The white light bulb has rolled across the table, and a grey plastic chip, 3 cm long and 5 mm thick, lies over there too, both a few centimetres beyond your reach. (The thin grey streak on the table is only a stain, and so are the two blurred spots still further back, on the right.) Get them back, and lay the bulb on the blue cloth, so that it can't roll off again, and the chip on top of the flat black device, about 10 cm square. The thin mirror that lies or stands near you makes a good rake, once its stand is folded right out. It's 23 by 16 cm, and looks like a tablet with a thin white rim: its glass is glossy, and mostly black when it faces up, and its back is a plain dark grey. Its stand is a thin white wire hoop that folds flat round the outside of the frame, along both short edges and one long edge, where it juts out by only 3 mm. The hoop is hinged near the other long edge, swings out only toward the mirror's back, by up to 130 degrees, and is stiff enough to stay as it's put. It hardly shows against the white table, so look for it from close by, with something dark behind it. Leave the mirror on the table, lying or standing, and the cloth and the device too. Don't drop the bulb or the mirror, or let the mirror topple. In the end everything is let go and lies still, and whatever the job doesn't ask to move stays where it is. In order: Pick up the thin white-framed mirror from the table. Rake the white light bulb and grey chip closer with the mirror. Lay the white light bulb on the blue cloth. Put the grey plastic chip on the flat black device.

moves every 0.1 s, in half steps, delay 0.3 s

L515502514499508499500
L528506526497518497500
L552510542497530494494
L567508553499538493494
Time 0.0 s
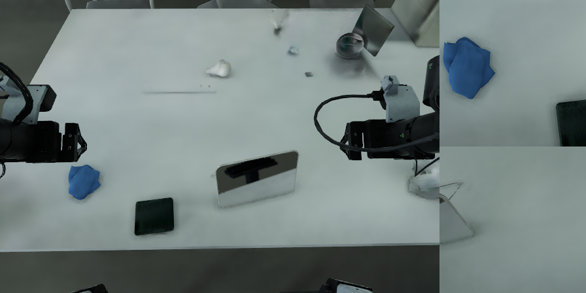C557 R576609321499589546600500501098 L422607319497588547600501503098

L560496546503534492500
L566494546505536490495
L571494546505538490495
L567494542505536490500
L573500542505538490500
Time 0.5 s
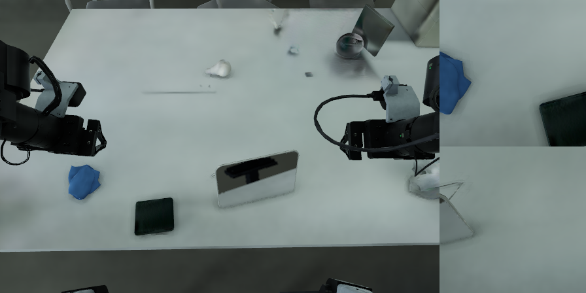C557 R576609321499589546600500501098 L431612326507591541599498487092

L577500541505538488500
L573498536506536489500
L579500537505538488492
L582502534505538488492
L579498531505536488495
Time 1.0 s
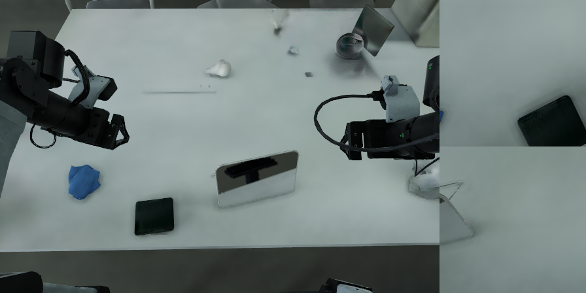C557 R576609321499589546600500501098 L443614333519591536594494467089

L584502527504538486495
L588504526502538485495
L584504521502536487500
L588506517501538486500
L593508513501538486500
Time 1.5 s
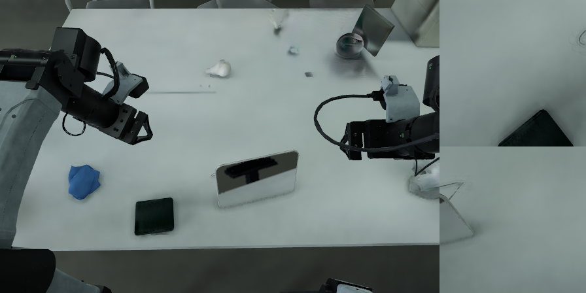C557 R576609321499589546600500501098 L456618338530591530585489449078

L586506511502536485500
L592508506501538483492
L593510505501538483492
L593508505501536483495
L596512499499536484495
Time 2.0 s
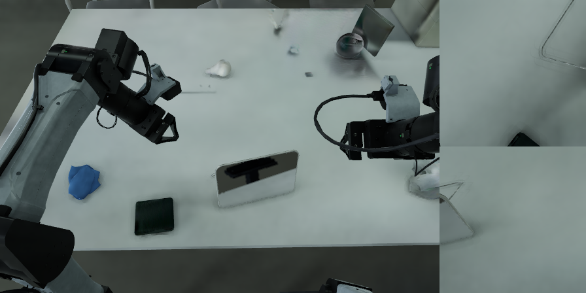C557 R576609321499589546600500501098 L471622340539590520572484433075

L597512494498538483495
L592512492498536483500
L594516488497536484494
L594520485495534483495
L591518485495532483500
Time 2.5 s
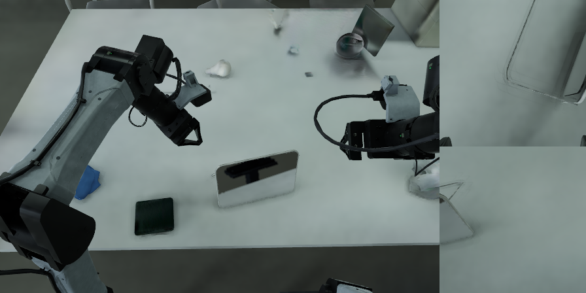C557 R576609321499589546600500501098 L487627340546588509556479420065

L590522483492532485494
L584522486492528485494
L577522484491526487500
L555514483489520488500
L547510487491516490494
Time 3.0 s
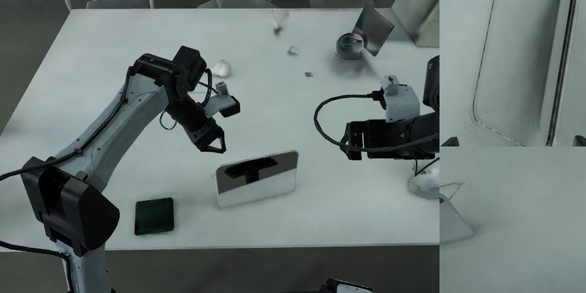C557 R576609321499589546600500501098 L503633338551586497539474412056

L540508485489514491494
L539510481488514492500
L538512479488512492500
L530512476486512494500
L525508477488510495500
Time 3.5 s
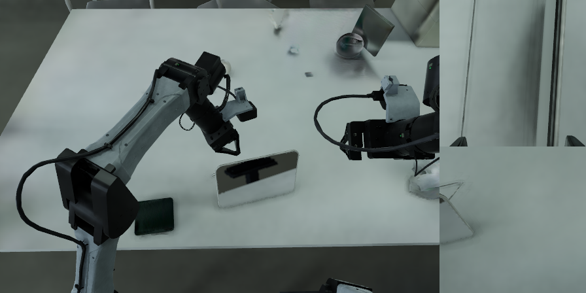C557 R576609321499589546600500501098 L512637339553584491530471409049

L525506480488510495500
L525506477488510495500
L524508476485510495500
L518508475486508496500
L514504477488508495500
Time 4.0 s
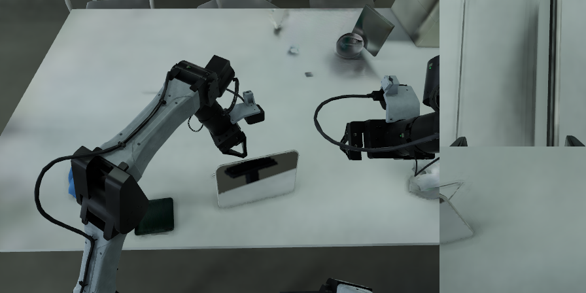C557 R576609321499589546600500501098 L517640338553584488527470409049

L510500478488506495500
L508500479489506497500
L508500479489506497500
L508500479490506495500
L508500482490506495500
L505502488493504498500
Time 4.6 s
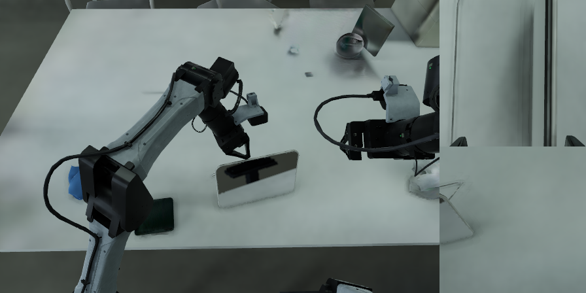C557 R576609321499589546600500501098 L518640338553583486525468409049

L503502492
L500502497
L499498499
hold
hold
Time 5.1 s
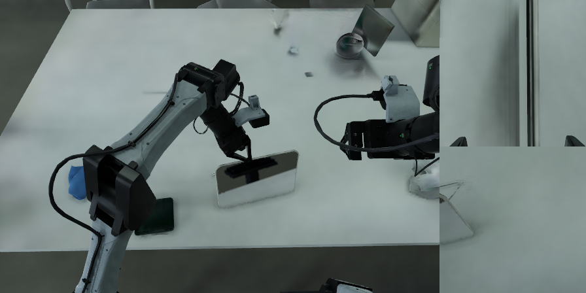C557 R576609321499589546600500501098 L519641335554582480522463410049

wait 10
L515514492
L529528484503500500500
L541536479506500500494
L548524484511498498494
L541506498516496494495
L532500509516494494500
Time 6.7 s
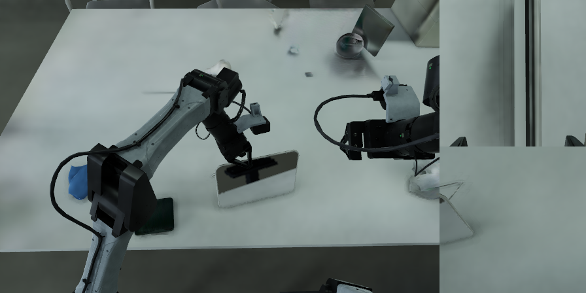C557 R576609321499589546600500501098 L521647332552582476522460411048

L519490518514492495486
L510486518513494496487
L505480514511494498493
L504480510510496499500
L502480509507496499500
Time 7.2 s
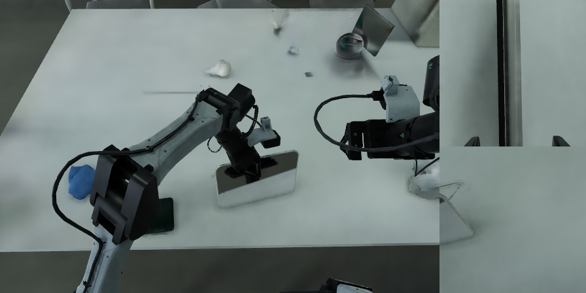C557 R576609321499589546600500501098 L527653329552582477521462410033

L501480507507496499500
L503480506507496499485
L501484504507498499485
L503492503503498500492
hold
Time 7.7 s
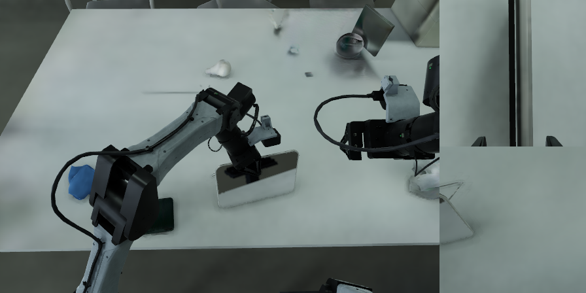C557 R576609321499589546600500501098 L527652330553582480522464409027

L500508500
L500508500
L500508500499500501484
L500508500499502501484
L500508500499502501495
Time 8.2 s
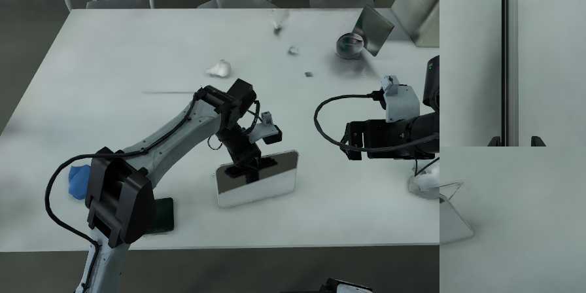C557 R576609321499589546600500501098 L527650331554583483523466409016

L500508500499500501494
L499508501499500501494
L499508501
L499508501
L494494505
L491482511499496501494
L479462527497486500494
L470446538497478497495
L458452554496464496495
L448466568495454494495
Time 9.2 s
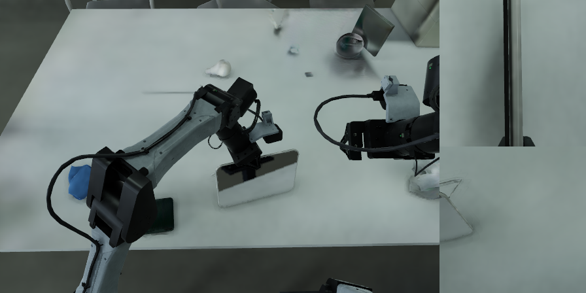C557 R576609321499589546600500501098 L527649331553583484524467409006

L445474574495450494494
L449472575496448490495
L455464576501448489495
L456458577504446486495
L455454578506446486494
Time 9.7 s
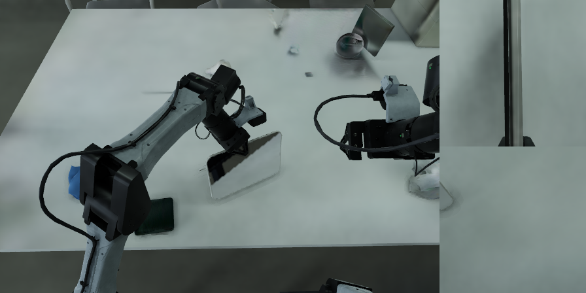C557 R576609321499589546600500501098 L519647342553584492544464418006

L451452580505444488494
L446452584506444489494
L448452582506444489494
L463452563508458490494
L472464555509468489495
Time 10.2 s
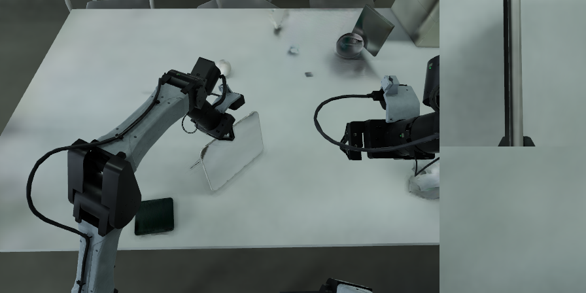C557 R576609321499589546600500501098 L510648355555584507567461437006

L476472551510474491495
L476480551510476491495
L481480544510482491495
L487490536510488491494
L493496528510494491495
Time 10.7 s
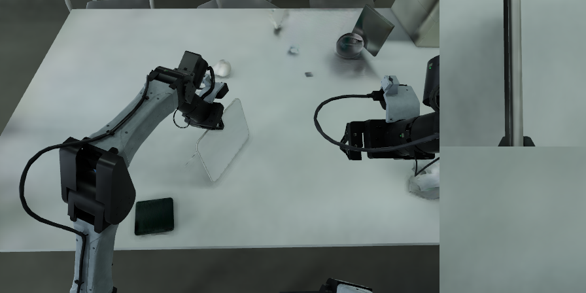C557 R576609321499589546600500501098 L503647363552584517579461454006

L496502525510496493494
L495504521507496493495
L491500517506496495495
L491504514504496496495
L489508512503496494494
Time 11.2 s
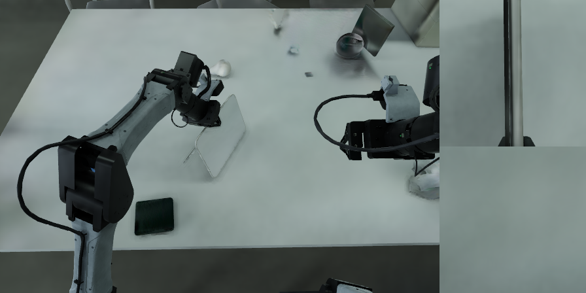C557 R576609321499589546600500501098 L502649367552582522581461456006

L490514509502496496495
L490512507
L487510504
L487508501
L487508501
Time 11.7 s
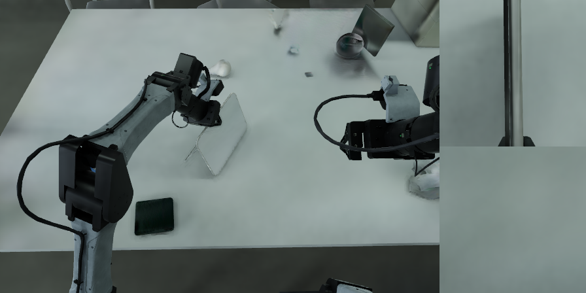C557 R576609321499589546600500501098 L502650369554580524580460455006

L487508501
L487508501
L487508501
L489508499
L489508499
L492506500
L493506498
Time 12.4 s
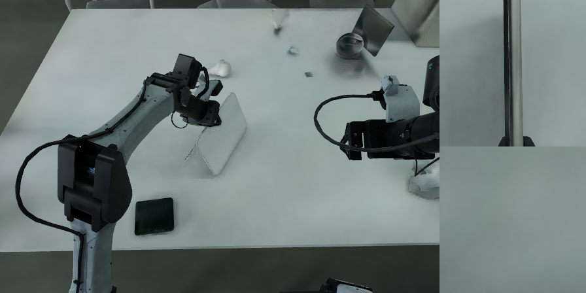C557 R576609321499589546600500501098 L502650369555580525580459456006

L493506498
L496506498
R497506506502502509500 L500504497496500496495
R494512511505506514500 L504502496493500490495
R489522524509510527493 L509502498490500482495
R483524532515512538493 L513500499487502477495
R480518537520514544492 L516498499484502471495
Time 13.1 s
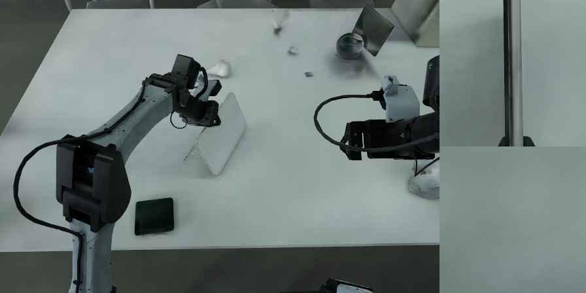C557 R576609321499589546600501500098 L501650369556579525580458457006

R475512541525514545495 L520498501482502465495
R474504543529516547493 L526502498479504459495
R472500544530516548495 L530506497480504456494
R474500545530516548493 L533508497480504454495
R475498547530514548495 L531508499480504454495
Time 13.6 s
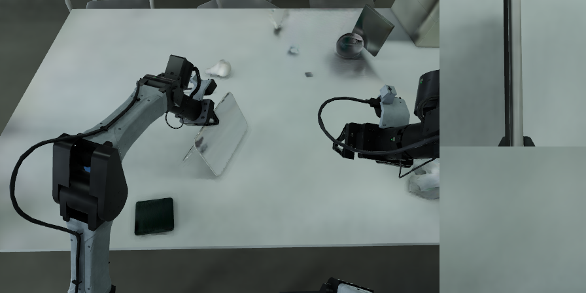C557 R575618326486587548597521491087 L500650369563575522576448460006

R475496547530514548493 L528508501480504454495
R475494547530514548500 L525506504480504454495
R472492544530512548494 L522504504480504454494
R472490541530510548500 L524500503480506454494
R470488535526506549494 L527494500481506452494
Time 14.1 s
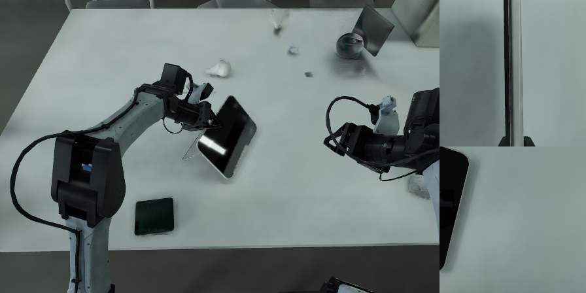C557 R571626332471576558587546483076 L503652368577562514563429468006

R469486531526502549495 L528490499481506452495
R466484525524496551494 L530488497481506449495
R464488519521494551500 L531484499481508449495
R462488515520490552494 L530484497481508449494
R461490514519488551500 L529480496483510451495
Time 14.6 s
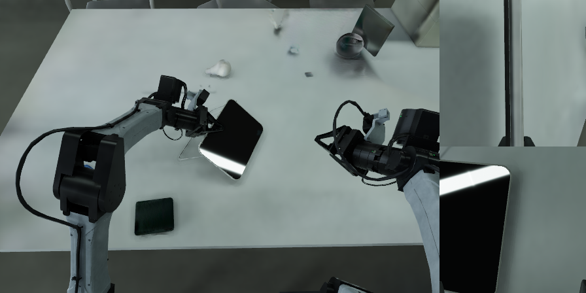C557 R567632337457562566569569481067 L505656368588546510547415477006

R461494511517486552494 L527478491485510454495
R463498512516484553500 L526476490488512457495
R463498509514484552495 L525478486491512460495
R464494508515484549500 L526482482489514464494
R467488505518484543500 L521488478486516470495
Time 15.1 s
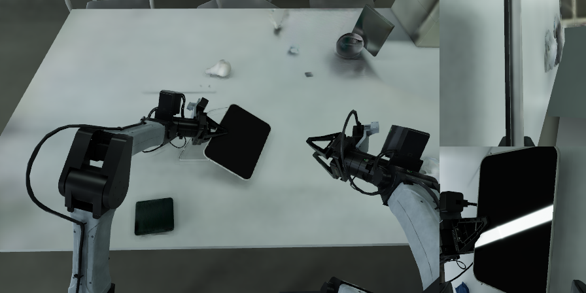C557 R560636338440543568546587486058 L508660368596527509528405489006

R467484505516484539500 L515496478484516477494
R471482504518484535495 L516480472484516482494
R470480503517484531495 L521464467484514485494
R470480500516484526500 L527452465484514485494
R472478496516484521500 L530442462485516486494
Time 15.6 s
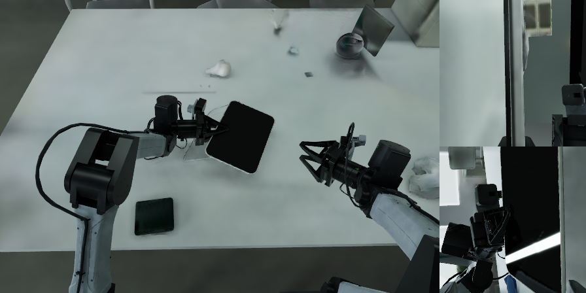C557 R556641340430523567520597487053 L509656369599512511513401494007

R476478495515486516500 L533434462486516488494
R479478492514488512500 L533438465491516490495
R481482491511488509500 L531436466493516490495
R482486489510488508500 L528434469499514490495
R482492489508490506500 L526432472500514492495
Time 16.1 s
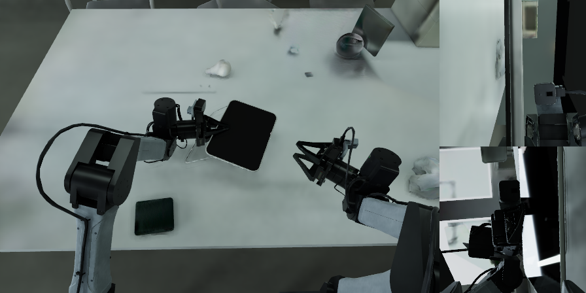C557 R553642341425510566506599491050 L509653367599507511507400500006

R482498489505490506500 L526430472503514492495
R482498489505490506500 L527428473506514492495
R483498491505490506500 L525426474508514490495
R484498488504490504500 L525422474510512491495
R484498488504492504500 L524424476513512491495
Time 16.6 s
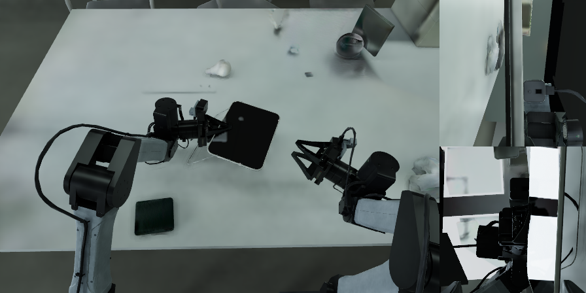C557 R552640341424504565501600495050 L511651366599505510505400506006

R485496486504492502500 L522428477515512492495
R486500488503492500500 L521430481517512492495
R488500489503492500500 L521430481517512492495
R488500489503492500500 L521430481517512492495
R489502491503494500500 L521430481517512492495
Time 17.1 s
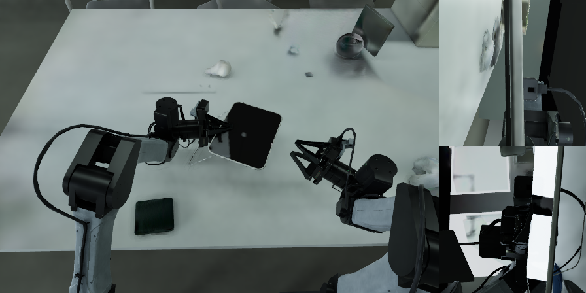C557 R552640341423502564499600496050 L512650365599505510504401510006

R493502493 L518434484520510493495
R497500497 L510444491520508493495
L503460500517504495495
L498478507511500498495
L498490507507498499495
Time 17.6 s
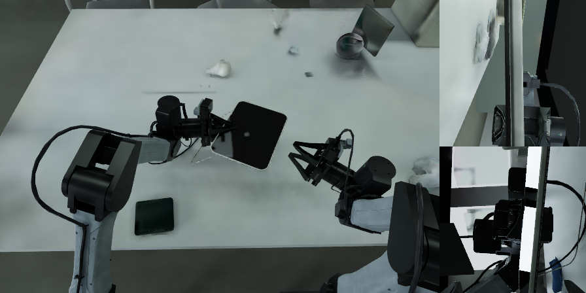C557 R550640340421501562499600497050 L514645362600503506502400509006

L497496506
L497498506
L497500506
L498500504
hold
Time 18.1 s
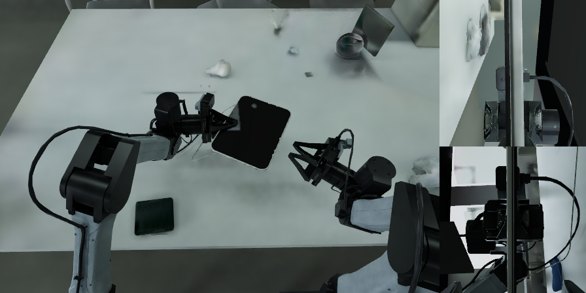C557 R550640340421500561499600498050 L515641362600501504501400504006

hold
hold
hold
R489502512
R479502522
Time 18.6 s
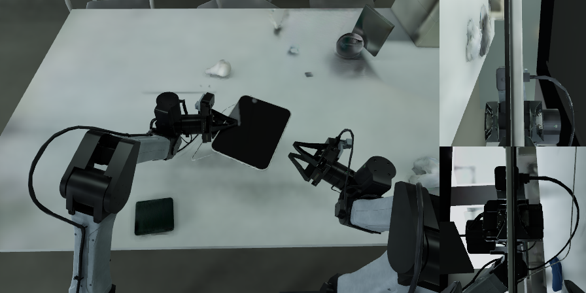C557 R550640340421500561499600497050 L515641362600501504501400502006

R466500536
R465492548
R479488548504508499500
R485490546501510499500
R489494542500510500500
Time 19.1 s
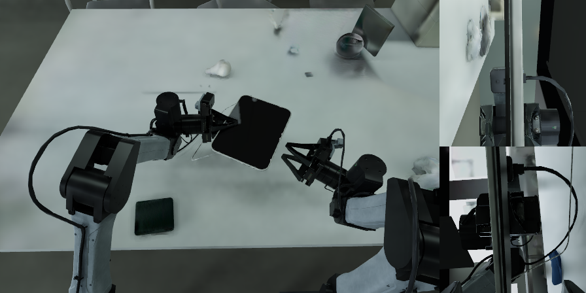C557 R545642341419501558498600495050 L515641362600501504501400502006

R488496540500508500500
R491498538499508499500
R496498531499508499500
R494496529500508500494
R494496529500508500494
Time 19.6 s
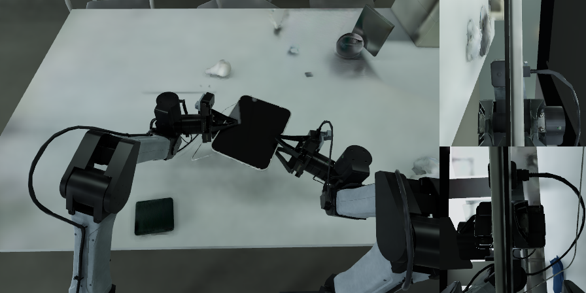C557 R540641346419501558499600497050 L515641362600501504501400502006

R493496528500506500500
R494492529501506499500
R499492525501506499488
R502496523500506500488
R503498519499506499494
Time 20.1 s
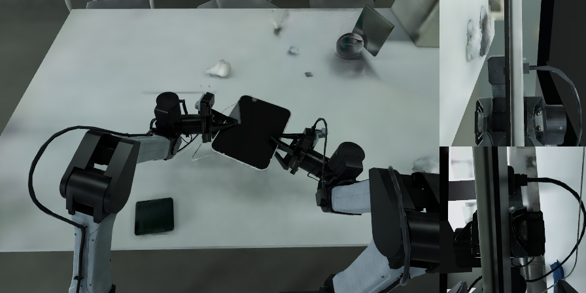C557 R537642349419501559499600497044 L515641362600501504501400502006

R505498517499506499500
R503494516500506500500
R503492516501506499500
R504494513501504499483
R502496509500504500483
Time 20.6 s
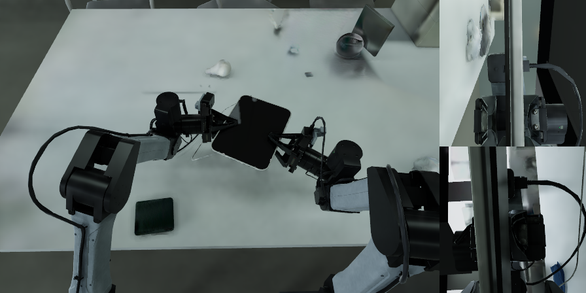C557 R536642350419501559499600496033 L515641362600501504501400502006

R503498503501502499491
hold
hold
hold
R499496499501500499484
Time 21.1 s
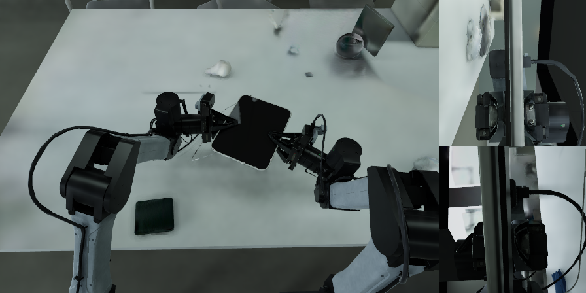C557 R537641352421502561499600496016 L515641362600501504501400502006

R499496499500500500484
R500502497499500501494
R500502497500500500494
R500502497500500500494
hold
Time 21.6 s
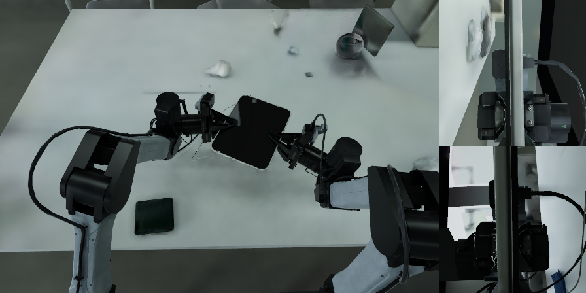C557 R537641352421501561499600497007 L515642362600501504501400503006

hold
hold
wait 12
L500500500500500500514
L500500500499500501511
L500500500500500500508
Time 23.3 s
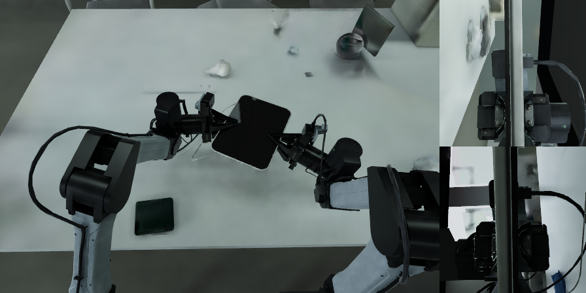C557 R537641352421501561499600497007 L515641362600501504501400502006

R500496503
R500496503
R500496503
R500496503 L500504500500500500509
R500496503 L500504500500500500509
R500494503 L500504500500500500506
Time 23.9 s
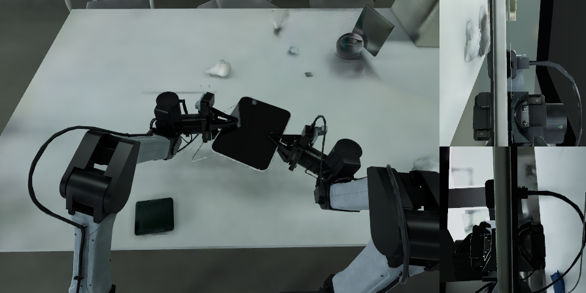C557 R537641352421501562499600497007 L515641362600501504500400503017

R500492503 L500506500
R500492503 L500506500
R500492503 L500504500
R500492503 L473504500
R500492503 L445502499
R500492503 L418498496503496503500
R500492503 L397494493504490504500
R503494503 L394492488508488506500
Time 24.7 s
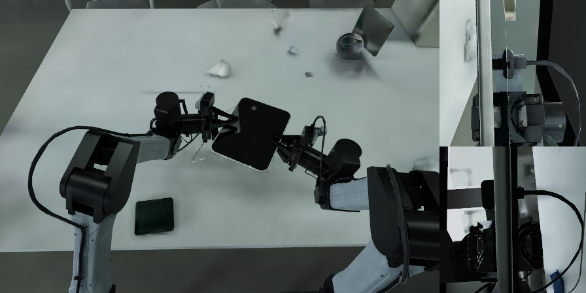C557 R537642352421502562499600495007 L514641362600500504500400502026

L402488484515484508500
L406496480515480511500
L428520476505482512500
R502492517501508499494 L429534478502480514500
R505486533501516499494 L424538482502476514500
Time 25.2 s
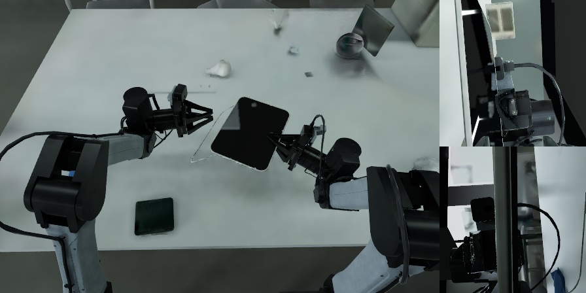C557 R536641352420502561499600496007 L495632363599500515502401490027

R507484537501518499494 L434540487499478514500
R507470558503528500494 L434536490505478517500
R508462574506536500494 L440536490507478520500
R507462567506532500494 L452544489502484517500
R510460574506538500494 L458544489505486520500
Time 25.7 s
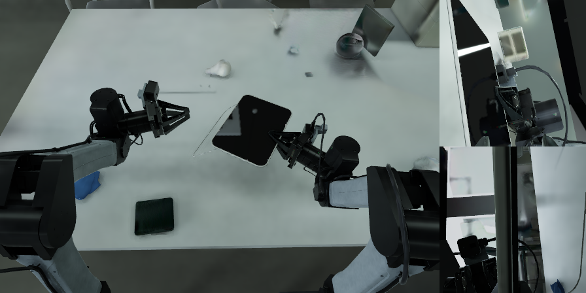C557 R538642355425503566499600494007 L481627360596503528510404475027

R513464583503544500494 L464546490506488524500
R509468570503538500494 L471548489500490521500
R502468577504538502494 L470542487503490524500
R500476584504540502494 L468540488506492524500
R496478582504538502494 L471540491504492523500
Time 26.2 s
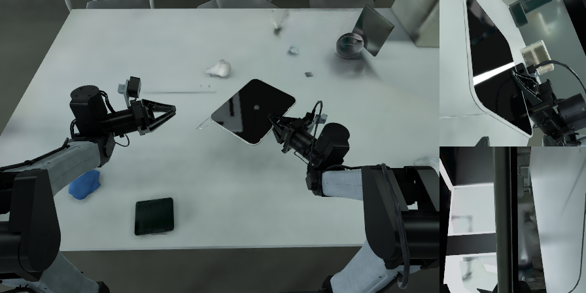C557 R538637368439504579500600495007 L473624359592508538524411461027

R486480583504538502494 L469534493504492523506
R480480583506538503494 L472528493507494523506
R474478588506540503494 L471524491509494525500
R467478586508538503494 L469522490510494523500
R466478585508536503494 L469524490510494523500
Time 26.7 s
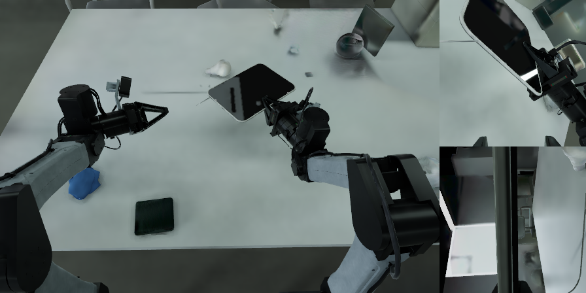C557 R535634382456504590500600495007 L468624358588515544538421451030

R465478583510536505494 L469524490510494523500
R462480580510536505494 L469524490510494523500
R459480577510534505494 L469522490510492523500
R459480574510534505494 L469520490510494523500
R458482573508532503494 L469520490511492525505
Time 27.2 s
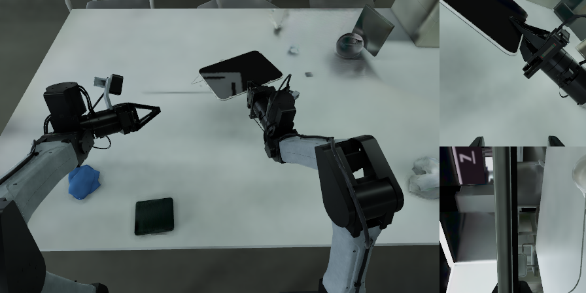C557 R525634398473503596501600497007 L463621357584520551550437441032

R460482572508532503494 L467522490513492526505
R466486561508530503494 L471524491510494523500
R472490552506526503494 L469526490507494523500
R477494543504524502494 L472530490505494520500
R481494539504520502494 L474530492503494519500
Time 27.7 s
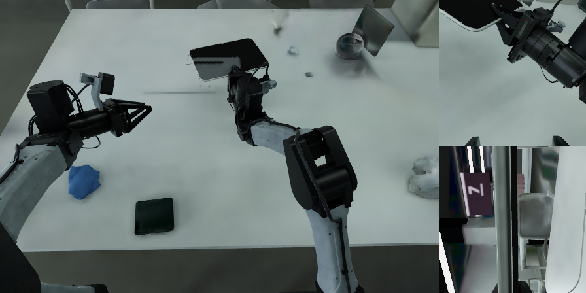C557 R514632413489500599500600500007 L457617356578522558562457434036

R484494530504518502494 L478530490501496516500
R483494523504514502494 L481534491498496513500
R485496519504512502494 L482538492497496511500
R485496516504510502494 L482538492495496510500
R484496515504508502494 L483540491494496508500
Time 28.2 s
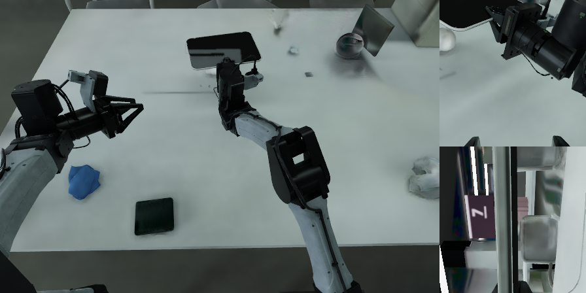C557 R509632422501498600500600502007 L453614355573523564568476431036

R484496515506508503494 L483542491491496508500
R482494513506506503494 L485544492491496508500
R485494511506506503494 L486548491488496505500
R488496505504504502494 L489550491486498502500
R491496502 L492552491483498499500
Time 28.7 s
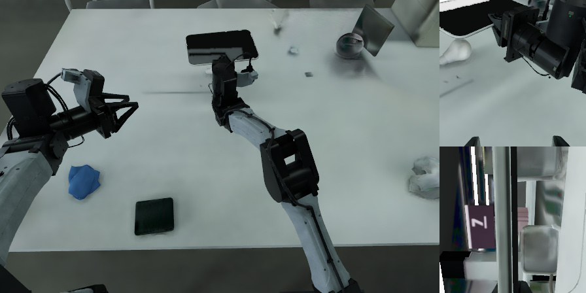C557 R507632425506498600501600502007 L450612355570523568571488431036

R493496501 L495556491480498496500
R492494500506502503494 L496556493479498498500
R492492500506502503494 L496556493479498498500
R492492500506502503494 L496554493480500496500
R492492500506500503494 L496550493480500496500
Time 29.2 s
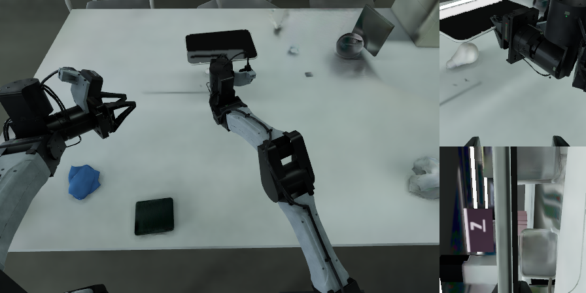C557 R506632426507499600501600501007 L449611355569523569572492431036

R494492500 L497538497486500496500
R497494500 L500524500490500498500
R500490500 L501518501493500498500
R503492500 L500514503
R503490500 L501510504
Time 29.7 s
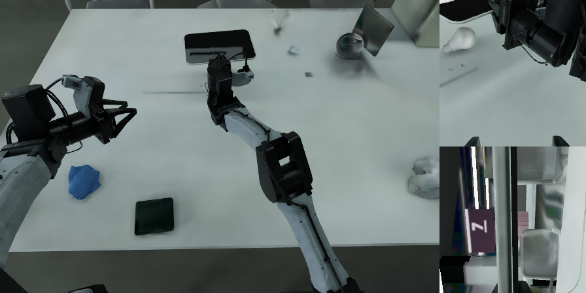C557 R505632426508498600501600502007 L449616353568527568572487432036

R501490499 L500506503
R501492499
R503494500
R501496501
hold
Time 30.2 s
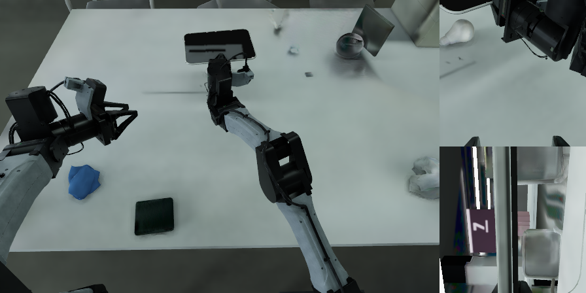C557 R505632426508497600501600503007 L449618354569528567572485433036

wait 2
R501526504494500500494
R501552507492500500494
R500582508489500499494
R501604510486500499494
R501586507490500501494
R504560486491500502494
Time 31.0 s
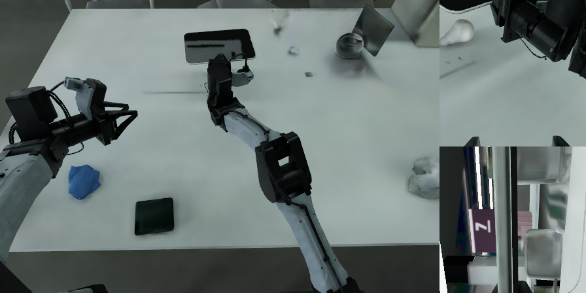C557 R505633426508497600501600503007 L449618354569528567572485433036

R506532468493500504494
R510506442493500504494
R508474425487500501494
R502462409483500496494
R498464402483500496494
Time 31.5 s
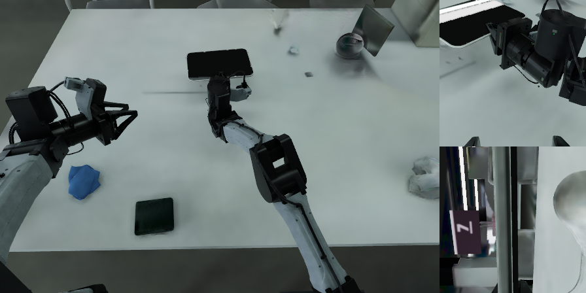C557 R506650425508503600500600497007 L449618354569528567572485433036

R496470409486500499494
R500470408487500498494
R505472407487502498494
R510472410489502499494
R510472407489504499494
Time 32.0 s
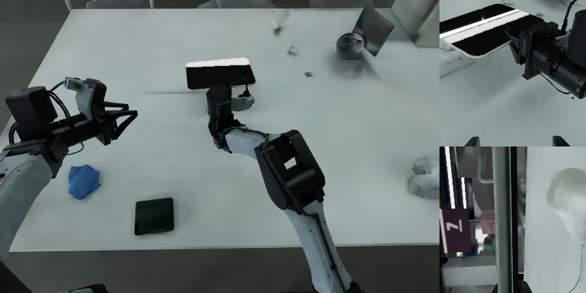C557 R505647410507510599501600490007 L449618354569528567572485433036

R512474403489504499494
R515474409492504500494
R516476405492504500494
R519476402492506500494
R522478408493506501494
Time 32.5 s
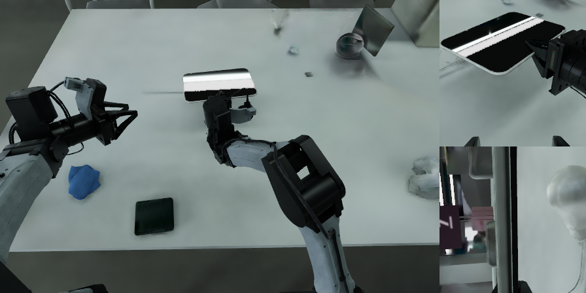C557 R505644394506515599503599485007 L449618354569528567572485433036

R522476405493506501494
R523482401493506501494
R525488405492506500494
R525492402493508498494
R528496399492508497494
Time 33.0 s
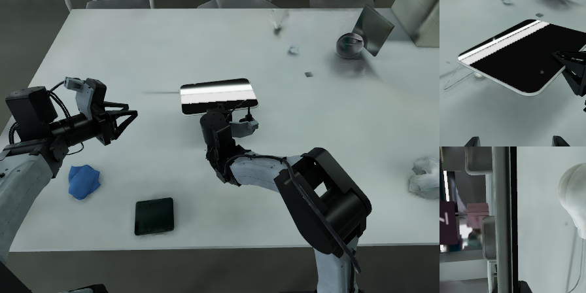C557 R504641378505517598503598483007 L449618354569528567572485433036

R530502405492508497494
R532504404492508497494
R535506401492508497494
R534512407492510494494
R536514408490510492494
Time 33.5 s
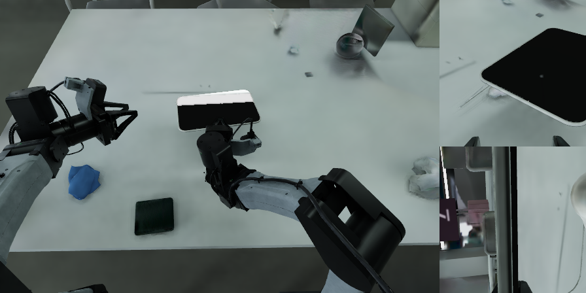C557 R503638362504518598502598482007 L449618354569528567572485433036

R537518410490510492494
R541522411492510491494
R543524416492510491494
R540512467491510490494
R536498513492510488494
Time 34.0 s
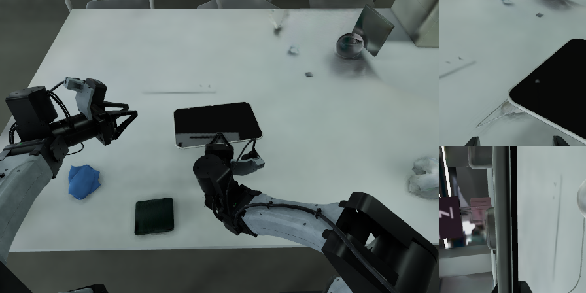C557 R503636347503517598500598483007 L449618354568528567572485433036

R544466552492510488494
R547432576492510491494
R555418582492506488494
R560422575489502485494
R568458563487500482494
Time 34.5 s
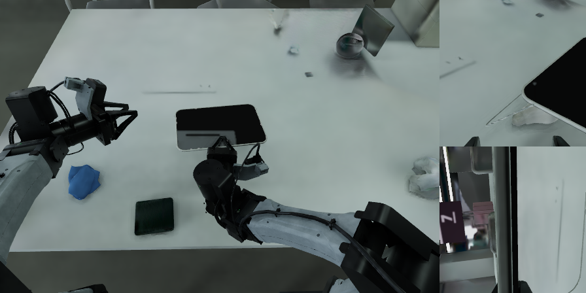C557 R506631346507517598498599484007 L449618354568528567572485433036

R571482555485500484494
R570500550487500485494
R548506532488498487494
R546514534491498490494
R549528539492498491494
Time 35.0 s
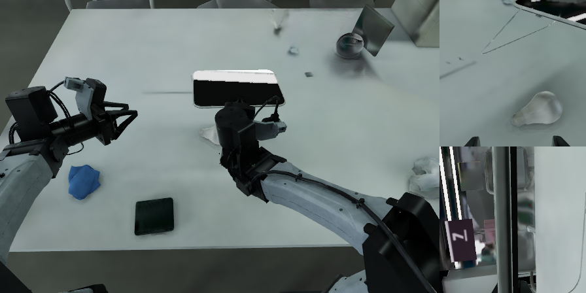C557 R517617364513515598497599485007 L449618354568528567572485433036

R563534551493500493494
R552528542495500494494
R550520544499500496494
R547512546
R557510557504500499494
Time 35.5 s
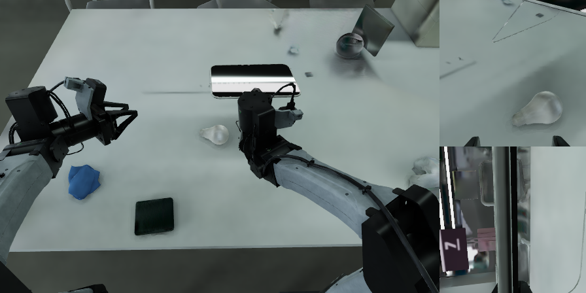C557 R529619372516517597500598482007 L449618354568528567572485433036

R549506545
R549504545504500499494
R549502548506500500494
R558502558507500502494
R547502543
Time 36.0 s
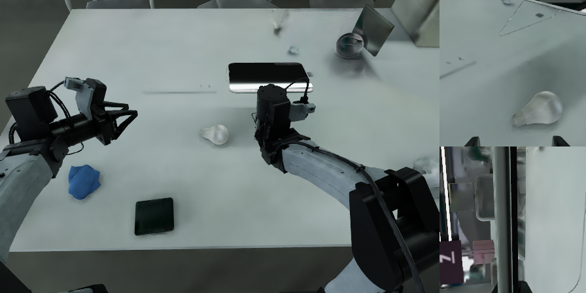C557 R540624382520518596501598482007 L449618354568528567572485433036

R550504544506500500494
R550502546506500500494
R558504558507500499494
R550502544
R552504542504500499494
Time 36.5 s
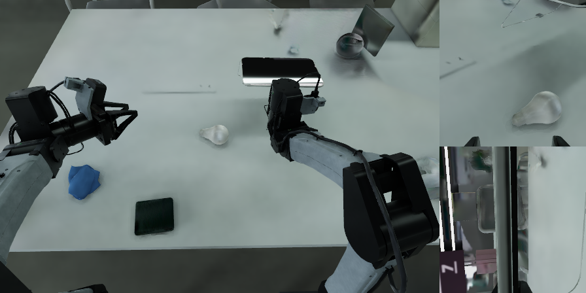C557 R550626391523516596499599484007 L449618354568528567572485433036

R552502545506500500494
R558502558508500500494
R550502544507500499494
R553506544504500499494
R553504547504500499494
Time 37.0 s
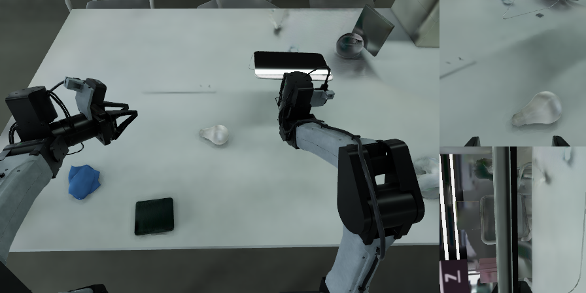C557 R560629401526514596499599486007 L449618354568528567572485433036

R557502554507500499494
R550502541
R546506534
R538504530503498500494
R531500531
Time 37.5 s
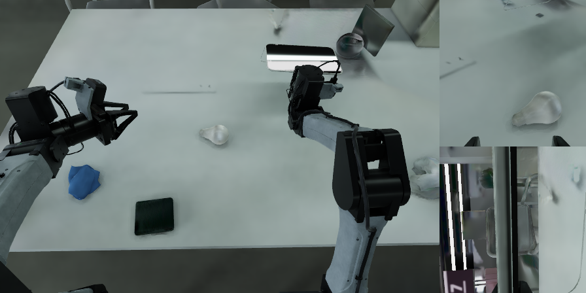C557 R571631411529511595498599489007 L449618354568528567572485433036

R528504526503498500494
R526506520
R525508515
R523504514500500500494
R522504512
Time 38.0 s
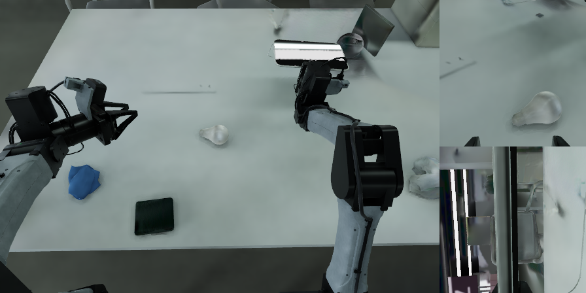C557 R578632417530509595498600491007 L449618354568528567572485433036

R522504512
R522508512
R519510509
R515510505
R511510501
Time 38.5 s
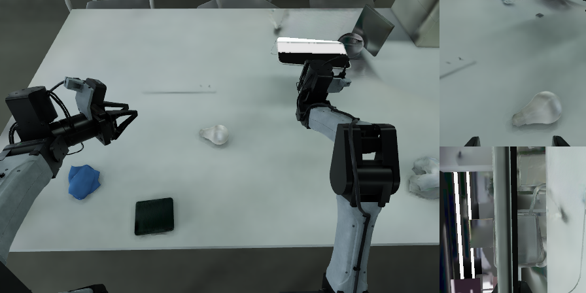C557 R581632420531507595498600493007 L449618354568528567572485433036

R508508500
R510508502
R508508500
R506508500
R503510500
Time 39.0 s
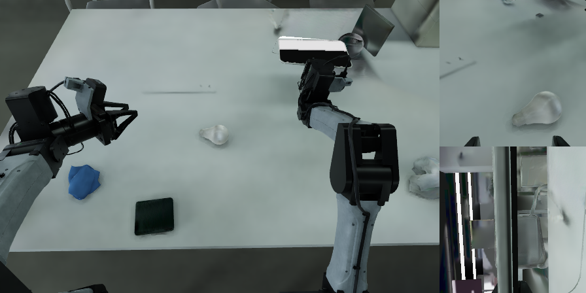C557 R582632421531507595498600493007 L449618354568528567572485433036

R499506501
R497504500
hold
hold
hold
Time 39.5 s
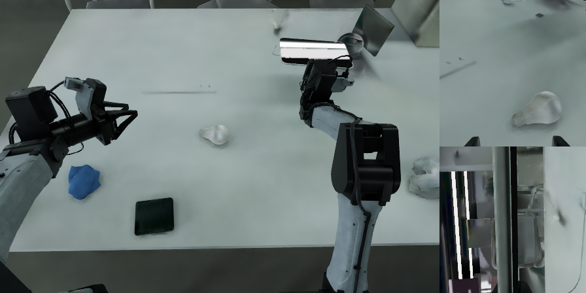C557 R583633421530509595498600492007 L449618354568528567572485433036

hold
R508516503
R518532505501502499494
R533556510504504499494
R546566512507506499494
R539540508510504499494
R529524506513504499494
R521528502510502499494
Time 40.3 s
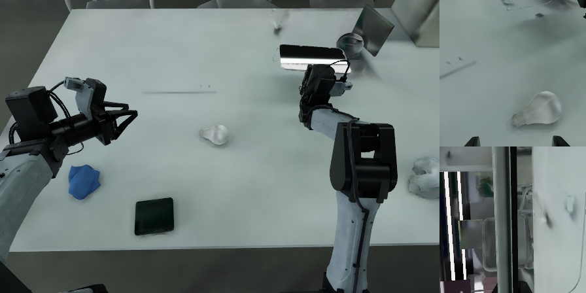C557 R585642422531512594498599488007 L449618354568528567572485433036

R513544502508502500494
R509558498
R504554480500500500494
R501552462493500501494
R496544436487500501494
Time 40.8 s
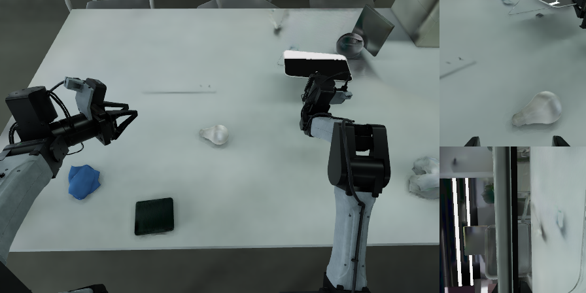C557 R590649423533507594498600494007 L449618354568528567572485433036

R493532418481500503494
R491520403476500503494
R490516399474502504494
R491520419476502503494
R487520417477502504494
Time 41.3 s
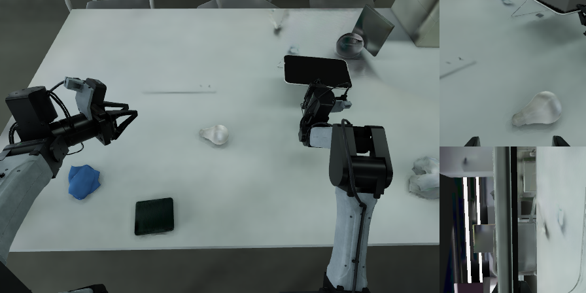C557 R589650415532503595499600497007 L449618354568528567572485433036

R485520411477500504494
R486520419479500503494
R485520414479502503494
R482522408480502505494
R485522414481502503494
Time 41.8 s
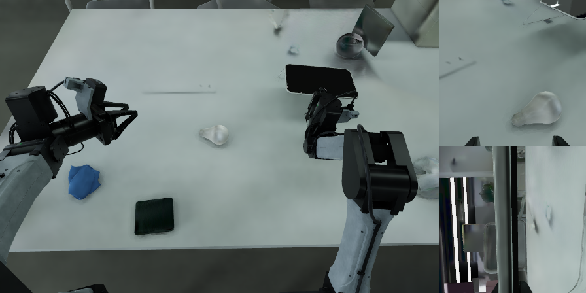C557 R588648401532509594498600491007 L449618354568528567572485433036

R482522411481502503494
R478522407481502503494
R479522414481502503494
R481524410484502503494
R482524406484502503494
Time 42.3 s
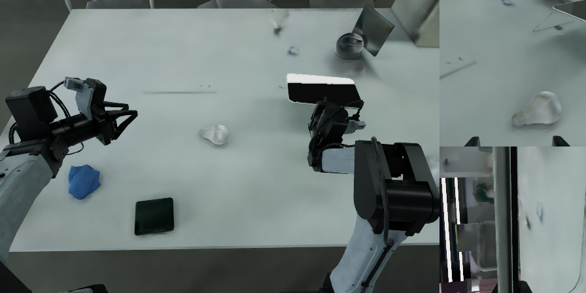C557 R587646388532513594498599487007 L449618354568528567572485433036

R483526413484504503494
R482526408486504502494
R484526404487504504494
R488526412487504504494
R488526409487504504494
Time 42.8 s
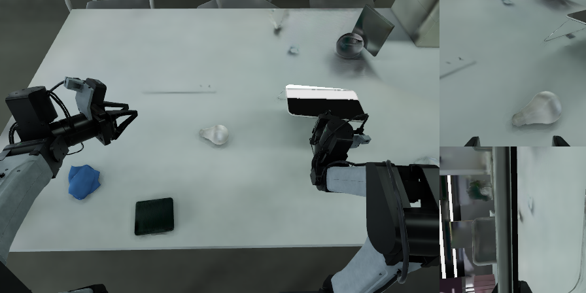C557 R584644375531516594497599484007 L449618354568528567572485433036

R486526407489504502494
R485516406489504502494
R487506414489504502494
R496472447490506504494
R501442472491506502494
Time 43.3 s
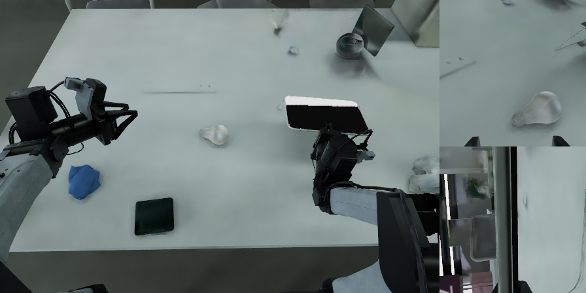C557 R581644361531517594497598482007 L449618354568528567572485433036

R517426480486510505494
R531416483480514507494
R547434466468518513494
R563466451457524515494
R570496437445526517494
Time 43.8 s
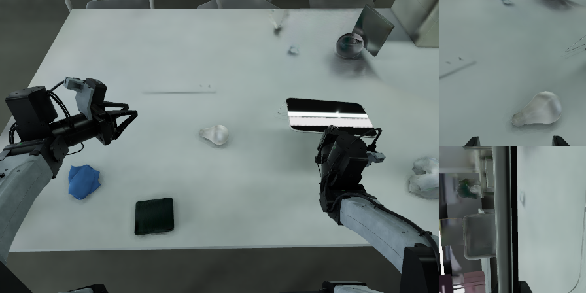C557 R580634356531522593497597477007 L449618354568528567572485433036

R564510431440524520494
R560506427439524522494
R559500425442522523494
R558504426439522522494
R555518426436522525494
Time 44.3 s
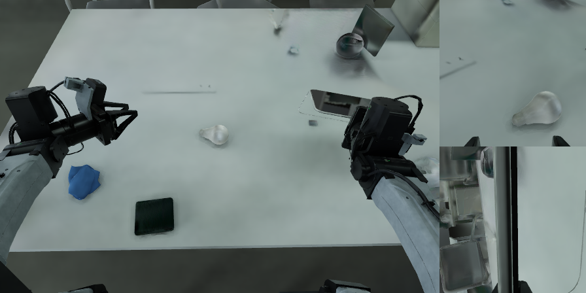C557 R593620352540542581487590459007 L449618354568528567572485433036

R552532421435524526494
R548536410436526528494
R545544403442526528494
R536546403448526526494
R524546411455522525494
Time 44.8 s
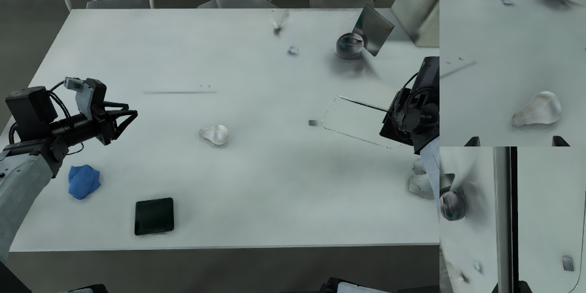C557 R608612345545566560471574440007 L449618354568528567572485433036

R515544421461520522494
R509538432466516520494
R505534439472516517494
R501530445475514514494
R500526449477514513494
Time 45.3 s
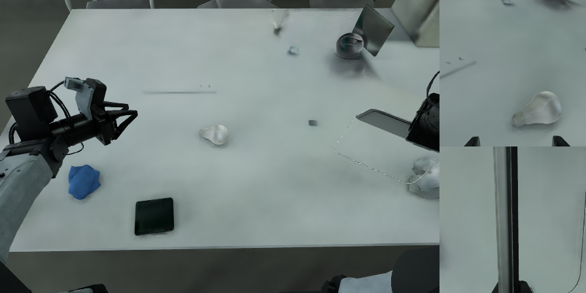C557 R617615334543582539456556430007 L449618354568528567572485433036

R501524450478512512494
R501524450478512512494
R501526450478512512494
R497524455480512510494
R492522459482510510494
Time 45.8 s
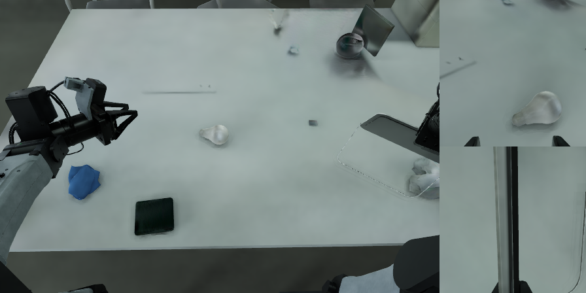C557 R620616330541586531450549429007 L449618354568528567572485433036

R491520463484508509494
R489520464485508508494
R490520466485508508494
R490520466485508508494
R490518468485506508494
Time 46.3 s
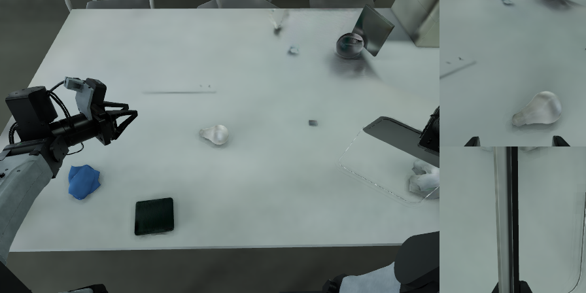C557 R621617329540587528448546429007 L449618354568528567572485433036

R493516474488504505494
R497512481491504502494
R499508490494502500494
R500506492
R502506493
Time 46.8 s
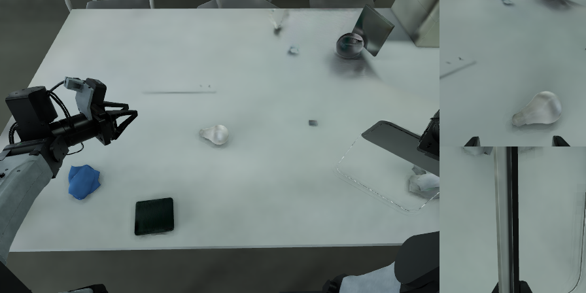C557 R620619325537590523444542428007 L449618354568528567572485433036

R502504496
R500504497
hold
hold
hold
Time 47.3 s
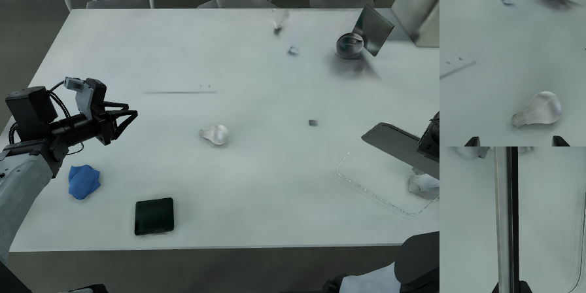C557 R620619324538590521444540428007 L449618354568528567572485433036

hold
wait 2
R481498493500496500494 L511508503502506509507
R461498487 L522516507503510516507
R435494475501492499494 L533526510503516527509
R415482469506490497494 L543534515504520534505
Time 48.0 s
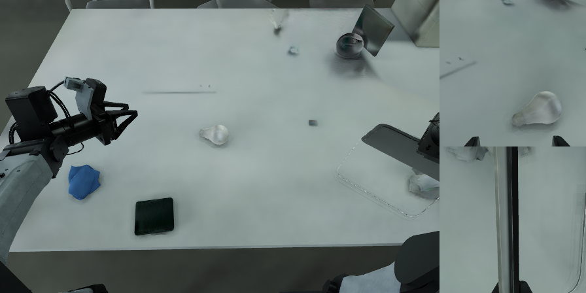C557 R620620324538590520444540428007 L449618354568528567572485433038

R426476472509490498494 L535532512503518533500
R431478468507492499494 L535540509502518536506
R428488468503494500494 L536544510501520537506
R436496471 L534540507500518533500
R446512476500496500494 L536544508501520537506
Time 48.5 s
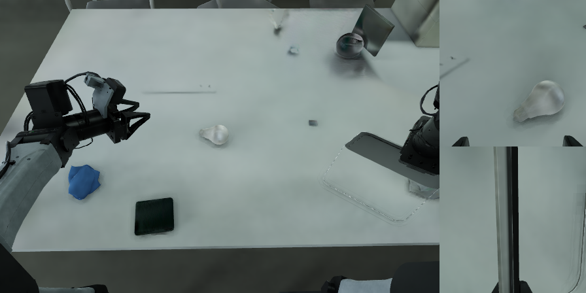C557 R609620320536590522448540424007 L455621356570535562566499425049

R460526480 L539548508502520541505
R479540495 L548552511502524547508
R498540518506500497494 L550556511502526550506
R519536545511500498494 L548558511503526551508
R526542555507500499494 L543560509502526552505
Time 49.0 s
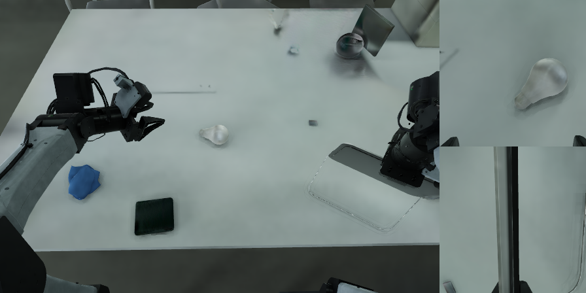C557 R597624315535591521451537421007 L464627358569548554555515418059

R527550559 L543560509502528552508
R531560564 L542560508502528552506
R527568559506496500494 L542560508502528552509
R524568554506496500494 L541562506500526554506
R519562548506494500494 L541560506500526554508
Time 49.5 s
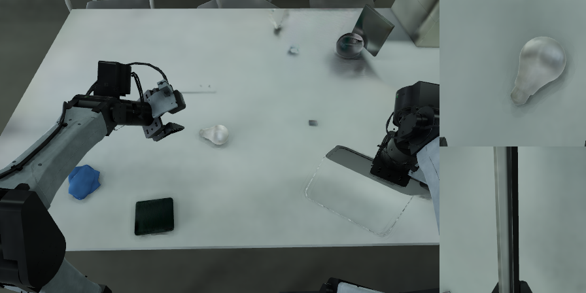C557 R600632320537590522451539422007 L475634362561565546532532411071

R515554543504494502494 L539560505500526554505
R512544537507494502494 L537562505500526554508
R510536532507494502494 L534562505500526554506
R507524526507494502494 L516550499498518542500
R507520526506494500494 L513546496498518540506
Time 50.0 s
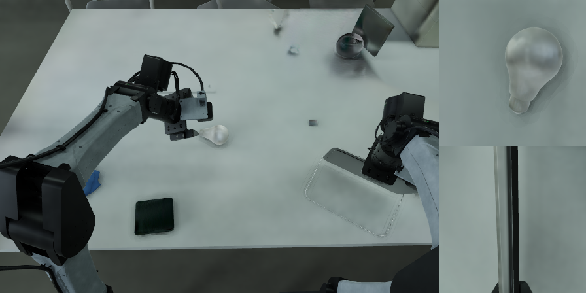C557 R604644326537591521450538422007 L487642365547579540505543410083

R506520524504496502494 L510542496497516538506
R506522524504496502494 L515540502498516537500
R506518522 L512538495494512529500
R505514520504496502494 L505538490493512528505
R503510519 L500534492493510525505
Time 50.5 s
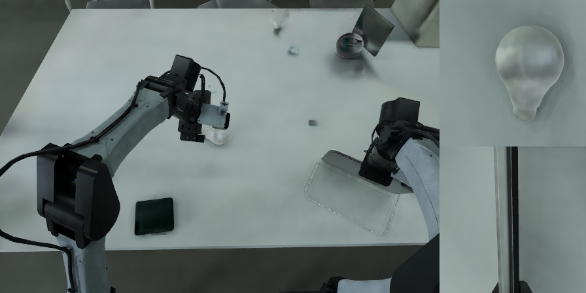C557 R605649327537590522451539422007 L493648368533586538484545412093

R503510516 L503532494495510524500
R502510514 L508534490493510522500
R502510514 L508534490493510522500
R501510513 L506534492493508522500
R500508508 L505532490493508519500
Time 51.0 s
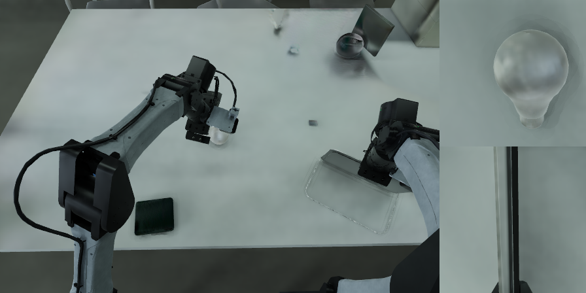C557 R605649328537590523451540422007 L496651369526589538473544414097

R496508504 L499530490492506518500
R494508500 L494526487491504514500
R493508498 L492524488492502512500
R493508498 L494522487492502510500
R494508497 L494522487492502510500
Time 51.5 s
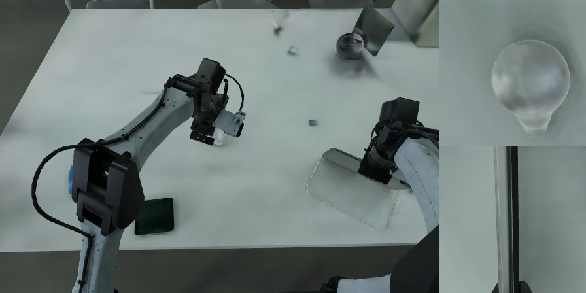C557 R606650330537589525452541422007 L499653370521590538467543416097

R496506498 L495522486492504510500
R496506498 L496522487491502508500
R496506498 L498516491494502505500
R496506498 L499508496
R496506498
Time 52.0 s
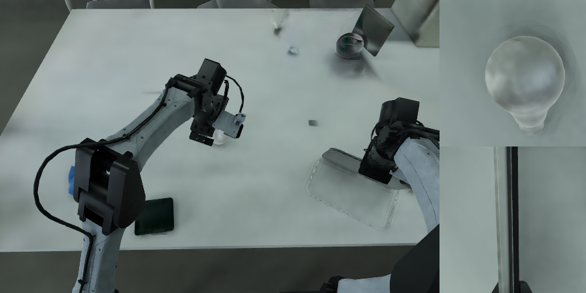C557 R606650330537589525452541422007 L498654369519591536465541416097

R496506498 L500496500
R496506498 L500496500
R496506498 L500496500
R496506498
R496506498
R496506498
R496506498
R496506498
R496506498
R496506498
R496504498500500503514 L504512507494496500500
R497500500500500503508 L509526516490490501500
R499500499499500501520 L513550526484486501500
R503492497499502499512 L513578526477480504500
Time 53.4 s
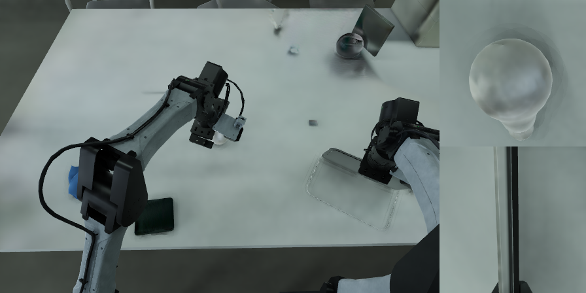C557 R606650330537589525452541422007 L498656368517593534464538415097

R495462488502502496511 L506592513476482506500
R485436481 L503588506480486505500
R475408482500494494507 L499574499484490503500
R468382483502488493506 L503560506490492501500
R468388486503486492500 L504546507494494500500
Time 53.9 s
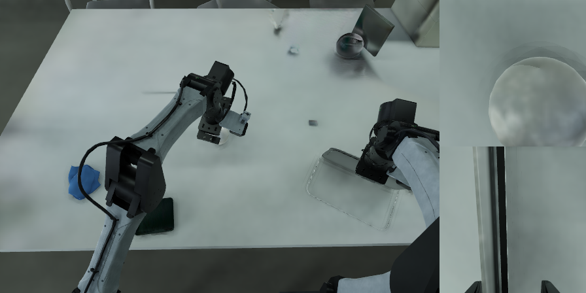C557 R604652331533591524452539421030 L502664375515594530469534411097

R472416490498476491500 L503534506497494500495
R477444499492464491500 L501522504499494499495
R480454513491454490500 L501520504499494499494
R480458526491448490500 L501520504499496499494
R480466532491444490505 L500522503497496500494
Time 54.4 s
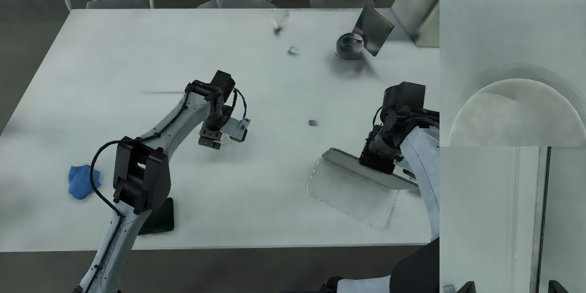C557 R601640332532590528458540418036 L502672375513596526470529409094

R479468533491442490505 L500522503497496500494
R479466533491442490505 L499520501497496500494
R478462536492442488500 L499518501499496501494
R478462536492442488500 L500512500499498501494
R476466533491442490500 L500508500499498501494
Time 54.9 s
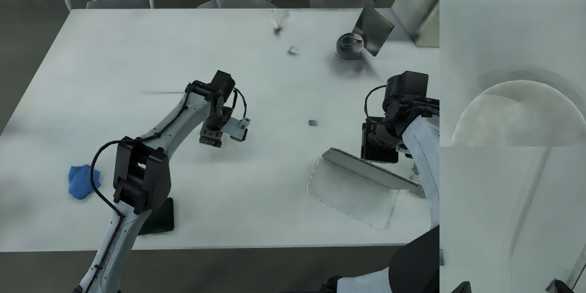C557 R599638339526591532485537408041 L502672375513596526471529409084

R476466533491440490500 L496494496499500501494
R476466533491440490500 L495474491500500500494
R474466531491440490505 L489450485501500499494
R473466530492442491505 L483430478501500499494
R472474531491442490500 L476406473501500499494
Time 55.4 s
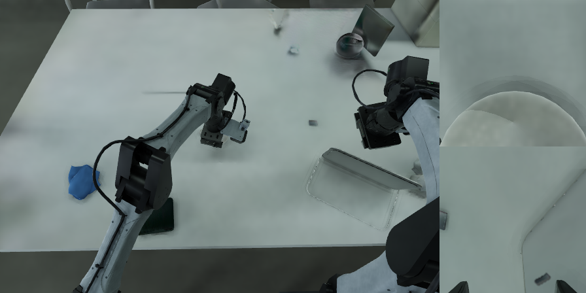C557 R597636348517592536517533407043 L502675375513596525472528408073

R472480531491442490500 L474378475506500497494
R471498537491442487500 L462366473507498496494
R472510541492442485500 L446370468507498496495
R474524545494444481500 L424388466506494497495
R476530551497444479500 L410406468504492499507
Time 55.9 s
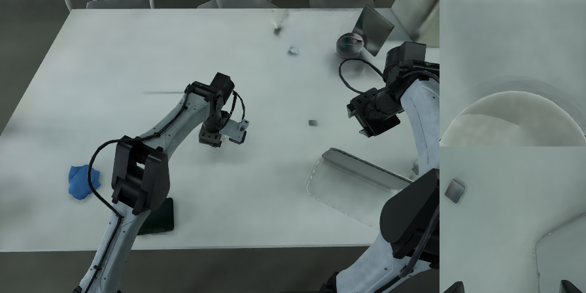C557 R595635357509593536548528417048 L500671372512597523472526408065

R481514542501458483500 L429424478506494497500
R486510556507460481505 L430434482506494497500
R488510567511458479505 L429438481509496498500
R490502563512464481500 L440438484510498496500
R488514565509462481500 L431432489514496495500
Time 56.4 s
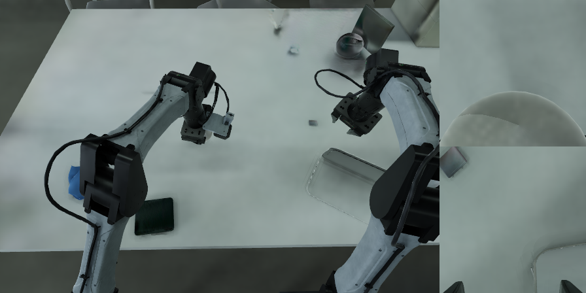C557 R592647364504596529572517433049 L487661367509597523478524405065

R489516569511460479500 L427426493516496494500
R491504565512466481500 L439434493514498495500
R491510565511464479500 L437434493514496495500
R490506563511464479500 L444438491513498494500
R491504565511466479500 L444442486512498495500
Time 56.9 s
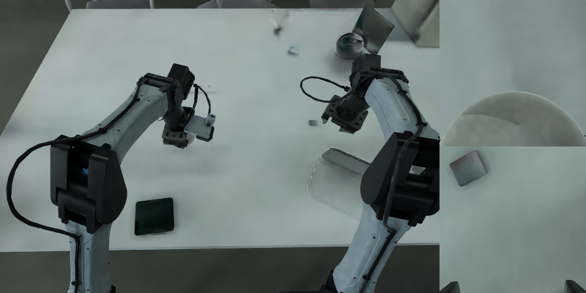C557 R590657372503596529586512450052 L473659363507598521484522404065

R492494551509474483500 L461442492512500495500
R492490545511478485500 L469442493513502494500
R494486541511480485500 L476446492513504494500
R494486544511482485500 L474448489512504495500
R492486542509484486500 L475446493510502493500
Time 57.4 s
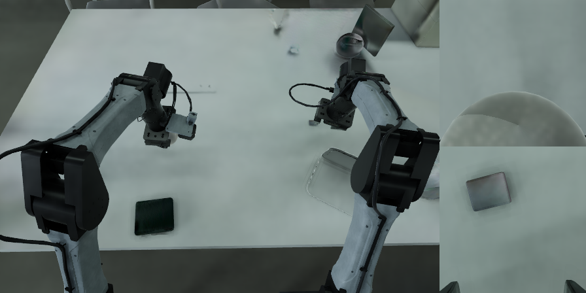C557 R589665380502596530594508467052 L462657361505597522490523403065

R494484538509486486500 L479444495512502492500
R494482532509486486500 L482446492510504493500
R494482532509488486500 L483448491510504493500
R495482534508488488500 L485448489510504493500
R495480534508490488500 L486450488510504493500
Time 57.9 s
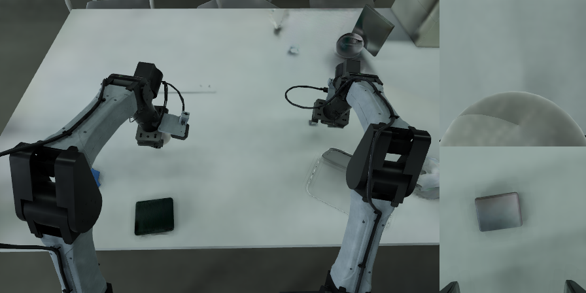C557 R588669383502595530597505476052 L457656361504597523492523403065

R496478528509492489500 L492450491510504493500
R495474518508494490500 L497450494510506493500
R495472515508496490500 L500450494510506493500
R495472515508498490500 L502450496510506493500
R495472515506498492500 L502450496510506493500
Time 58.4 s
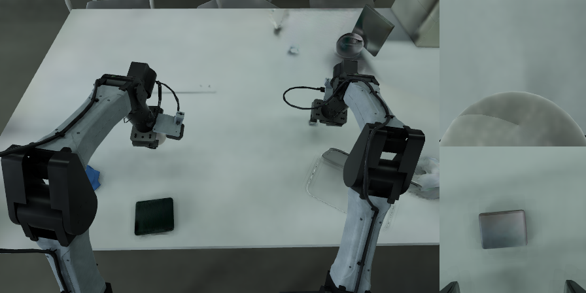C557 R588670386502595531598504481052 L454656360504597523493523403065

R495472515506498492500 L502450496510506493500
R496474514506498492500 L500454494510504493500
R500480508505500493500 L500468494507504496500
R504490502 L502488496
R504490502 L502506496
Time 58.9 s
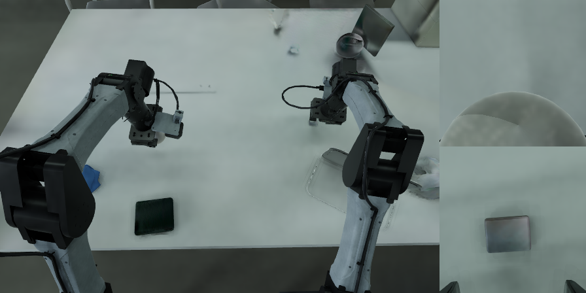C557 R587669387504594533598502483052 L454652360506597526492526404065

R504490502 L500512497
R501490501 L500512497
R501490501 L500512497
R501492501 L500512497
R501492501 L500512497
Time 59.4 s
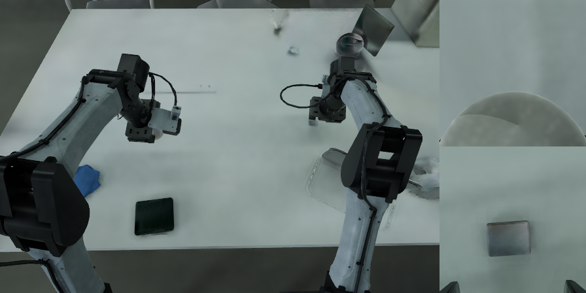C557 R587668388506594533599500483052 L454648360508595529491530405065

R501492501 L499510499
R500492500 L500508500
R500494500 L500506500
R500494500 L500506500
R500494500 L500506500
R500494500 L500506500
R500494500 L500506500
R500494500 L500506500
R500494500 L500506500
R500494500 L500504500
R499496501
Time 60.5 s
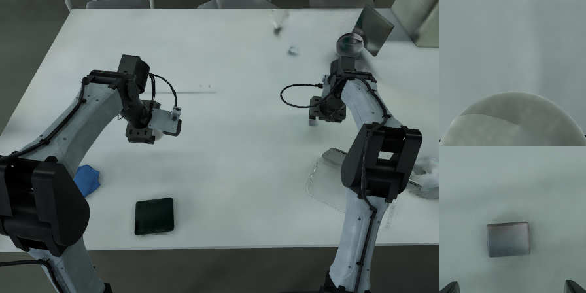C557 R587668388506594534599500483052 L454649360508596528491529405065

R499496501
R500496500
R501510504499496501500 L486500496500490500500
R500524508499494501500 L475502493500480500500
R499546514496490501500 L454502488500466500500
R499572517491488502500 L435494488504454502500
R498584518491490502500 L424482490510446502500
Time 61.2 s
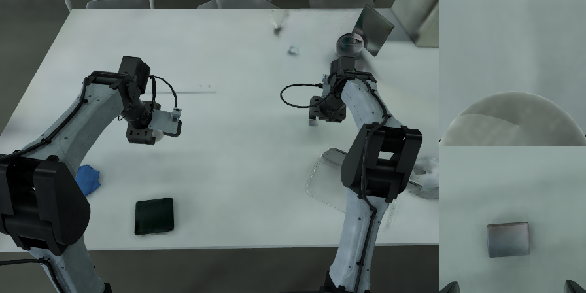C557 R588668388506594534599500483052 L454650359507596527492527404065

R497602511487492504500 L423468492515442502500
R497604503486494505500 L424456496520442504500
R497594503488494505500 L425454498520442504500
R497578503490496504495 L425460498520440504500
R496568501491496505495 L422466495517440504500
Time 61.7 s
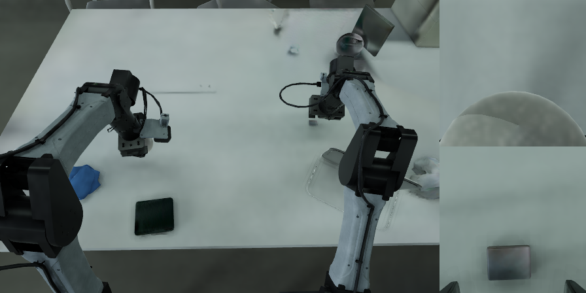C557 R588670392506593536599498487052 L444657353501598520517520403065

R496566498490498504494 L421466493517440507500
R497566497490498504494 L422464495517440507500
R497566497490498504494 L421464493517442507500
R497566497490498504494 L421464490517442507500
R496560496490498504494 L420466489517442507500
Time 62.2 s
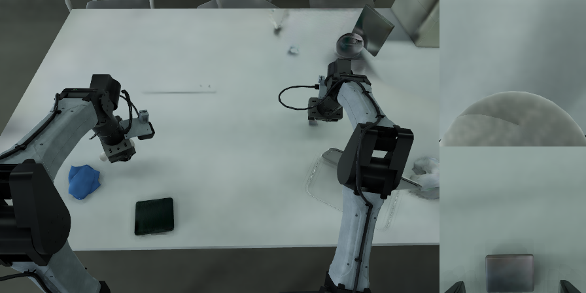C557 R588672392506593535599498488045 L431657349492598519547521414065

R497542494493498504494 L421466487515440508500
R496500496497498503494 L421466487515440508500
R493480493497498503494 L421468485514442509500
R491452487497500500494 L422470482512442511500
R484430479496500501494 L420474480511442509500
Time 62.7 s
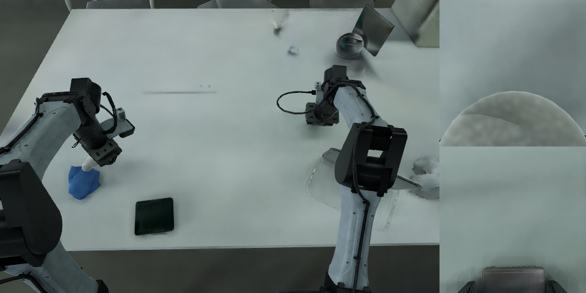C557 R587679392504595532599499489034 L418658346484598516573522435065

R471416467493498501494 L425490479511446509500
R461402460493498501495 L426508478508450509500
R459414461494496500495 L444510483505464509500
R440408457497492500507 L459518494508476509500
R429402457500490500500 L469526504508486509500
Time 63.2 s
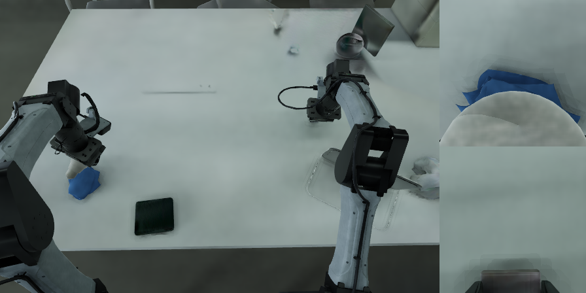C557 R587674393504594533599500490029 L405658342478597512590525463065

R430408455501490499500 L474532504508490509500
R421422448499488499500 L475524509508492509500
R418440445497488500500 L475516514509494510500
R422452446494490500500 L475512514509494510500
R444456453496494498500 L477506513508494509500
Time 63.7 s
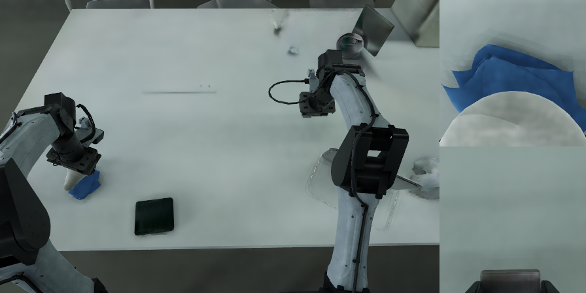C557 R576664390501594534600500497029 L401665338477597508593524472065

R457454458497496500500 L477502510508494509500
R465454456497498500500 L478500512507494507500
R467452457499498499500 L480502507505496509500
R464454460 L481500509505496509500
R468456462499498499500 L480500507505496509500
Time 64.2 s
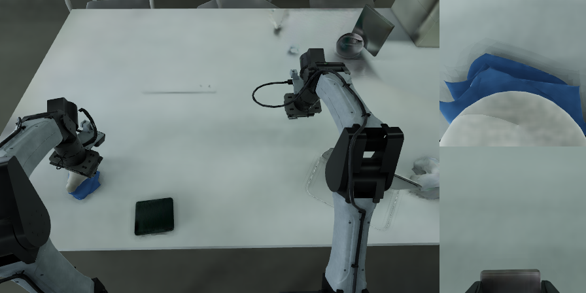C557 R563661386498595532600500506029 L401668339476597509593525473065

R475458463 L480498507505496509500
R481460464 L481498506504496507500
R483458464499502499500 L481498506504496507500
R481458464 L481500506504496507500
R483458464499500499500 L481500506504496507500
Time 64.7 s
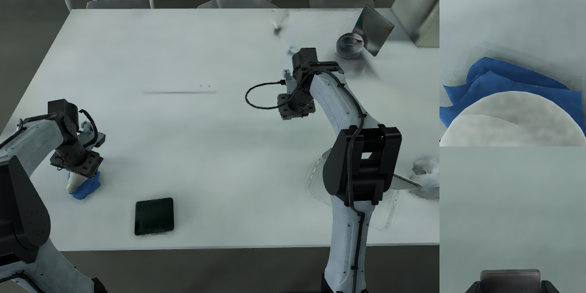C557 R558660384497595532600500510029 L401669339476597510593526473065

R488460465 L481498506504496507500
R495462467 L481498506504496507500
R497464467 L481498506504496507500
R497464467 L483498505504496507500
R497464467 L487498504503496506500
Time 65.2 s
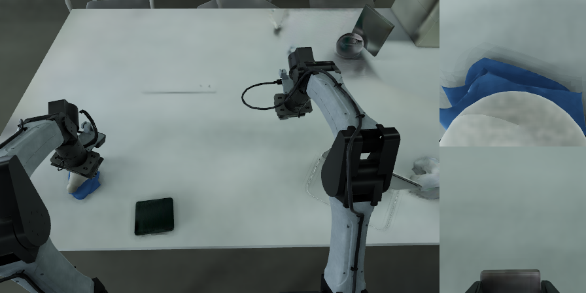C557 R555659384496595532599500511029 L401670339476597510593526473065

R497464473 L494498503
R500474482
R502490490
R503504494
R503510497
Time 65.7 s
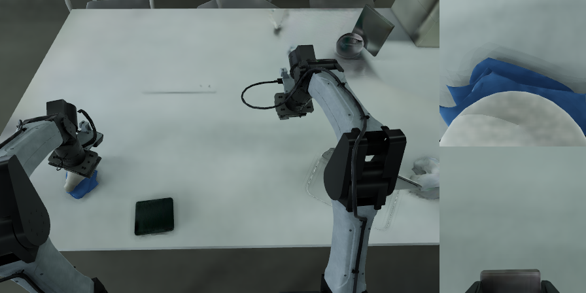C557 R554654381496594533599501511029 L398670340473596511592529475065

R503508500
R503506503
R503506503
R501506501
R500506503
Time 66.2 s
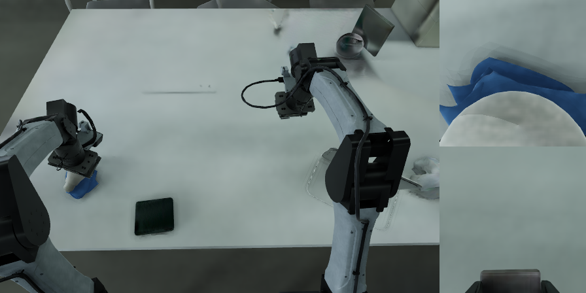C557 R554653380496595532599501510029 L398670340472595511593530476065

R501506501
R501506501
R500506500
R500506500
R500506500
R500506500
R500506500
R500506500
R500506500
R500506500
R477506483497494500500
R454508466497486500500
R432504454500480500500 L500500500500500500514
R419478455510476502500 L500500500500500500506
R418448469521476505500
R442434493527482506500
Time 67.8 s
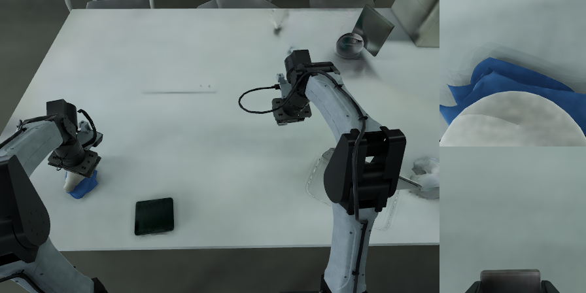C557 R551660375496597525599500513029 L398670340472595511593530476067

R441440494525480507500 L500500500500500500510
R437454487521480505500 L500500500500500500511
R424464472517476507500 L500500500500500500507
R434460481517480507500
R436456483519480507500 L503490497
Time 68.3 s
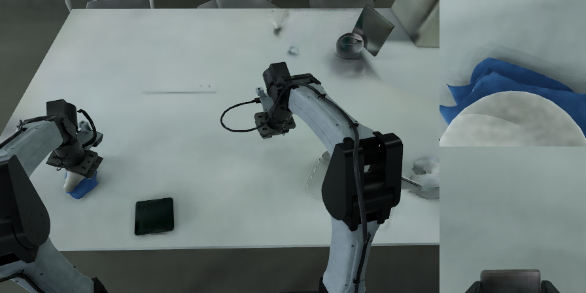C557 R538660365494597523597500525029 L398670340472595511593530476078

R434456481521478508500 L506482497
R426458472518476508500 L507472496
R434456484518480508500 L504470499
R433458482518480511500 L506452500503500500509
R433460477517480509500 L507438499503500500509
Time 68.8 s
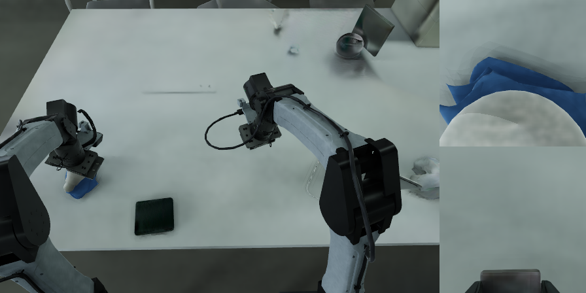C557 R526661356491597521593500538029 L398670340472596511593529476082

R425462468517476509500 L509424498503502500505
R433458480517480509500 L509432495
R433460480515480511500 L505422493
R432460478515480511500 L497412494
R422462468515478511500 L492398497
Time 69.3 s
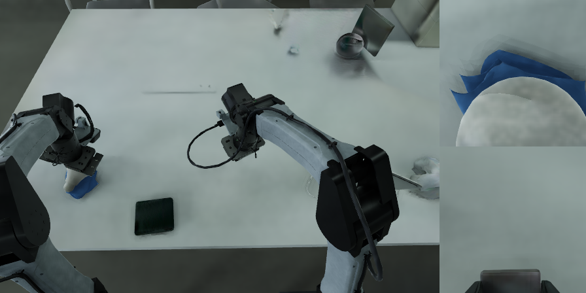C557 R513661347488597520587500550029 L398664340473596509593529476090

R433462474514480512500 L493414495
R433462474514482512500 L494418487503502500506
R432460475515482514500 L490418482500502500506
R422462468515478514500 L484406485
R431462474514482512500 L486422488
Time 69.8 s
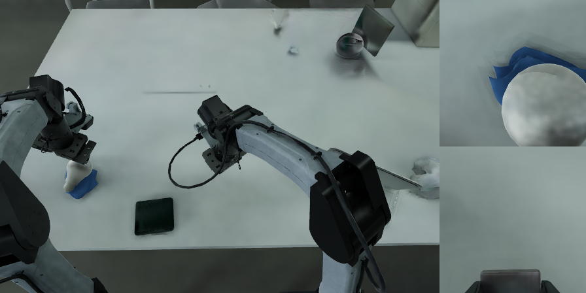C557 R501662339486597519579500561029 L397653342472595511593530477091

R431462474512482513500 L494456481
R429464475512482513500 L501488477492504497500
R418464469512480513500 L502496482493504498500
R426464478512482513500 L501494489
R423466481511484515500 L499492493
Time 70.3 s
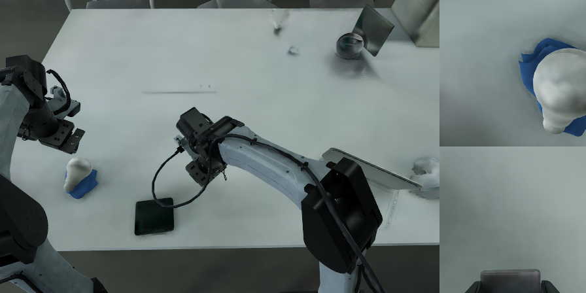C557 R491662330483597517571500571029 L395640343471595513593531479096

R419468485511484515500 L499492493
R408472475509480513500 L500492494
R420480480507484510500 L499492496
R423492475505484509500 L499492499
R425498474504484507500 L500492500
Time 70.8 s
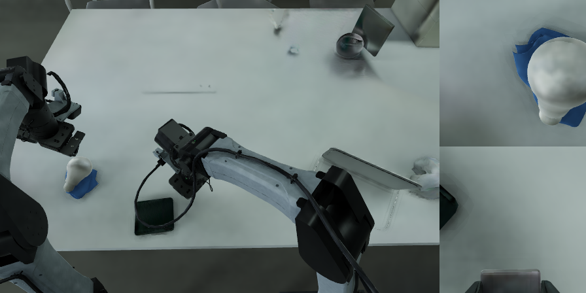C557 R479660322479596517561500579029 L395641341472595511593530477096

R421500469504484507500 L501490501
R421514466504484510500 L501492501
R431524471504490510500 L501492501
R441526486504494510500 L503496500
R451530493504498510500 L503496500
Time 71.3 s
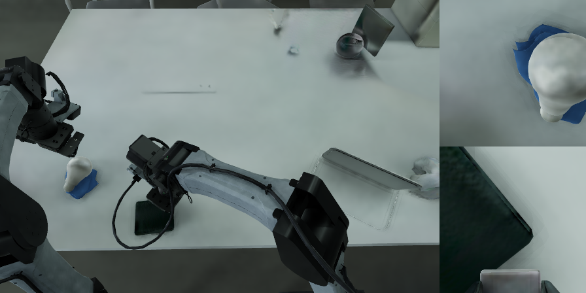C557 R467662314477596514551500586029 L395640341472595510592530476096

R459530499504500510500 L503496500
R463526501505502512500 L501496499
R469524501505502509500 L500496500
R472522501505502509500
R474516504504502507500
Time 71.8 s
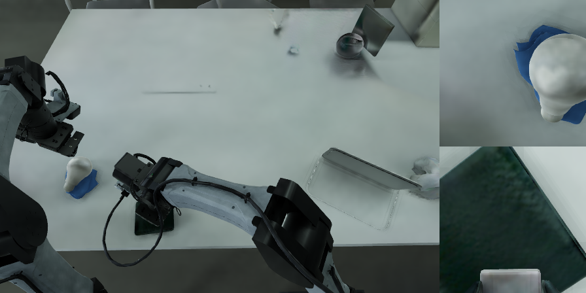C557 R460668309476596513547500588029 L395640341472595510592530476096

R478516506504502507500
R480518507504502507500
R481520509504502507500
R481520506504502507500
R481516506504502507500
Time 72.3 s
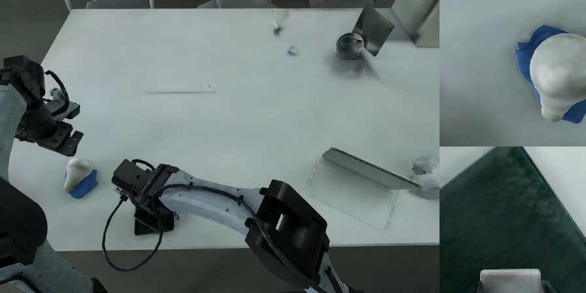C557 R459672308475596513547500588029 L395640341472595511592530476096

R481510506504502507500
R486510505503502506500
R487510504
R487510504
R487510504
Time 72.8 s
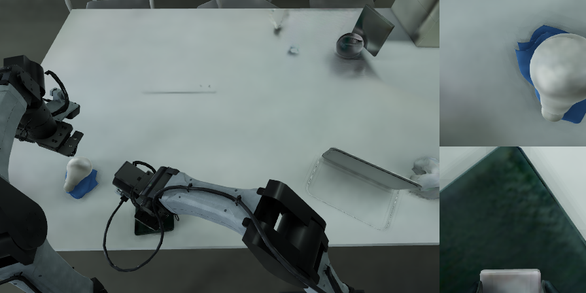C557 R458673308474595514547500588029 L395640341472595511592530476096

R490508504
R493508501
R497508500
R500508500
R501508499
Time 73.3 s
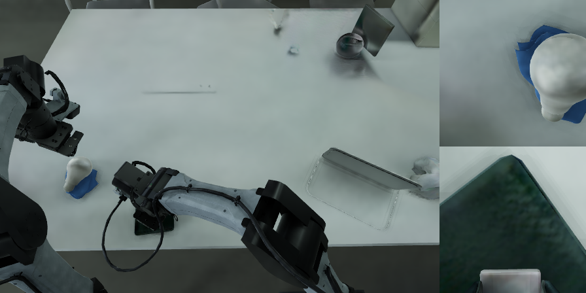C557 R456674309472595515548500588029 L395640341472595511592530476096

R501508499
R501506499499500499514
R501504499499500499505
R503500497499500499510
R500500500500500500506
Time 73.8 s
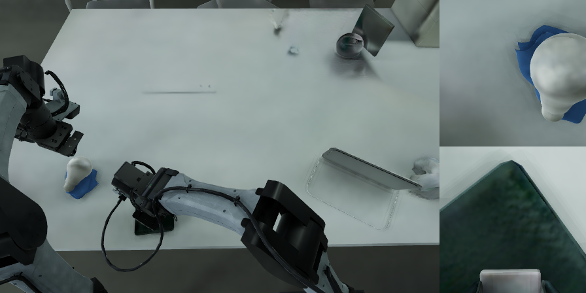C557 R456674309471594516548500588031 L395640341472595511592530476096

R500500500500500500505
hold
hold
R503488497
R504476496
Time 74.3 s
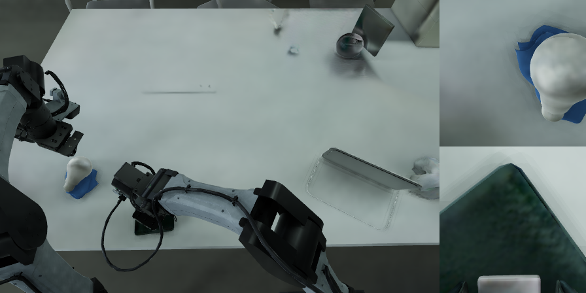C557 R456674309471594516548500588044 L395640341472595511592530476096

R512450492
R518424490
R526394484
R538366479
R538338479503500506500
R523348487505500512500
R523346487506500513500
R522382488505500509500
R518404490504500507500
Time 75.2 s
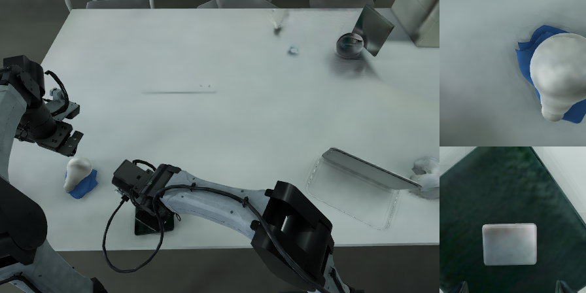C557 R460667306476596514548500588044 L395640341472595511592530476096

R510416493505500509500
R507418496504500510500
R504418499505500512500
R503418500506500513500
R503426500506500513500
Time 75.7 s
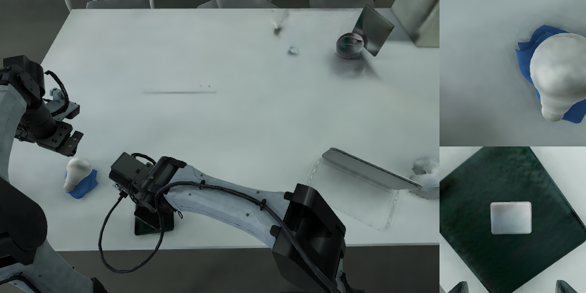C557 R463661305476596513548500588044 L395640341472595511592530476096

R504444499505500509500
R503470500
R501496501500500500505
R503508500
R501510501
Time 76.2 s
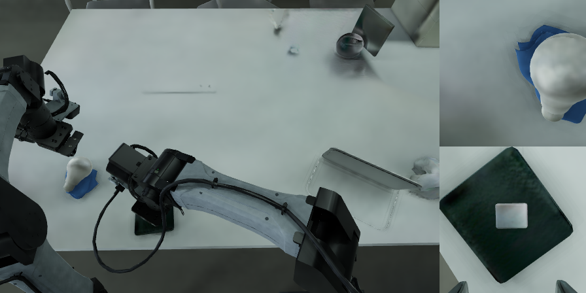C557 R463650305471594516548500588044 L395640341472595511592530476096

R499508501
R499508501
R500508500
R500508500
R500508500
R501508501
R500508500
R500508500
R500508500
R500508500
R500508500
R500508500
R500508500
R501506501
R501506501
R501506499
R501504499
hold
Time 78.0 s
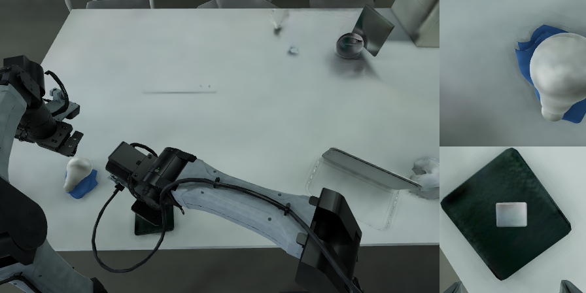C557 R463649305471594516548500588048 L395640341472595511592530476096

hold
hold
hold
hold
hold
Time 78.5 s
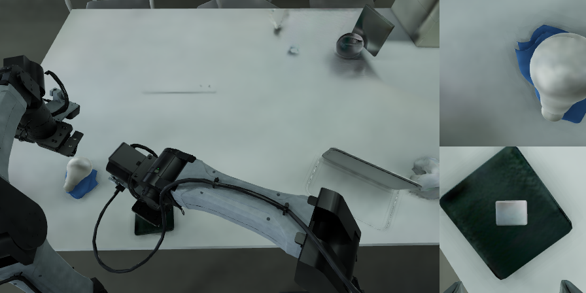C557 R463650305472595516548500588048 L395640341472595511592530476096

done
